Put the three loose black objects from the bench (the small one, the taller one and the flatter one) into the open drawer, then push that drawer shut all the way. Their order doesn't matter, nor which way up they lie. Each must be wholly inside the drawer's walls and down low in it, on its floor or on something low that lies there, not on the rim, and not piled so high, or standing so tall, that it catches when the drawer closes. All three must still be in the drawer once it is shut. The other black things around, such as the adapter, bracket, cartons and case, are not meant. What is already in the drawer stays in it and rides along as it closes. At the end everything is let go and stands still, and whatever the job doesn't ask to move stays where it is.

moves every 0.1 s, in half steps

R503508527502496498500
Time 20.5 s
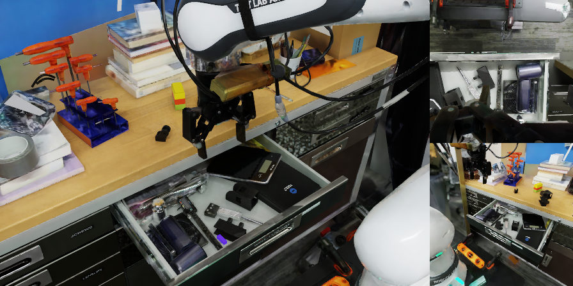C538 R501627401508598484419497441084e583534334

R505516554505490497500
R506524583506486499500
R506528601504484501500
R506528611504484503500
R502520590502488500500
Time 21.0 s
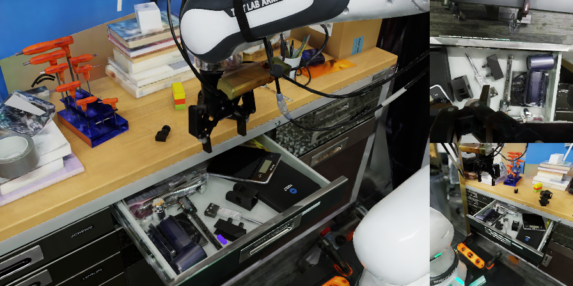C538 R502631411508599488423498436084e580533338

R502518590502486500500
R499518594504486503500
R501520604504484503500
R503516586504488503500
R502518590502486502500
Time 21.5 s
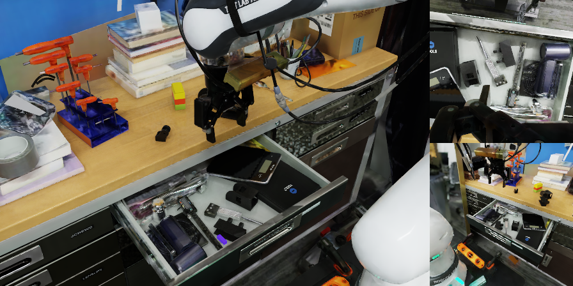C538 R503636426507599489428497430084e574532347

R503520596504484503500
R503522607504482503500
R503516588504488501500
R504518591504488501500
R503520596504486501500
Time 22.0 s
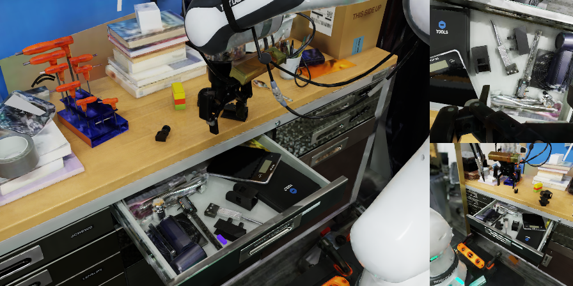C538 R504639438506599491433497426084e569532355

R505522607504482503500
R504518589504486503500
R504520593504486501500
R505522597504486501500
R504522609506484501500
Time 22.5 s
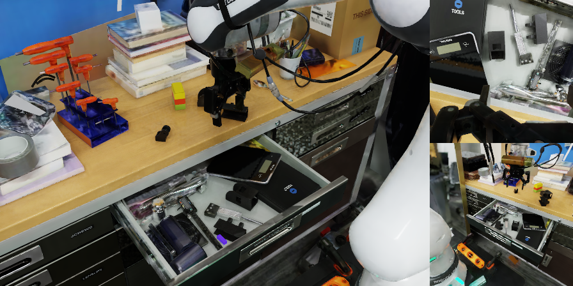C538 R505643452505600492439497421084e565534364

R504518591504486501500
R505520595504486501500
R504522599504484503500
R504522609505484503500
R504518591504488503500
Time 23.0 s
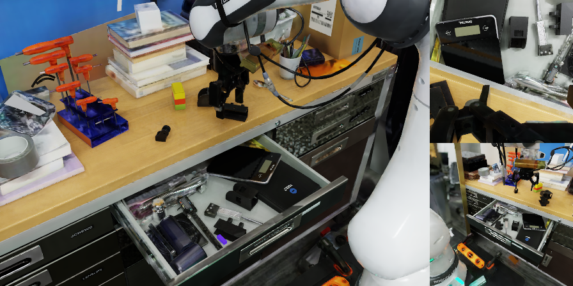C538 R507648468504600494447497415084e560537374

R504520593504486503500
R501522596504486503500
R500522608505484503500
R500518590504488503500
R501520594504486503500
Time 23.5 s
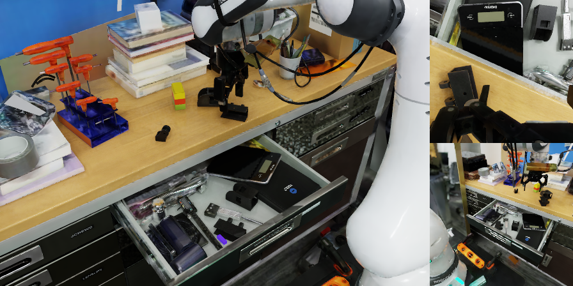C538 R508651480503600496453498412084e556541383

R501522598503486505500
R499522604505484505500
R498518589505488505500
R498518581503490505500
R495514573503490505500
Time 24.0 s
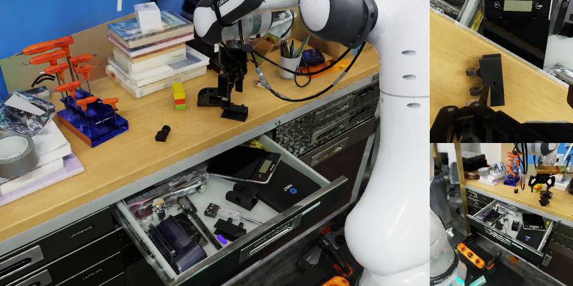C538 R509656494503600498460500408084e553547393

R494510568503490507500
R496508560503492507500
R496506552501494506500
R495504546501494504500
R494502540501496504500
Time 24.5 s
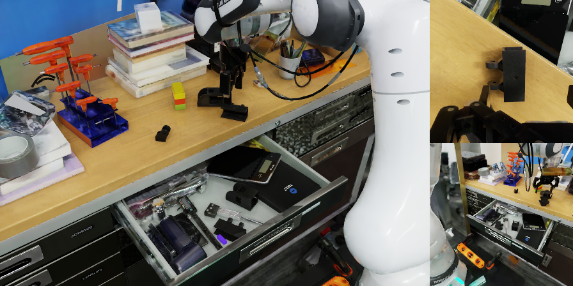C538 R510658502502600500464501407084e552551398

R495502536501496504500
R495502534501496504500
R497502534499496504500
R496500530499496504500
R497498524
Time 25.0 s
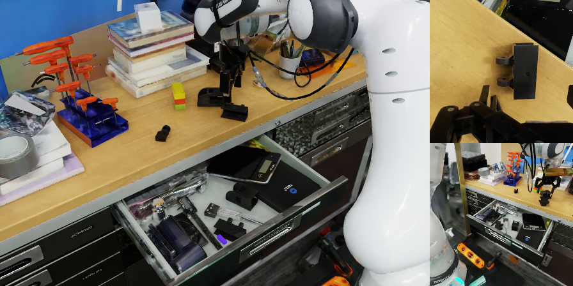C538 R510659505502600501465501406084e551554400

R496496518
R498494512
R498494510
R498494510
R498494508
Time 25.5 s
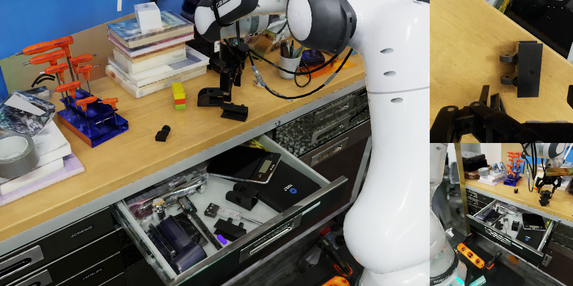C538 R510659507501600500466501406084e551554401

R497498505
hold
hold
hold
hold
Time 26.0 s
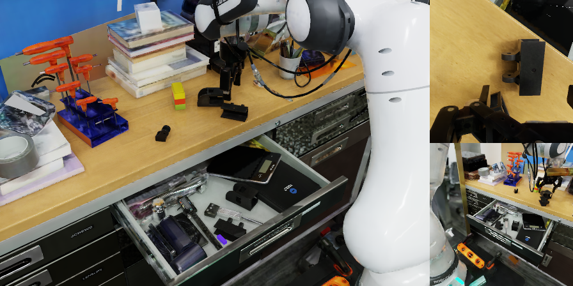C538 R509659507501600500466500406084e551555402

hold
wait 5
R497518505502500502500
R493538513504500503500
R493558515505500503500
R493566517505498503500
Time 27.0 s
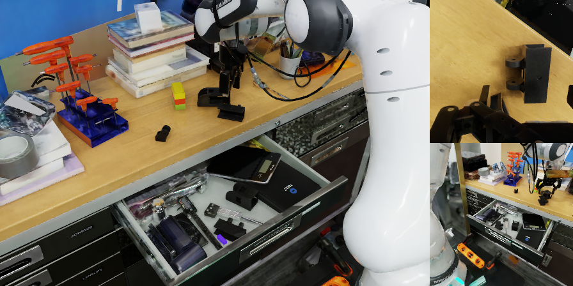C538 R509661508500600500466500406084e551556403

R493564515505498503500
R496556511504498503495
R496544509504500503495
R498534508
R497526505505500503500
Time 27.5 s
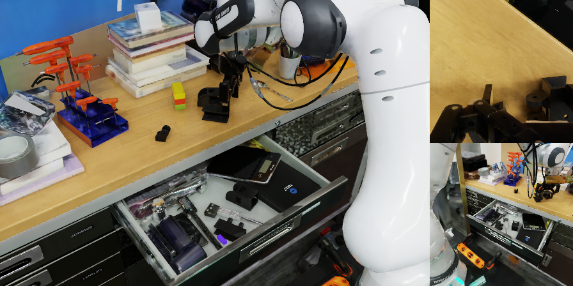C538 R508669509500600499466499406079e550559406

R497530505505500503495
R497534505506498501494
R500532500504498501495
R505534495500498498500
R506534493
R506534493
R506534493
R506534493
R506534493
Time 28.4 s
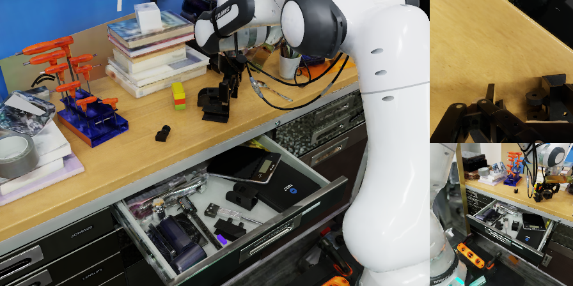C538 R508669509499600500466499406074e550559405

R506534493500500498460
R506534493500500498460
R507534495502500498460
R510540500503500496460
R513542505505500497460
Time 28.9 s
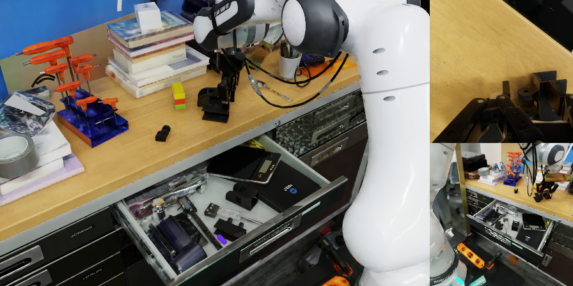C538 R507667507499600498467498406038e550558405

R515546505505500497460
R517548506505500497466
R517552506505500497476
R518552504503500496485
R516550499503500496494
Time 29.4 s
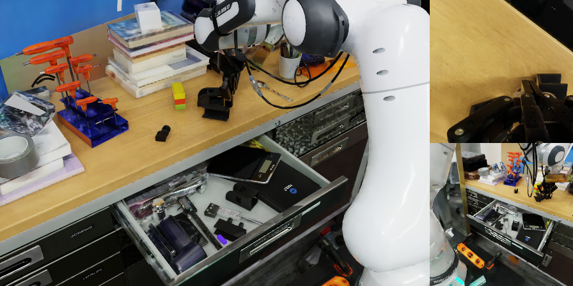C538 R508669508499600498466498406000e550559405

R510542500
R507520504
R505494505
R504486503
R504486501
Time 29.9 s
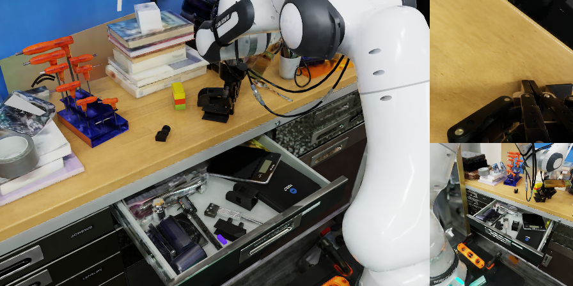C538 R508674508499600500466499406000e550560407

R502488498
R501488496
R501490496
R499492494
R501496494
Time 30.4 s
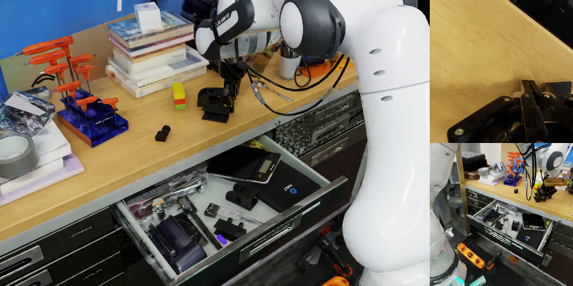C538 R508673508500600501467501406000e550560406

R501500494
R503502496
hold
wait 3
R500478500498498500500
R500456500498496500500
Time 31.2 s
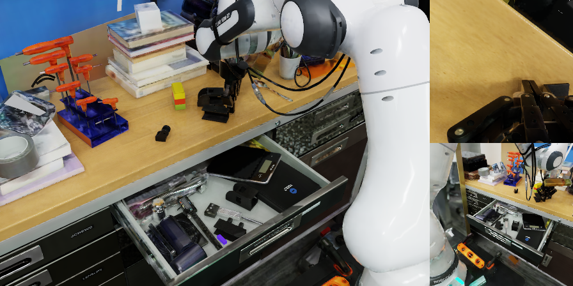C538 R509672508500600500467500406000e550559405

R494424507498490500529
R487398514498484500529
R465412534500474500540
R448438547500468500540
R440470555498466500540
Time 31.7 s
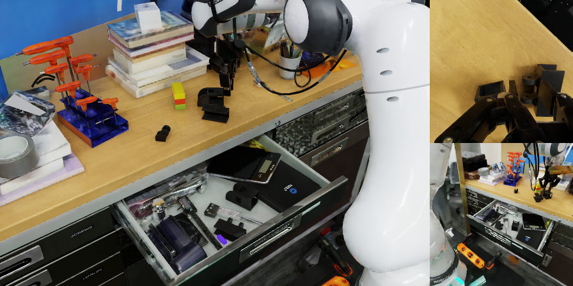C538 R506656510500600501478501402033e550557404

R452498547498476500540
R455514550498480502540
R459520549496482501538
R462516547496482501529
R462512545498484502520
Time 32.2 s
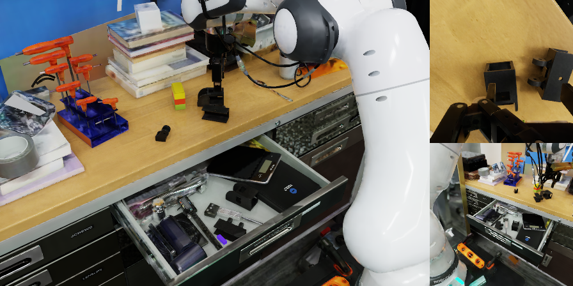C538 R499656516501600501490501401077e547564408

R465510542498486502511
R470510537498488502500
R473510533498488502500
R473510531500488502500
R473510531500488502500
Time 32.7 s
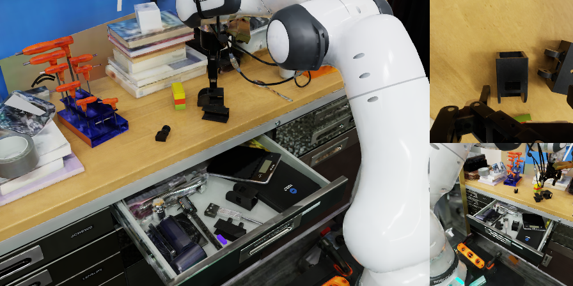C538 R496656520501600501496501400084e545569412

R476510526498490502500
R482510521498494502500
R486510518
R489510516
R489508512
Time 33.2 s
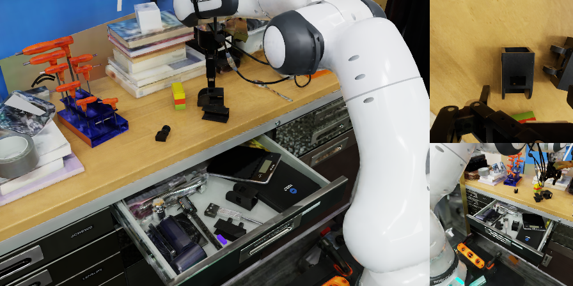C538 R495656521501600501498501400084e544572413

R489508512
R489506512
R493502513
R498496510
R501492506
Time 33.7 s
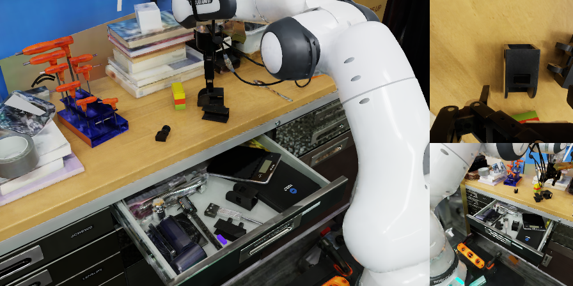C538 R493658523501600500499500400084e544575415

R502492502
R500494498
R499498496
R499502496
R501502496
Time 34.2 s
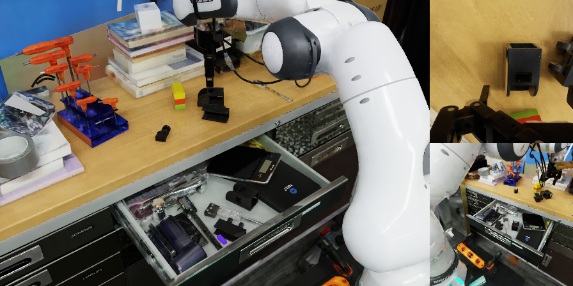C538 R493657523500600500499500400084e544576415

R501502496
R501502496
R501502496
R501502496
R501502496
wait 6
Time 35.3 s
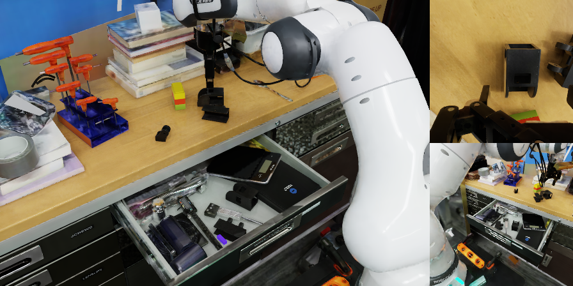C538 R493657523500600500499500400084e544576415

R497512505504500503472
R494528511504500503472
R494540511504500503474
R494546511504500503484
R494544511504500503493
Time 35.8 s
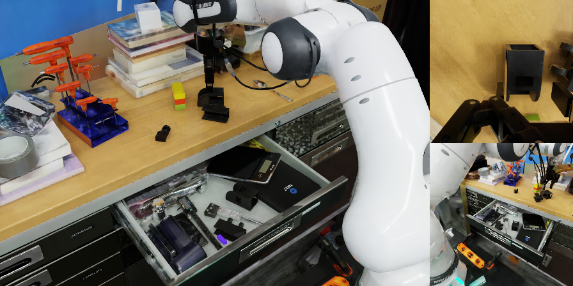C538 R493661523500600500499500400055e544576416

R494542511
R494536511
R494532511
R493524513
R493520513
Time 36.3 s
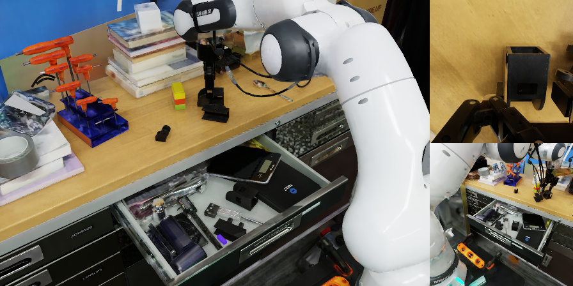C538 R493666522500600500500500400055e544577416

R493518513
R496512507502500500500
R500508502500500500500
R500506502
R500506502
R499504504
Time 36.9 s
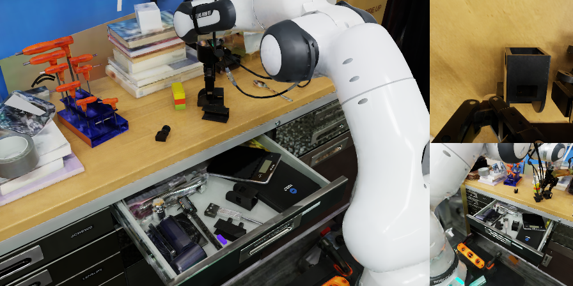C538 R493667522500600500500500400055e544577416

R499504504500500500460
R499504504500500500460
R499504504500500500460
R499504504500500500460
R499504504500500500460
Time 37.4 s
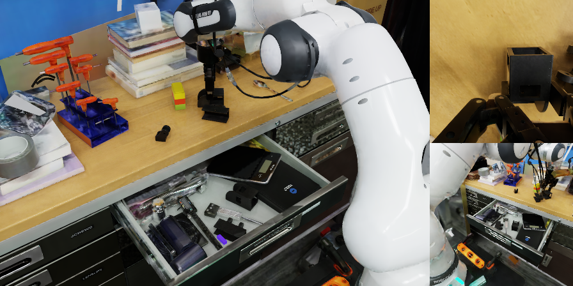C538 R493667522500600500500500400045e544577416

R499504504500500500460
R499504504
R499504504
R499504504
R499504504
R499504504
R499504504
R500504502
hold
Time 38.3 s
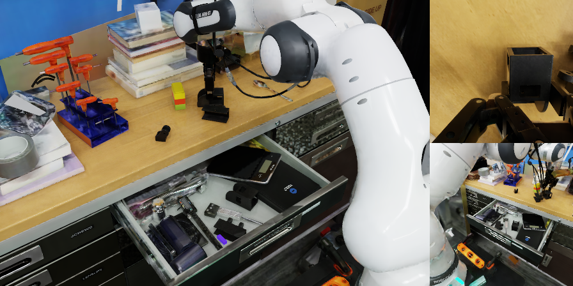C538 R493667523500600500500500400045e544578416

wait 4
R500480500
R500458500
R502420498
R503384496
R514382470500506500490
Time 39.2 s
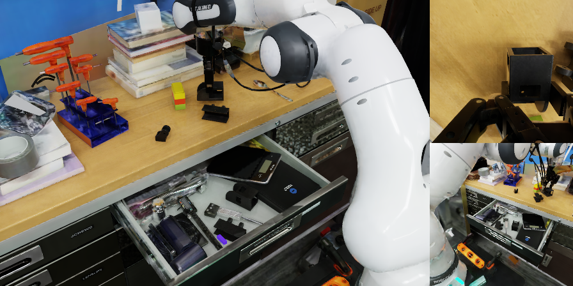C538 R493660524500600500499500400045e544577416

R526392444500510500490
R533416427498514500490
R544446403496518499490
R551472390496520499490
R557486381500524500490
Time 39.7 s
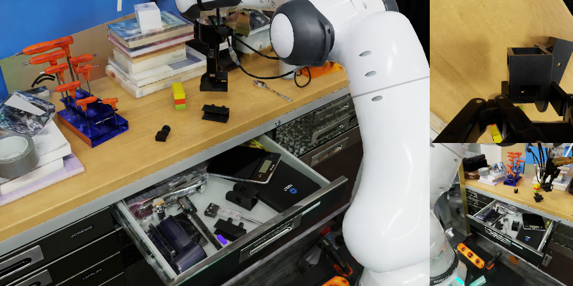C538 R496650515501600500493500400045e547565409

R549490400500520502490
R552490394502520502490
R553490390502522502490
R557492381502524502490
R547488397501520504490
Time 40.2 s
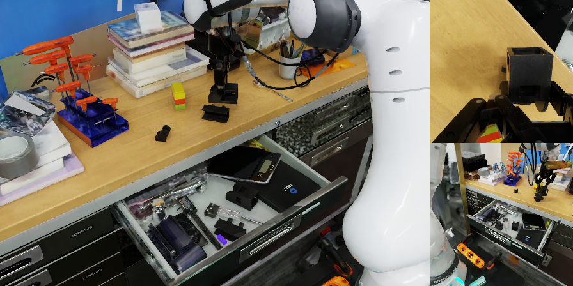C538 R502652503502600499484499401045e551554400

R548488395503522505490
R549488391503524505490
R552492384503526505490
R543490400503520505490
R543490397503522505490
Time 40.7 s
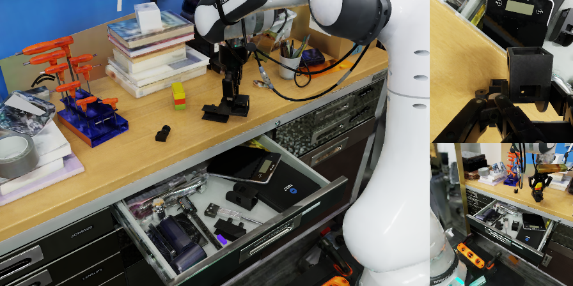C538 R510653489502600499474499403045e556544389

R544492393503524505490
R550494384503526505490
R541492400503520507490
R543494399503522507490
R544496395505524507490
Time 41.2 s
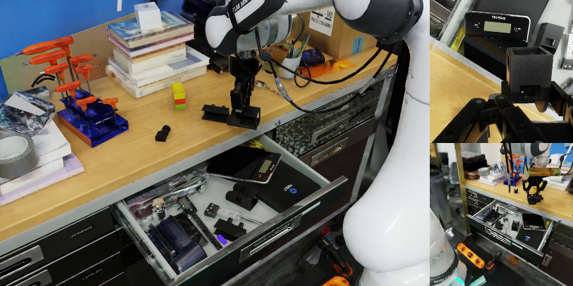C538 R516654476503600499465500406045e561538379

R547502387503526507490
R538500404503522507490
R538508404503522507490
R538518402505524507490
R542528394505526507490
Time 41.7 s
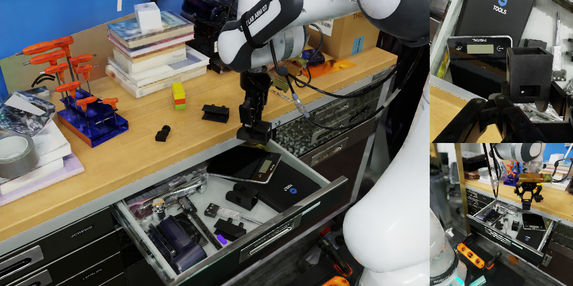C538 R522658463503600499455500411045e565535369

R542542394505526507490
R541552398503524507490
R538556406503524507490
R534564415503524507490
R529568426503522507490
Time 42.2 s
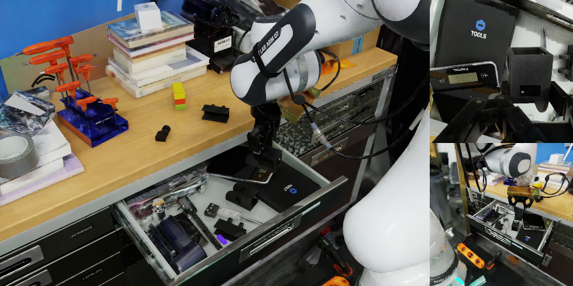C538 R528669450502600499446500416045e567534365

R526568434503520505490
R521550449503518505490
R517546457503516505490
R515540464503514505490
R515538466503514505490
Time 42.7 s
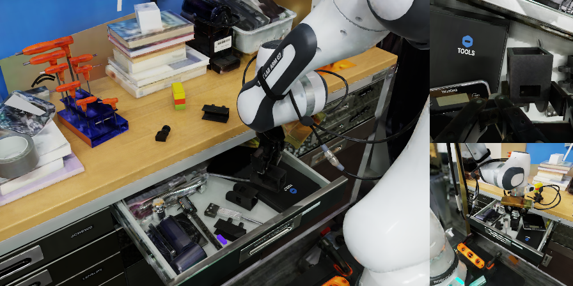C538 R530679444502600499442501419045e566534367

R515536468501514504490
R514530470501514504490
R513524474501512504490
R513522476501512504490
R513520476501512504490
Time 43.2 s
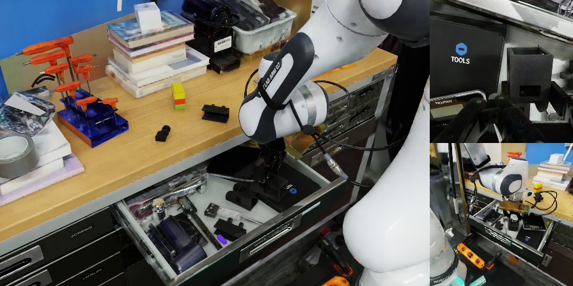C538 R531684442501600499440500420045e565535370

R513520476502512502490
R513516476502512502490
R511510478502510502490
R510506480504510503490
R510502482504508503490
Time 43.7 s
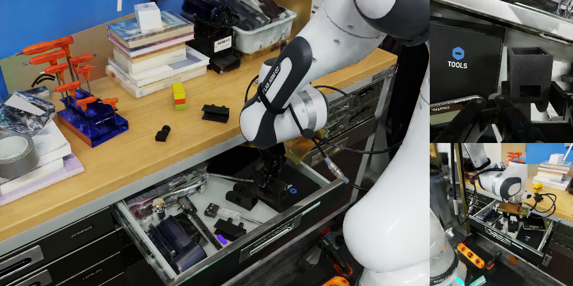C538 R532686441501600499439500421045e564535371

R510500482504508503490
R510500482502508502490
R510500482502508502490
R510498482502506502490
R507494487502506502490
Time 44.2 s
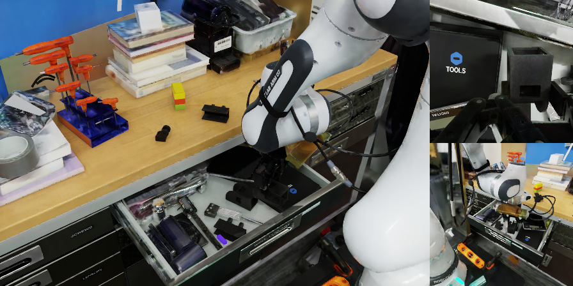C538 R533688439501600499437500423045e564535371

R504492491
R501490496
R498492498
R498494500
hold
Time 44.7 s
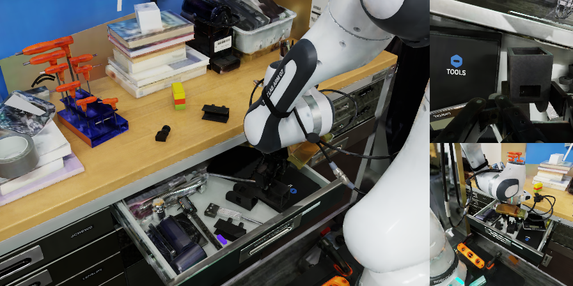C538 R533686439500600501435500424045e565535369

hold
hold
hold
hold
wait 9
R496520507502498502490
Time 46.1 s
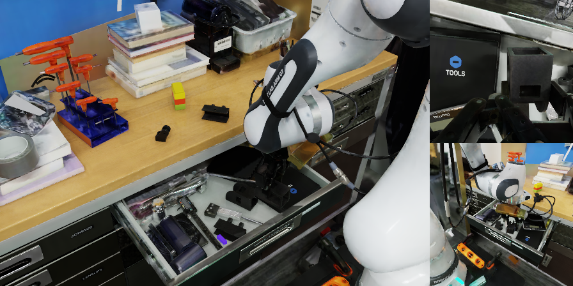C538 R533686438500600500435500424045e565535369

R495536513504498503490
R494554517505498503490
R494566517505498503490
R495570515
R495566515
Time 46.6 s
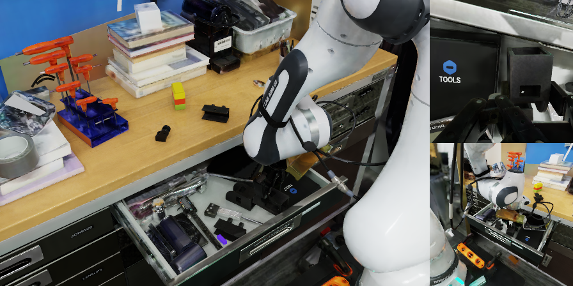C538 R533695438500600501435500424045e561538377

R495554515
R495544515
R495534513
R495528513504496503490
R496520511504496503490
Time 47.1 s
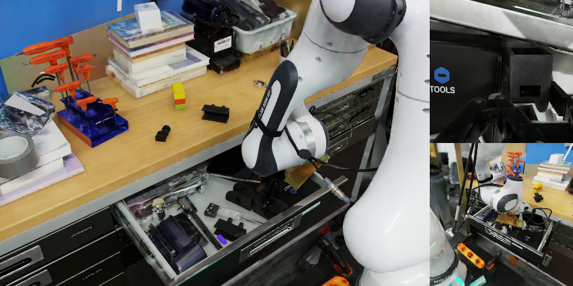C538 R533702439500600500435500424045e558542385

R496518511504496503490
R496518511505496503490
R497512505504496501490
R500506498500496500490
hold
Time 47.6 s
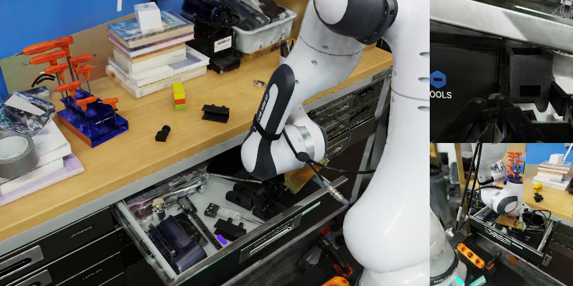C538 R533705438500600499435500424045e557543387

hold
R499498504
R499498504
R499498504
hold
hold
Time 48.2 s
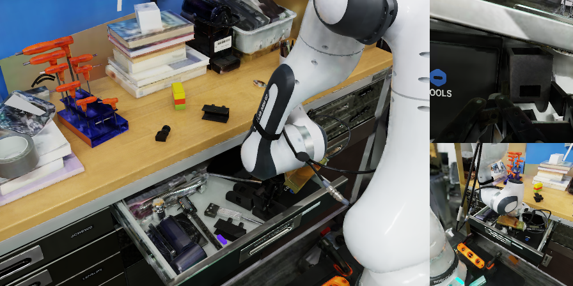C538 R533705439500600499436500423045e557543387

hold
hold
hold
R500500500502500500514
R502500500502500500509
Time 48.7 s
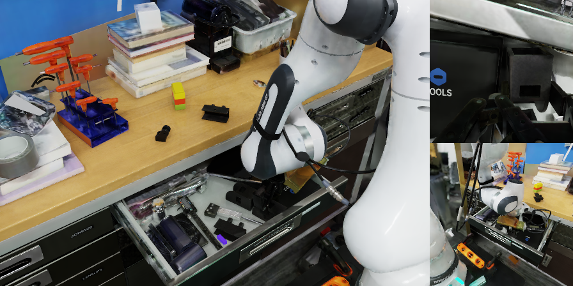C538 R533705439500600500436500423048e557543387

R502500500502500500509
hold
hold
hold
hold
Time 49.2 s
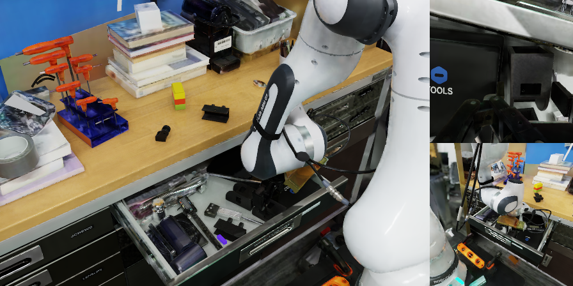C538 R533705439500600500436500423054e557543387

hold
R503500496
hold
hold
R500480500
R500460500
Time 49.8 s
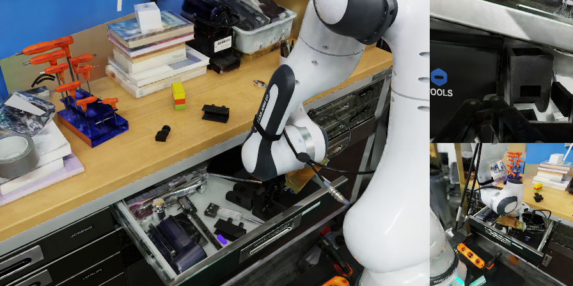C538 R533705439500600501436500423054e557542386

R497422505
R494388509498496500500
R486358520498492500508
R480340531498486500509
R473334542498482498513
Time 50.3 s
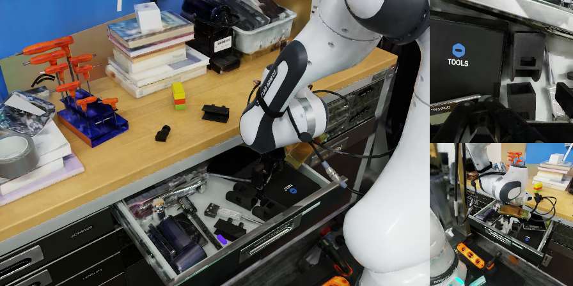C538 R531687444499600501439500421064e563536374

R470338547498480498506
R459354563498480498509
R450372576496478497500
R445406581495480497507
R443438582495482497500
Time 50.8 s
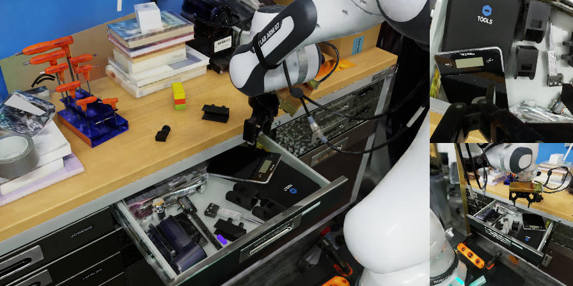C538 R524661457498600503448502414075e567533364

R442462584495484497500
R455486562493488496500
R452498566493488496500
R447504571493488496500
R441502582493486496500
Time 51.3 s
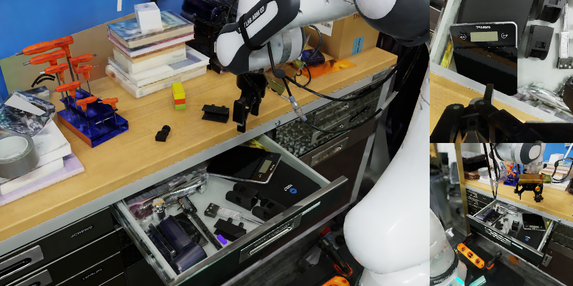C538 R517658469498600503455502411077e563536372

R448502565493488496500
R445504568493488496500
R443504572493488496500
R437502581495488497500
R446502565495490497500
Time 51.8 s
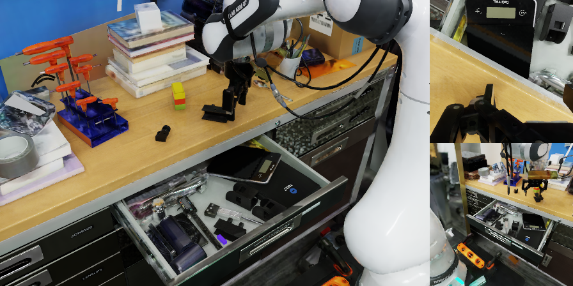C538 R511658481499600503459502409077e558540382

R443504568495490497505
R441504572495488497505
R437502577495488497500
R444502564495488497500
R449504559495490497500
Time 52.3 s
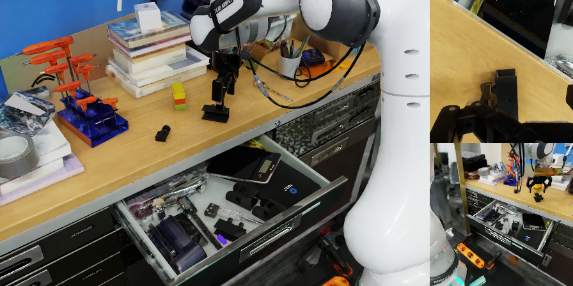C538 R503658494499600503465502406082e553548393

R453504552494490499500
R456502546494492499500
R458500538494492499500
R461498531494494499500
R464498525494494499500
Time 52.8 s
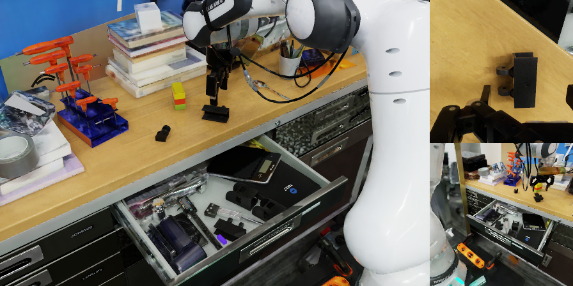C538 R499659502499600502468502405082e550553399

R467498520494494499500
R470498518494494499500
R470498516494494499500
R470498516494494499500
R473498511496496499500
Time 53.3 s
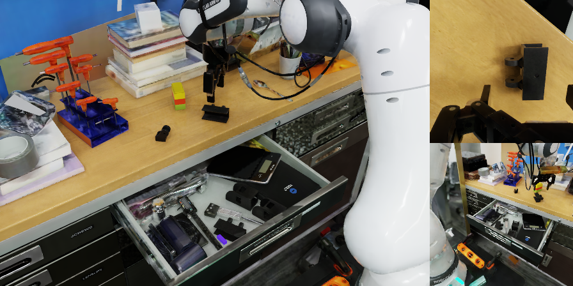C538 R497659506499600502470502405082e548556402

R476498505
R480498500
R482496496494496499500
R482496496494496499500
R484496499
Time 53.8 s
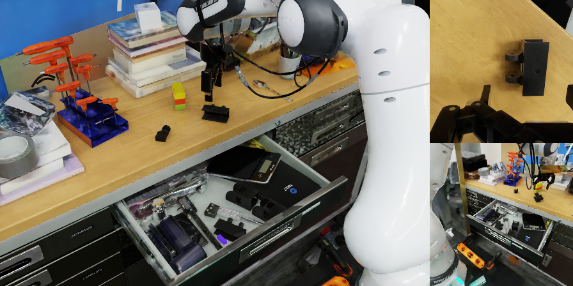C538 R496659506500600501470501404082e548558403

R490500500
R496502501
hold
hold
hold
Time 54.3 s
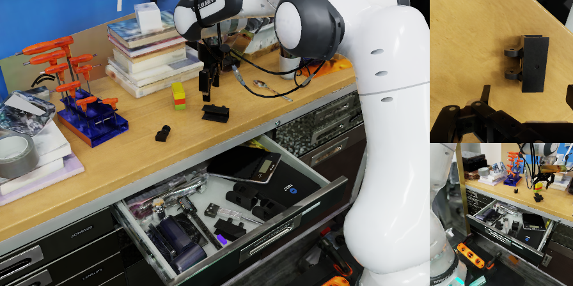C538 R494659507500600500471500404082e547559404

R502498498
R502498498
hold
R501498496
R501498496
R501498496
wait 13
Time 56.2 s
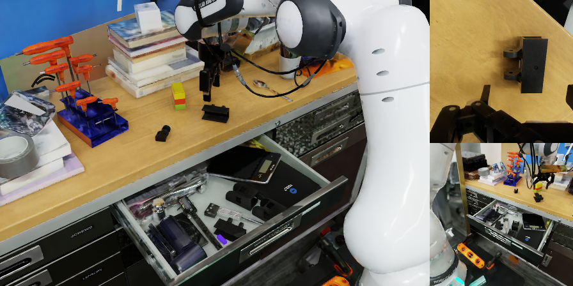C538 R494659506500600499471499404082e547559404

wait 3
R497520505504500501500
R494540509
R494560509505500503500
R492568511
R492566511
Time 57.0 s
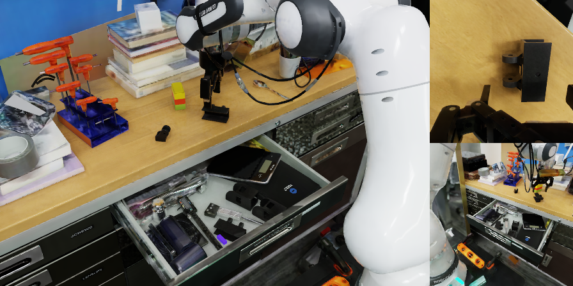C538 R495664505499600500471500404082e547559404

R491558513
R491548514
R491540516
R491534516
R491530516504500501491
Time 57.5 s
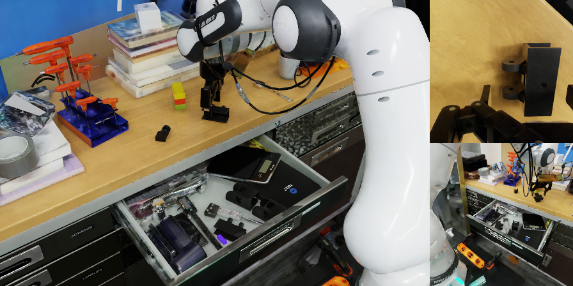C538 R495671505499600500471500404082e546561406

R491528514504500501491
R494522509502500500493
R497514504498500498500
R497510505
R497510505
R497510505
R495510505
R495510505
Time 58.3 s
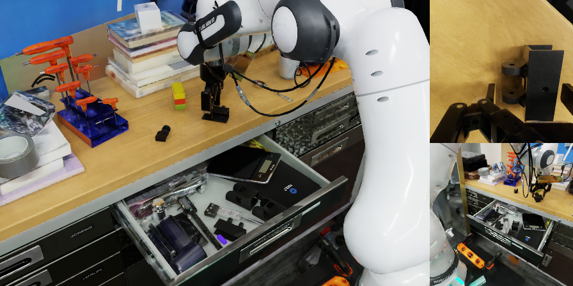C538 R495673505500600500472500404073e546562406

R495510505500500500460
R495508505500500500460
R494506507500500500460
R494504507500502500460
R496502507500502500460
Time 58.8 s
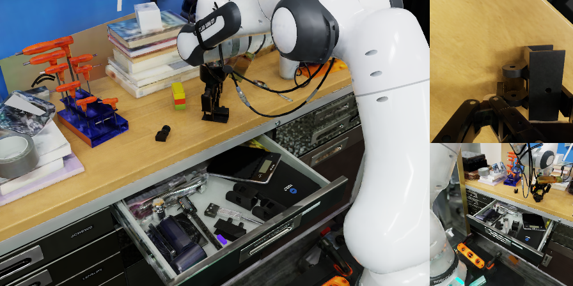C538 R495674505500600500472500404055e546562407

R496502507500502500460
R497502505500502500460
R497502504
hold
hold
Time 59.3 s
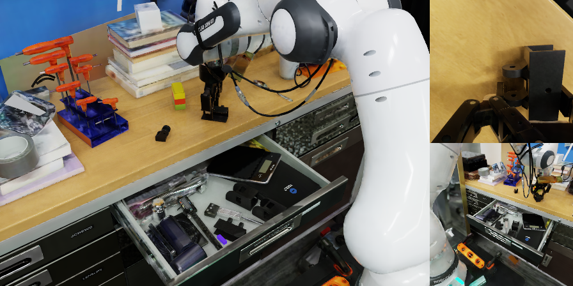C538 R495674506500600500472500404055e546563407

hold
hold
hold
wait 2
R500482498
R500460498
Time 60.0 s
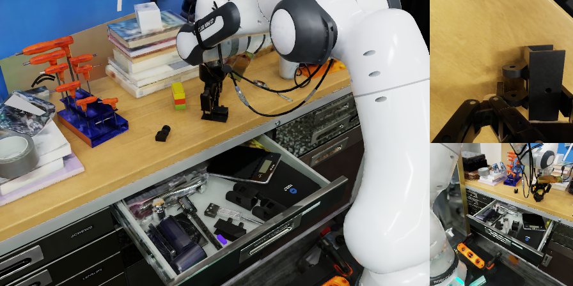C538 R494674506500600500471500404055e546562407

R502438470
R505420444500504500490
R509430414500506500490
R516448389500508500490
R521468378500508500490
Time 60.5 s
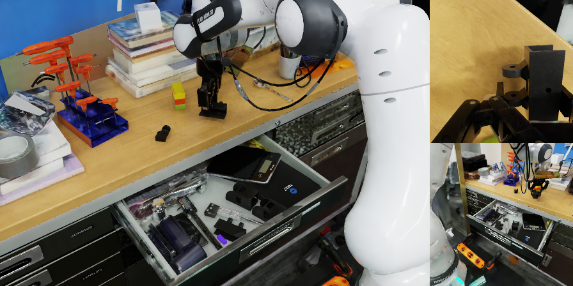C538 R493667498501600499468499405055e547557401

R523482374502508500490
R525490377504508503490
R526490381505508503490
R526494383505510503490
R524498382505510503490
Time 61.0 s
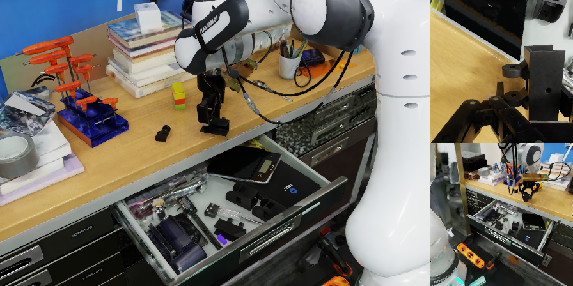C538 R495668479501600498463498407055e550548391

R523500388505510503490
R519518396505510503490
R516532403505510503490
R513538417505508503490
R510552433505508503490
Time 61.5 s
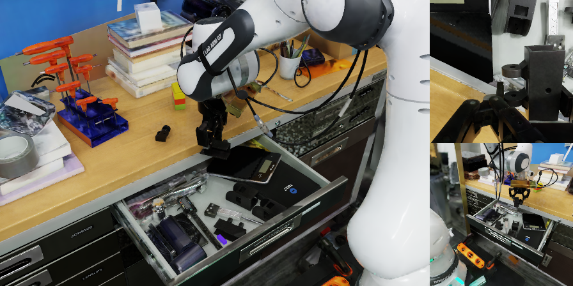C538 R495676464501600497457498410055e551544385

R506556448505506503490
R504556462505506503490
R503542476505504503490
R501538486506504501490
R500534492506502501490
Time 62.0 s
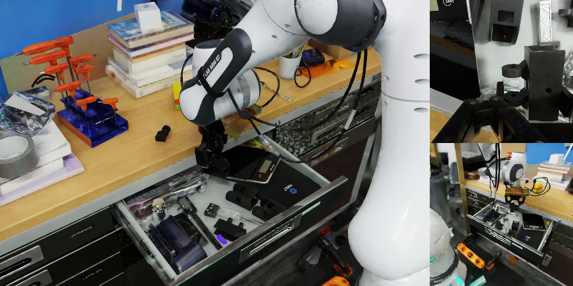C538 R495685458501600498454498411055e549545386

R499532496506502501490
R501528496
R501524496
R502518498
R502514498
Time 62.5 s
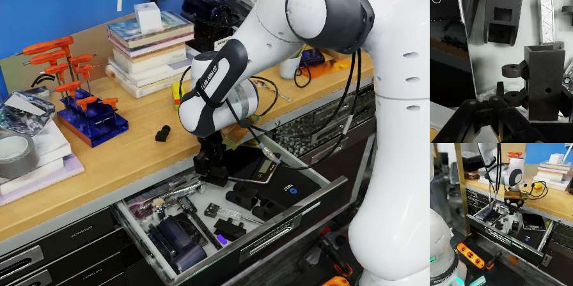C538 R494692457501600498453499412055e547548389

R502512500
R500512500505502503490
R502508500
R502504500
hold
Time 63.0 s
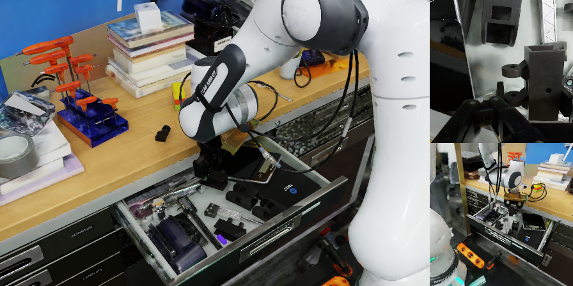C538 R494694457501600498452499412055e546549391

R504494501
R504492501
R504492501
R504494499
R507494497
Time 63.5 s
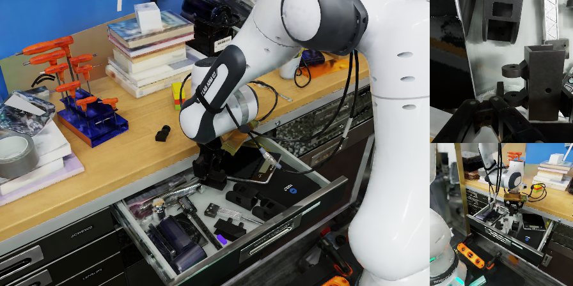C538 R493695457500600500452500412055e546549391

R507494495
R507492497
R507490497
R504492499
R502494498
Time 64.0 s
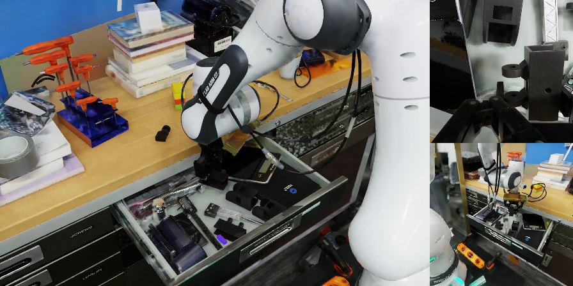C538 R494694457500600501452500412055e546548390

hold
hold
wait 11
R496520507
R492536511502502502490
R491554513504504503490
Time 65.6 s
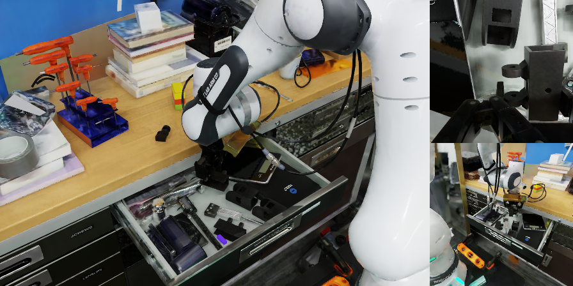C538 R495695456500600500452500412055e546549391

R487568516504504503490
R487572516
R487568516
R489554516
R488544518
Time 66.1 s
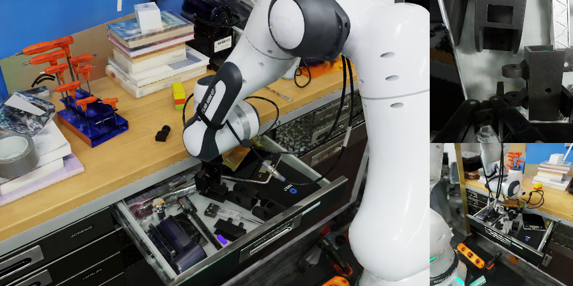C538 R494706456500600500451500413055e542554396

R489536516
R489530516
R489522514
R489522514
R491522514
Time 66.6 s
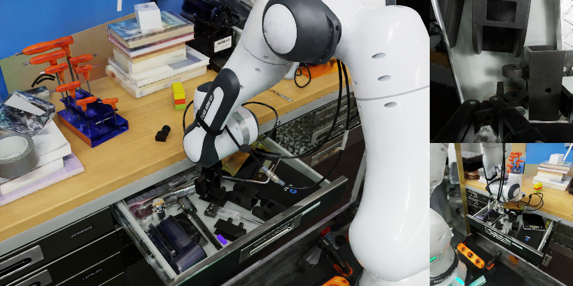C538 R494710457500600500451500413055e540557398

R494518509502500500490
R499512504500500500490
R497508504
R497506505
R497504505
R497504505
R497504505
R497504505
R497504505
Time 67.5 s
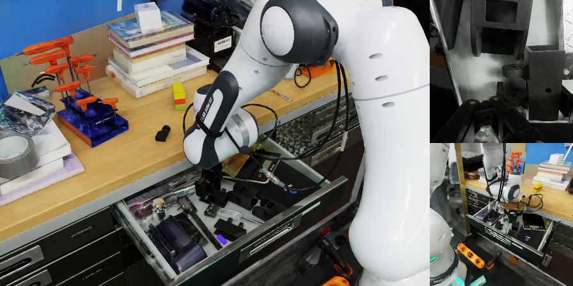C538 R494711456500600500451500413055e540558399

R497502505
R497502504
hold
hold
hold
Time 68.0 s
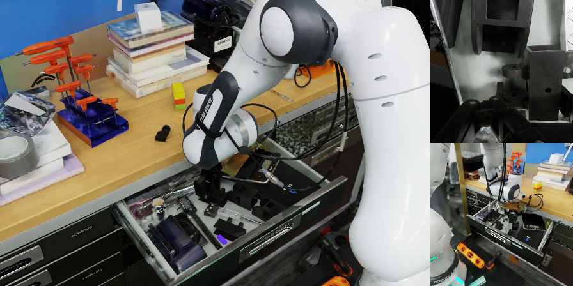C538 R494711457500600500451500413055e540558399

hold
hold
R500502500498500500514
R500502500498500500509
R500502498498500500509
R502500498
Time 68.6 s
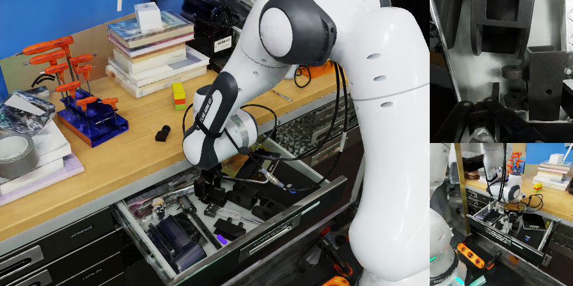C538 R494712457500600500451500413064e539558399

hold
R500494500
R498494500
R498494498
R499496496
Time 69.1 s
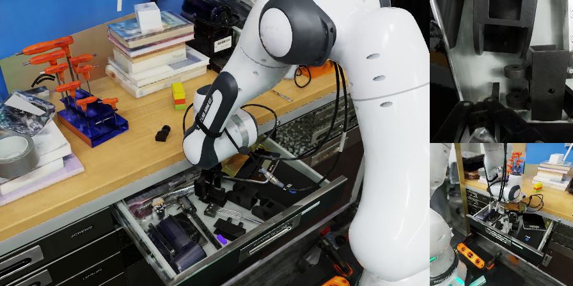C538 R494712458500600500450500413064e540559399

R501496494
R501496494
R501476496
R502456498
R502422498
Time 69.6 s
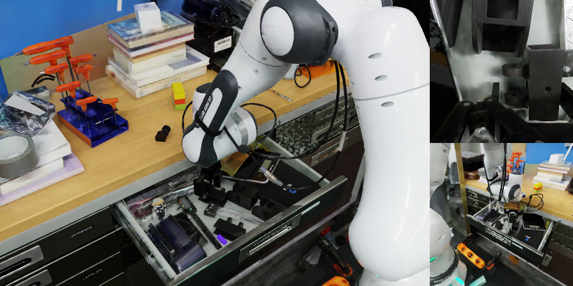C538 R494711457500600500450500413064e540558399

R503394496
R504366491502498500500
R508350481502494500500
R511338467500492500508
R515334458500488500508
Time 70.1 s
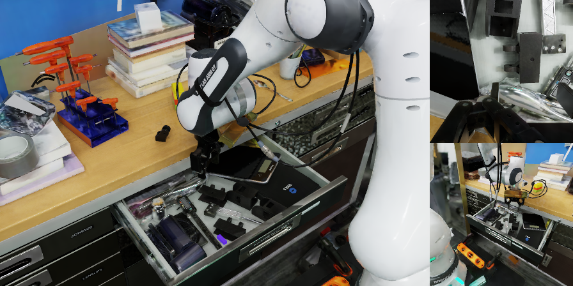C538 R492690459501600500452500413065e547548389

R503334466500486502511
R488338477500484502505
R466376497500484502508
R445414518499486504500
R430448535497488504500
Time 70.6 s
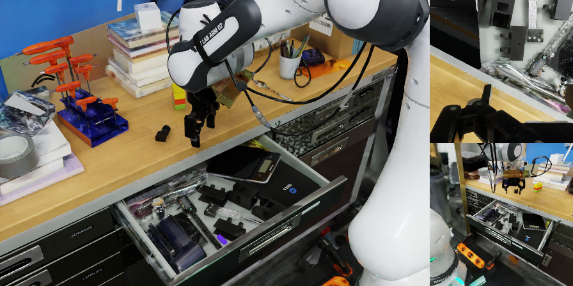C538 R489660458501600502460502409081e555539376

R439478530495490503500
R430498541496490501500
R421510549496490501500
R413514556496490501500
R421516549496492501500
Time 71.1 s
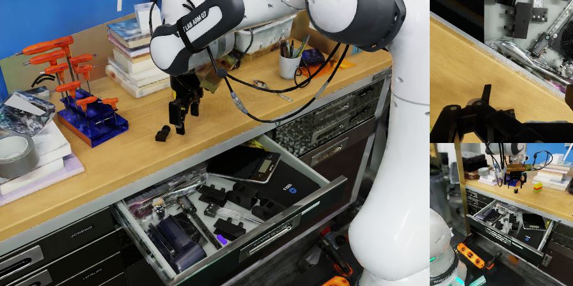C538 R478657465500600501464501407081e550542382

R427516548498492502500
R434516542498492500500
R441512537498492500500
R447510532500492500500
R453510529500492500500
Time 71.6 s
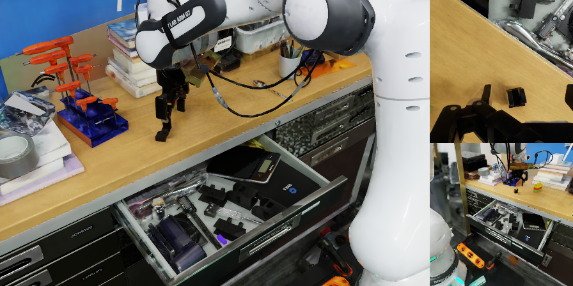C538 R470657472500600500466500406081e545548389

R459510522500492500500
R463510519500494498500
R466510518500494498500
R468510516
R468510516
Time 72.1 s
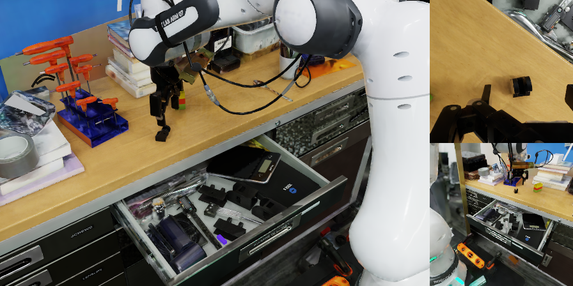C538 R466658475500600500467500406081e542551391

R471510512
R476510507
R481510504
R484508501
R485508501
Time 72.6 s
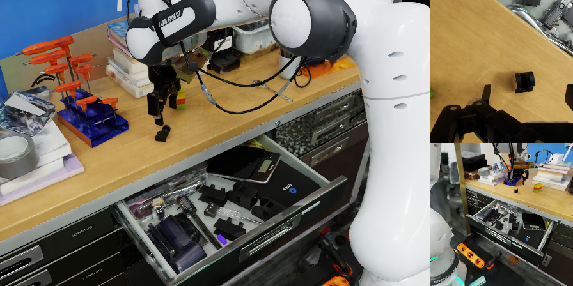C538 R464658476500600500467500405081e541552393

R485508501
R488508500
R491506502
R497504504
R503500505
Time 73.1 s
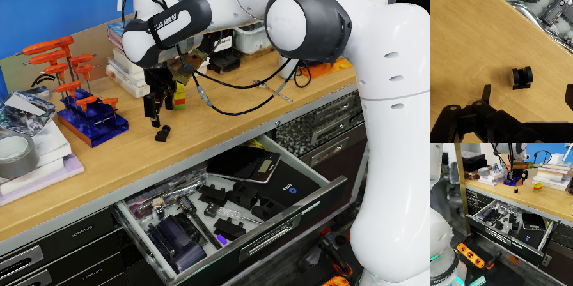C538 R462659476500600500469500405081e540554393

R504498503
R504498501
hold
hold
hold
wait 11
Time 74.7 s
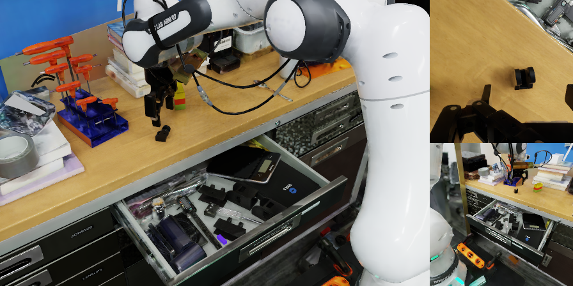C538 R462659476500600500469500405081e539554393

R498514500502490502477
R493530503504480503477
R493544505504478503480
R491552506505480505490
R488552508505484505500
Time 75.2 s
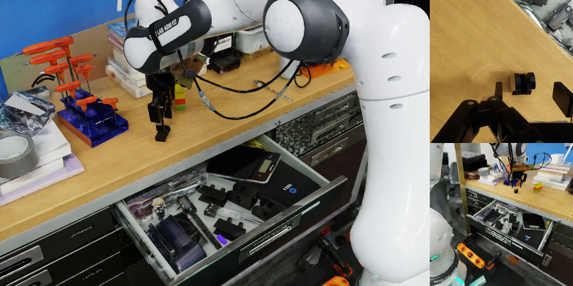C538 R463663475500600500478500402058e539554394

R488548510504490503493
R490540510504494503493
R489534512504496503495
R487526512505496503500
R489522512505498503493
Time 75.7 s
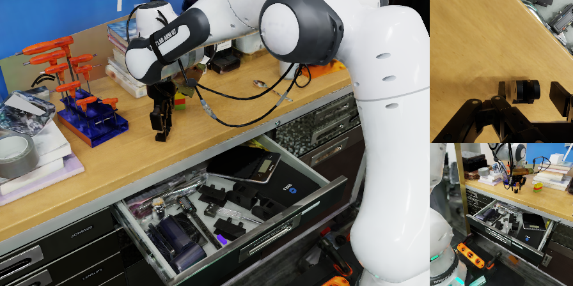C538 R463669475500600500481500402051e538556395

R489520512504498503493
R493514507502498502494
R497510504500498502500
R498508502
R498508502
R497508504
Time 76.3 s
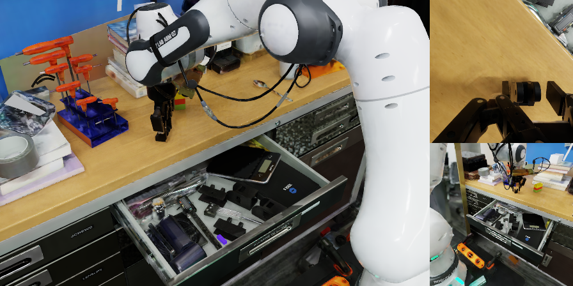C538 R463670475501600500482500402044e538556395

R495506503500500502460
R495506503500500502460
R495506503500500502460
R495506503500500502468
R495506503500500500474
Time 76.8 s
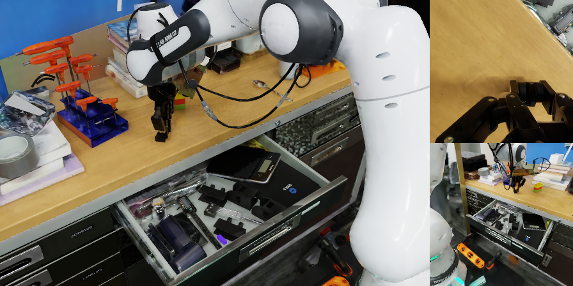C538 R463670475500600499482499402026e538556396

R495506503502500500474
R495506503502500500474
R495506503
R495506503
R497506504
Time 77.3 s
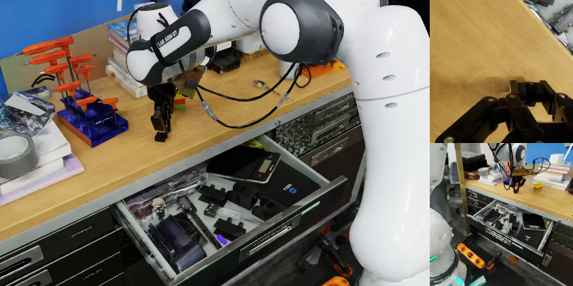C538 R463670475500600500482500402026e539556396

R497506504
R498506502
R498506502
R498506502
R498506502
R498506502
R498506502
R498506502
R498506502
R500482502
R500460500
R514440472498490500490
R530422441498480498490
R548430414496472497490
R562446394497468495490
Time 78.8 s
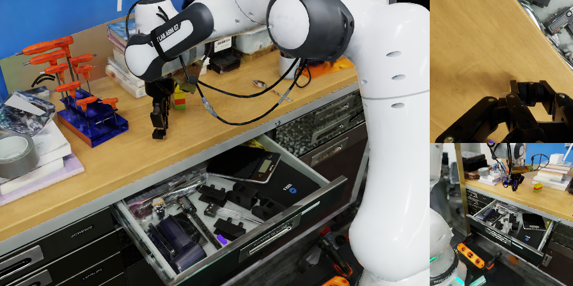C538 R462664471499600500492500400026e541553393

R572464386495468495490
R563476409497476495490
R563482413498476498490
R561484412498474500490
R564484405498470500490
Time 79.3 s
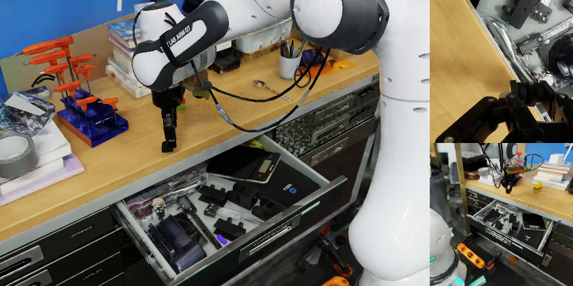C538 R469663457502600498508498400026e546545385

R554482423498478502490
R555480419498478502490
R556482415497476504490
R558486404497474504490
R548484422497480504490
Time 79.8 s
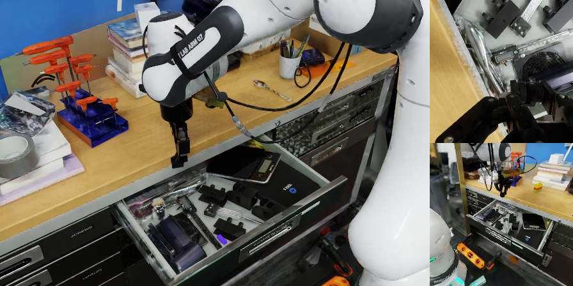C538 R477665444504600497525496403026e551540377

R551492421497480504490
R551498419497478504490
R555508411495476505490
R555520409495476505490
R553530411497476504490
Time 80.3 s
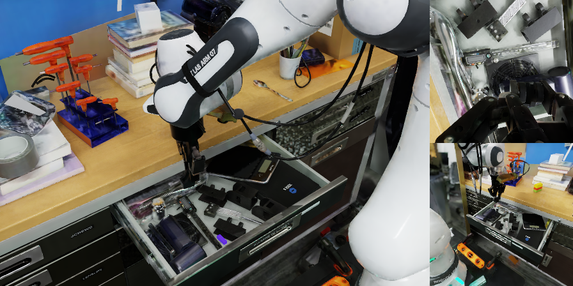C538 R484669429505600495542493409026e555536369

R549536418497478504490
R544546425497480504490
R538550432497484504490
R534550442497486504490
R525536458497492504490
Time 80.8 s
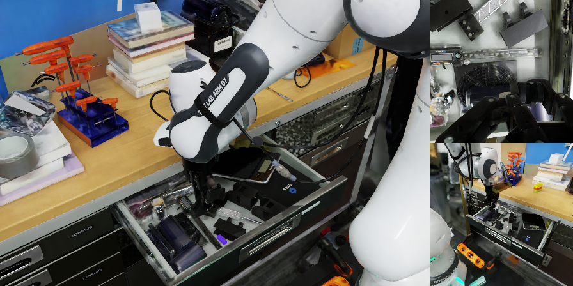C538 R490679418506600495553492415026e555536367

R519532467497494504490
R513530476497496504490
R513530478497496504490
R510528480498496502490
R510524482
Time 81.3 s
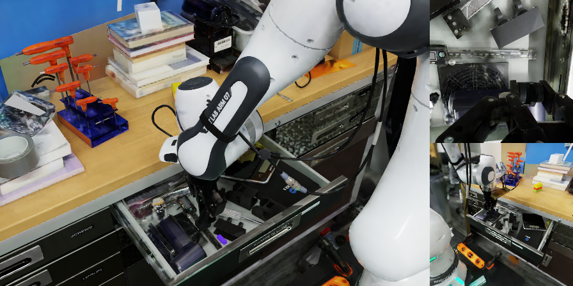C538 R493687413505600494557492418026e554537369

R509518486498498502490
R509514487500498500490
R510512490500496500490
R510512490
R510510492
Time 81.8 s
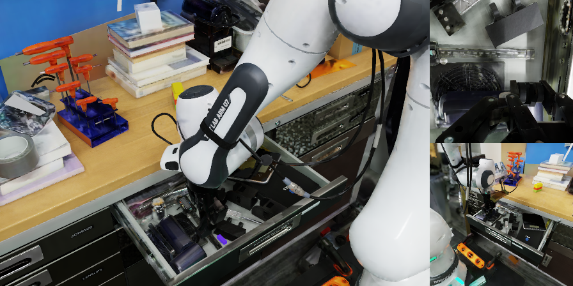C538 R493690411505600493558491419026e552538371

R509506494
R509502496
R509498498
R508496500
R508496500
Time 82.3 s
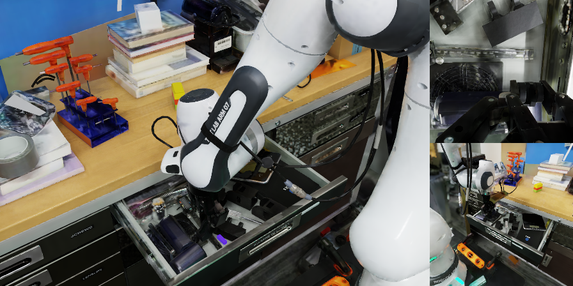C538 R493691410505600493559491420026e552538372

R508494502
R507494504
R505494503
R504492503
R502494500
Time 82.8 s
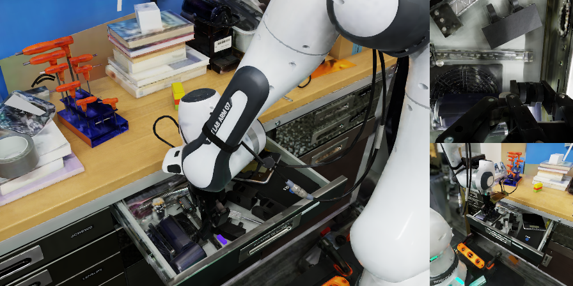C538 R494691411505600493559491419026e552538371

R500496498
hold
hold
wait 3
R495516505500500502490
R492532509502500502490
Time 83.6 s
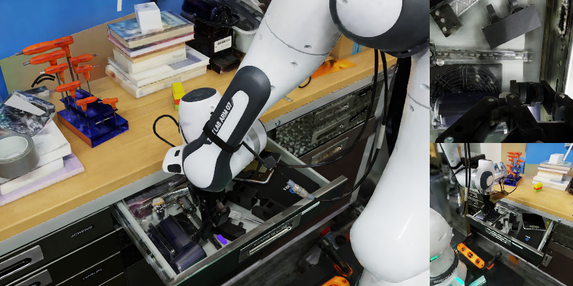C538 R494691411505600494559492420026e552538371

R492548509
R493564507
R491558504
R489558502
R487554503
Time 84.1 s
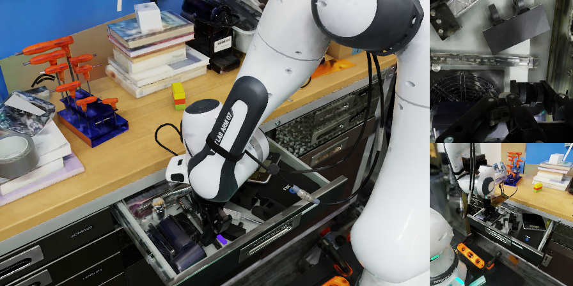C538 R495697411504600494560493420026e549540376

R485548505
R485544505
R484540507
R487538505
R486532507
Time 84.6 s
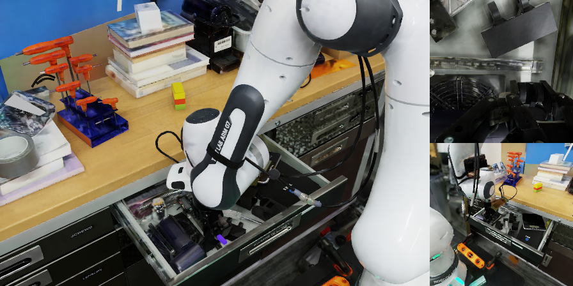C538 R495702411504600494560493421026e546543380

R487530505
R489530506
R491526502498504500490
R494522501496504497490
R491518502
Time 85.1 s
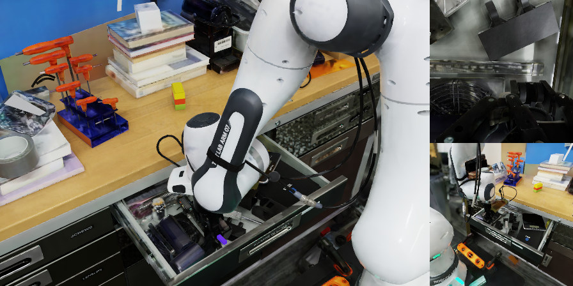C538 R495705410505600494560492421026e544544381

R491514504
R491512504
R491512504
R491512504
R491512502
R496510501
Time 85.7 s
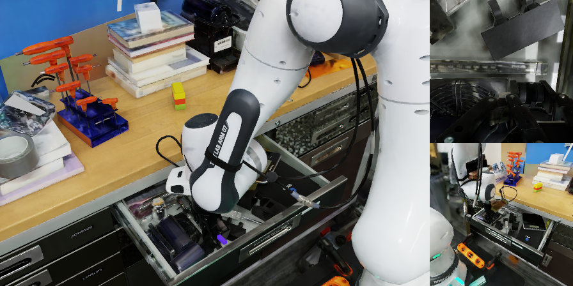C538 R494706411505600493559492420026e543545382

R498506500
hold
hold
hold
hold
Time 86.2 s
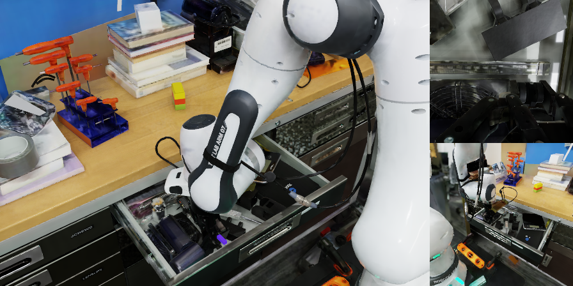C538 R494707411505600493559491420026e543546384

hold
hold
hold
hold
R500498498500500500514
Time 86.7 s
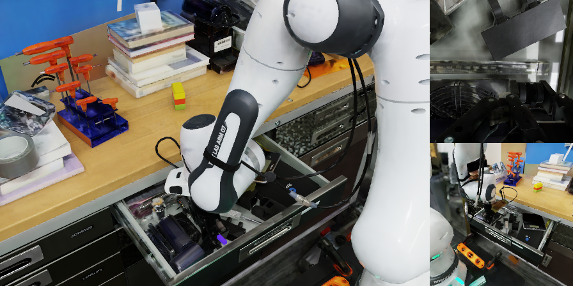C538 R494707411505600492559491420026e543546384

R502498500500500500509
R502498500500500500509
hold
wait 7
R500480500502500500500
R500460502
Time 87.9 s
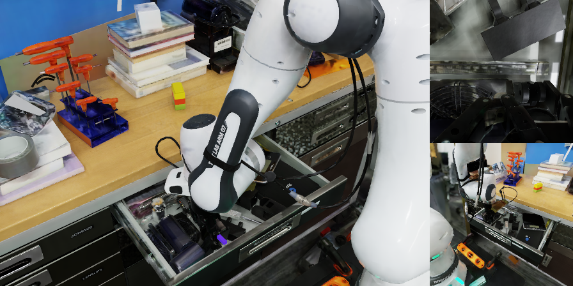C538 R494707411505600492559491420035e543546384

R500428500505510503500
R502402498507520504500
R508398491507534504495
R513402484507544504495
R520420473506550501493
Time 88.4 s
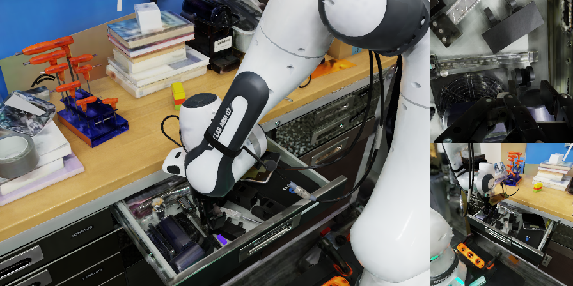C538 R493692412504600496546494411030e551539373

R523436466506552501500
R525456458504554503493
R524468452504554503495
R525480446504556503492
R526486442504556503500
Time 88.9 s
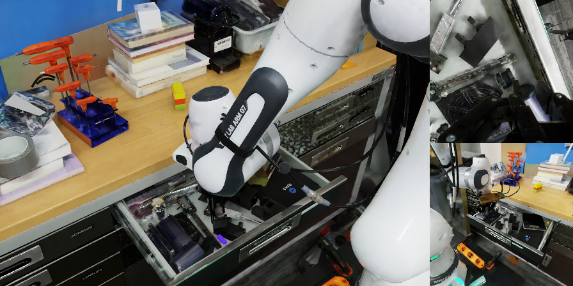C538 R498686406504600497514497401020e558534361

R524490440504556503493
R522490441505554505500
R522492443507554506492
R519492445507554507495
R519496447507556507492
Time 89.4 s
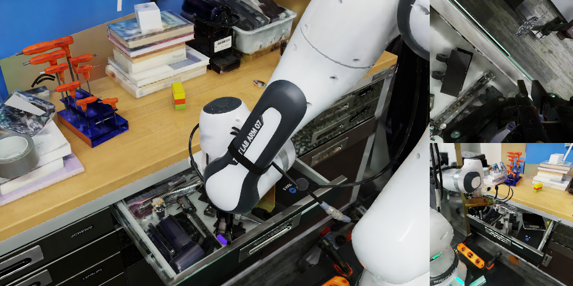C538 R504686395504600497481498402009e563533353

R518498451507556507500
R515504456507556507494
R514510460507554507500
R509522467505554507500
R506534471505554507500
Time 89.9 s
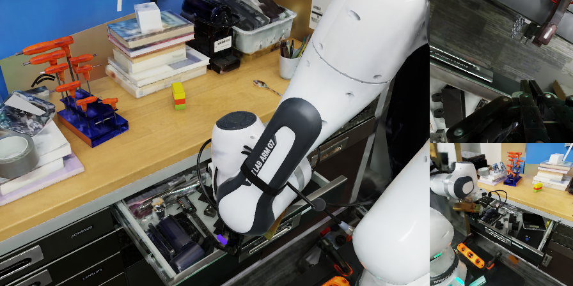C538 R508688388503600499450501414002e564532349

R500546480503552507500
R495556487501548504500
R493558494499542504490
R488556498499534504498
R486550497497528505498
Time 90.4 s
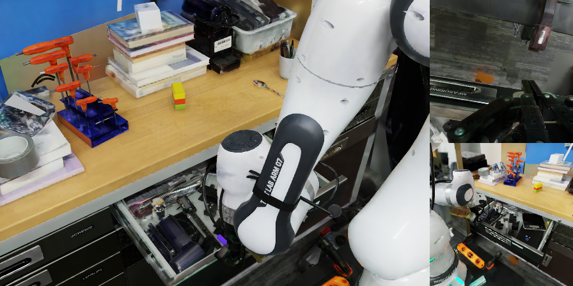C538 R510694387503600502430503428000e559533354

R482544496494522507500
R478536496494520507500
R478532500494518507500
R478530500495518505500
R478530498495516505500
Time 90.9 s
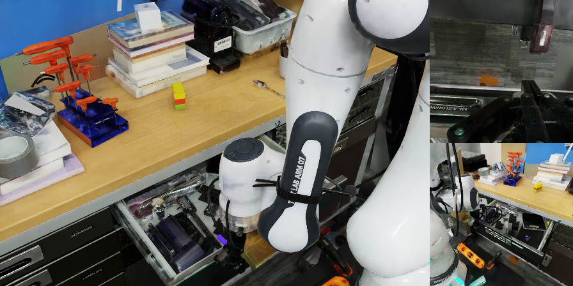C538 R510700387502600502422503437000e555536366

R476526495497512505500
R479522494497508505500
R481516494497506504500
R483512494497504504500
R482510496
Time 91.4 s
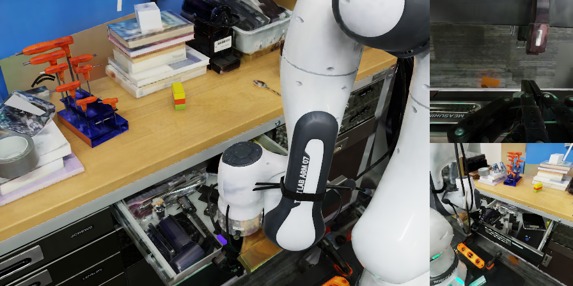C538 R510702387502600501420502441000e553537370

R484508497
R486508497
R490508498
R494504499
hold
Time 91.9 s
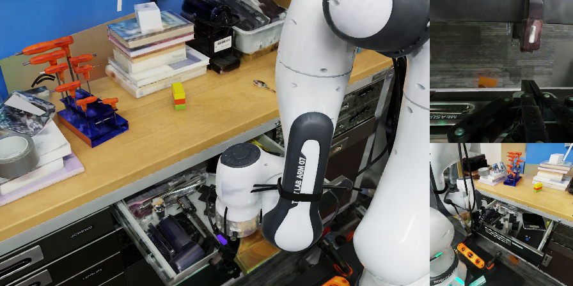C538 R508703386500600500419500441000e551538372

hold
hold
hold
hold
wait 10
R504500499
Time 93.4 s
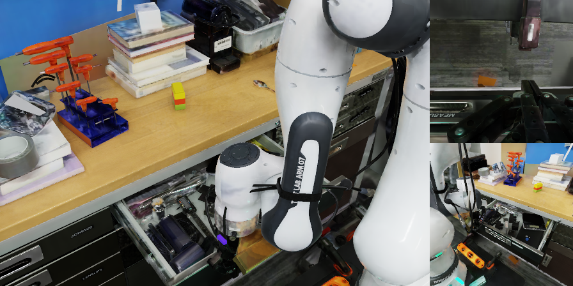C538 R507703386500600500419500441000e551538372

R506500499
R506500499
hold
hold
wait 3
R492502509
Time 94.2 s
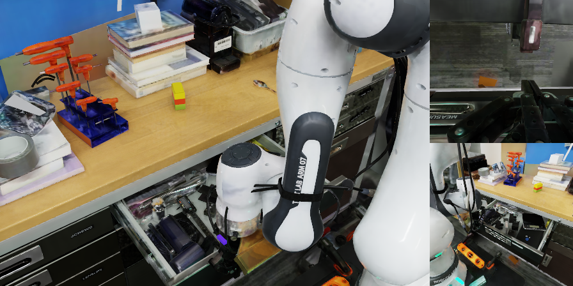C538 R508703386500600500419500441000e552538371

R486502518
R477502532
R469502545
R455504562
R446508575500496500500
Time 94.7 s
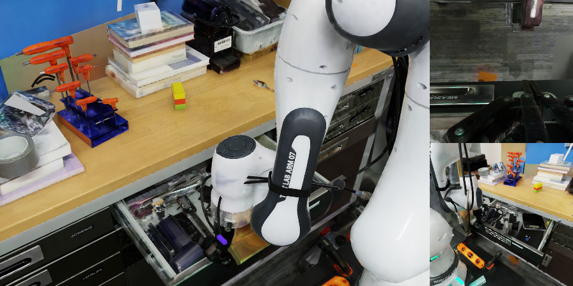C538 R504701392499600501419500442000e552538372

R454512556
R443512570502498502500
R437514577
R448516563
R447518569500498500500
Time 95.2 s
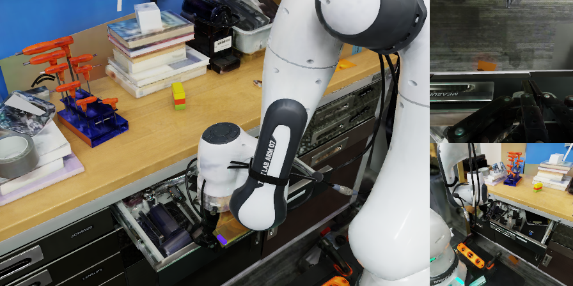C538 R497700402497600503419500442000e550540376

R445520572502498500500
R456522558
R452524564502498500500
R449524571506498501500
R457524561506496501500
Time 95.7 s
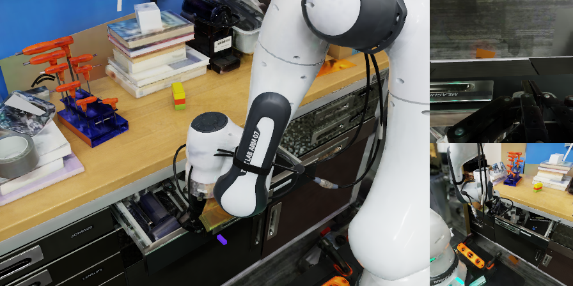C538 R488700413494600506418499442000e548542380

R450524565510496502500
R443524572511496504500
R449524559509498504500
R442524566511498506500
R438524573513500509500
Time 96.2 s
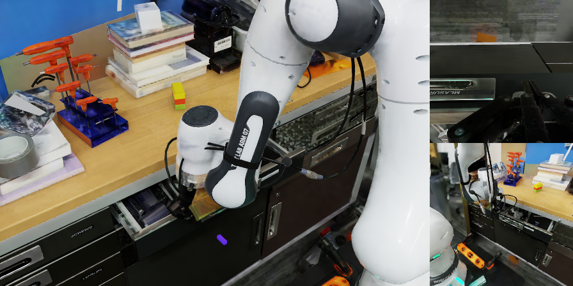C538 R481700425491599512419500441000e544546384

R447526561511500506500
R443526568511500508500
R438524573513498509500
R449526561511498506500
R446526565511498506500
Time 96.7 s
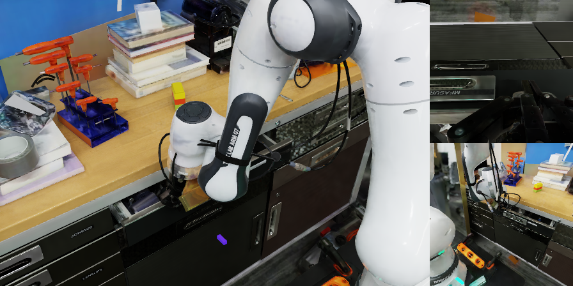C538 R473700435486597518419499441000e539549387

R444526566511498504500
R452526554509498504500
R455526550508498502500
R458526547
R466526538
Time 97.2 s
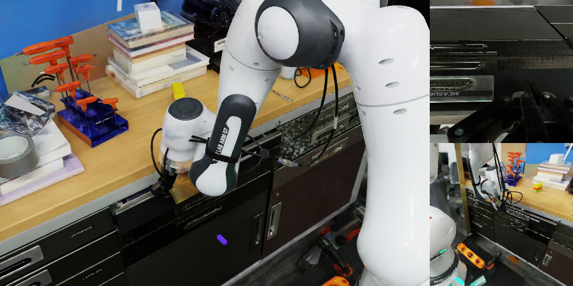C538 R466700444482596523419499441000e536553389

R470526535
R475528532
R478526530
R483526523
R485526522
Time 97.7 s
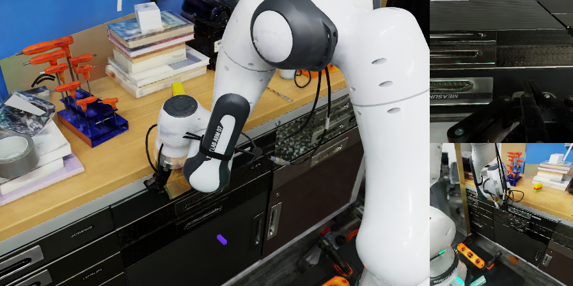C538 R462700448482595524419499442000e535555391

R486526520
R485526522
R483526523
R483524521
R483522521
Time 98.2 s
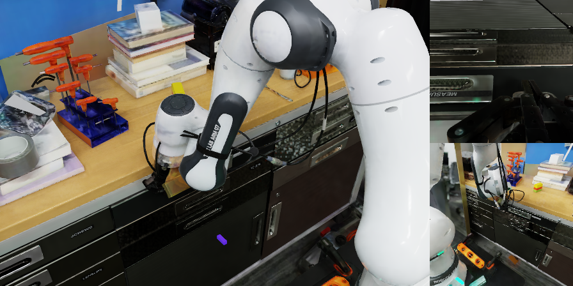C538 R462700449483596523419499442000e535556393

R483520521
R483520521
R483520521
R483516521
R483510521
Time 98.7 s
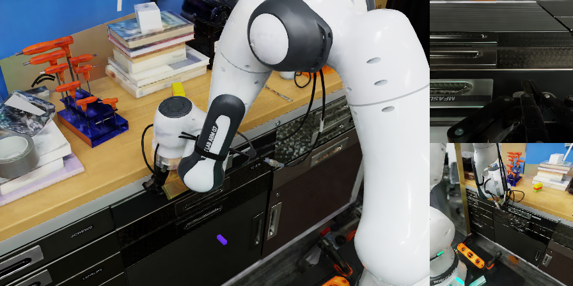C538 R462703449484596522419500441000e534558394

R483504521
R483498521
R483496521
R483496521
R494496511504500503514
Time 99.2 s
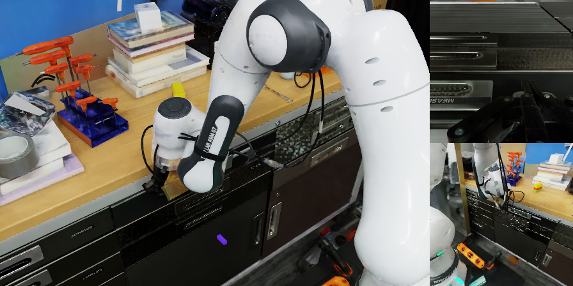C538 R462704449485596522419501441000e533558394

R502494500
R517488479500500502514
R531480457498500500505
R546460434496500499535
R560442414493500496533
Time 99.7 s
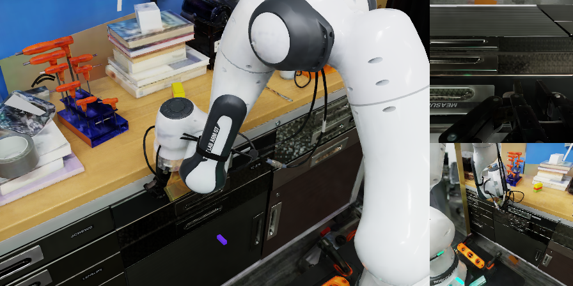C538 R464702447485597521419500441023e535556392

R570424404491500494540
R579414402491500492540
R570432424493500493540
R558454446497500493539
R546476464499500494530
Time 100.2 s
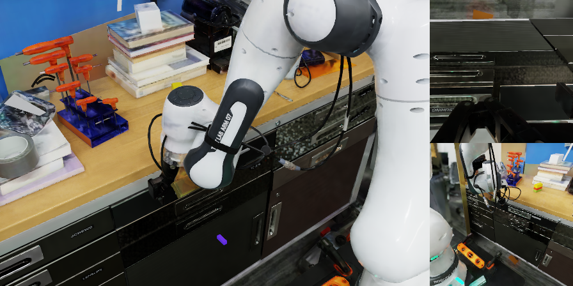C538 R469692436486597517419498441063e544546385

R536492475499500496521
R529498479499500496513
R524500480
R520496484
R512494490
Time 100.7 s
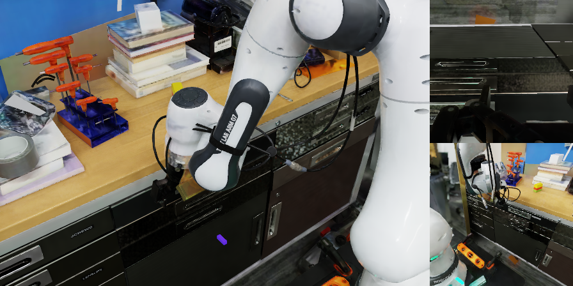C538 R473692433488598516419499441084e545545383

R507492495
R502494498
hold
hold
R496504499
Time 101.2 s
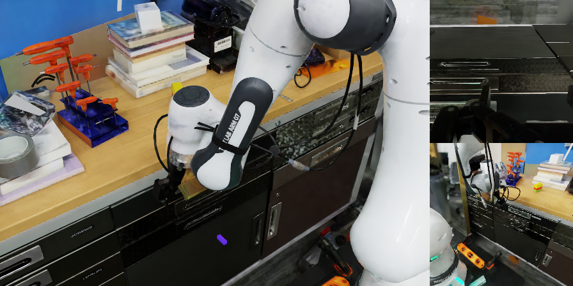C538 R474690433488598517419500441084e546544382

R496504499
R496504501
R496504501
R496504501
R496504501
R496504501
R498504502
R497504504
R497504504
R497504504
R497502504
R497502504
R497500504
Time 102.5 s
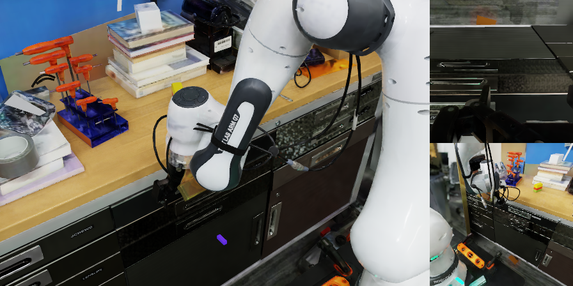C538 R474691433488598517419500441084e546544382

hold
hold
hold
hold
hold
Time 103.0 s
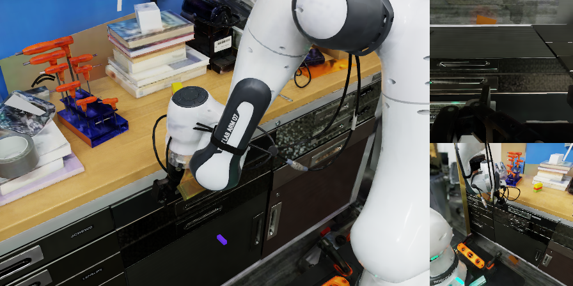C538 R474691433488598517419500441084e546544382

hold
hold
hold
hold
hold
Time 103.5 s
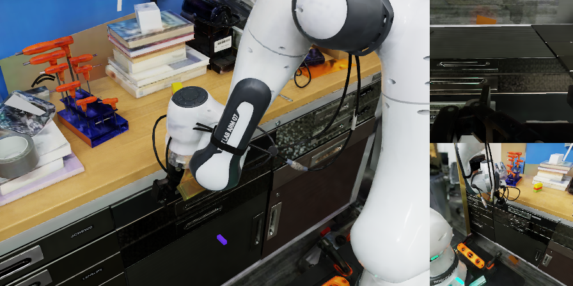C538 R474691433488598517419500441084e546544382

hold
hold
hold
hold
hold
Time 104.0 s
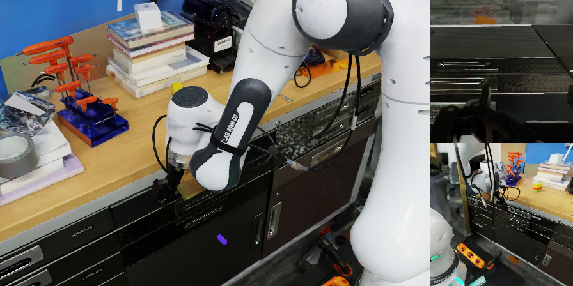C538 R474691433488598517419500441084e546544382

done
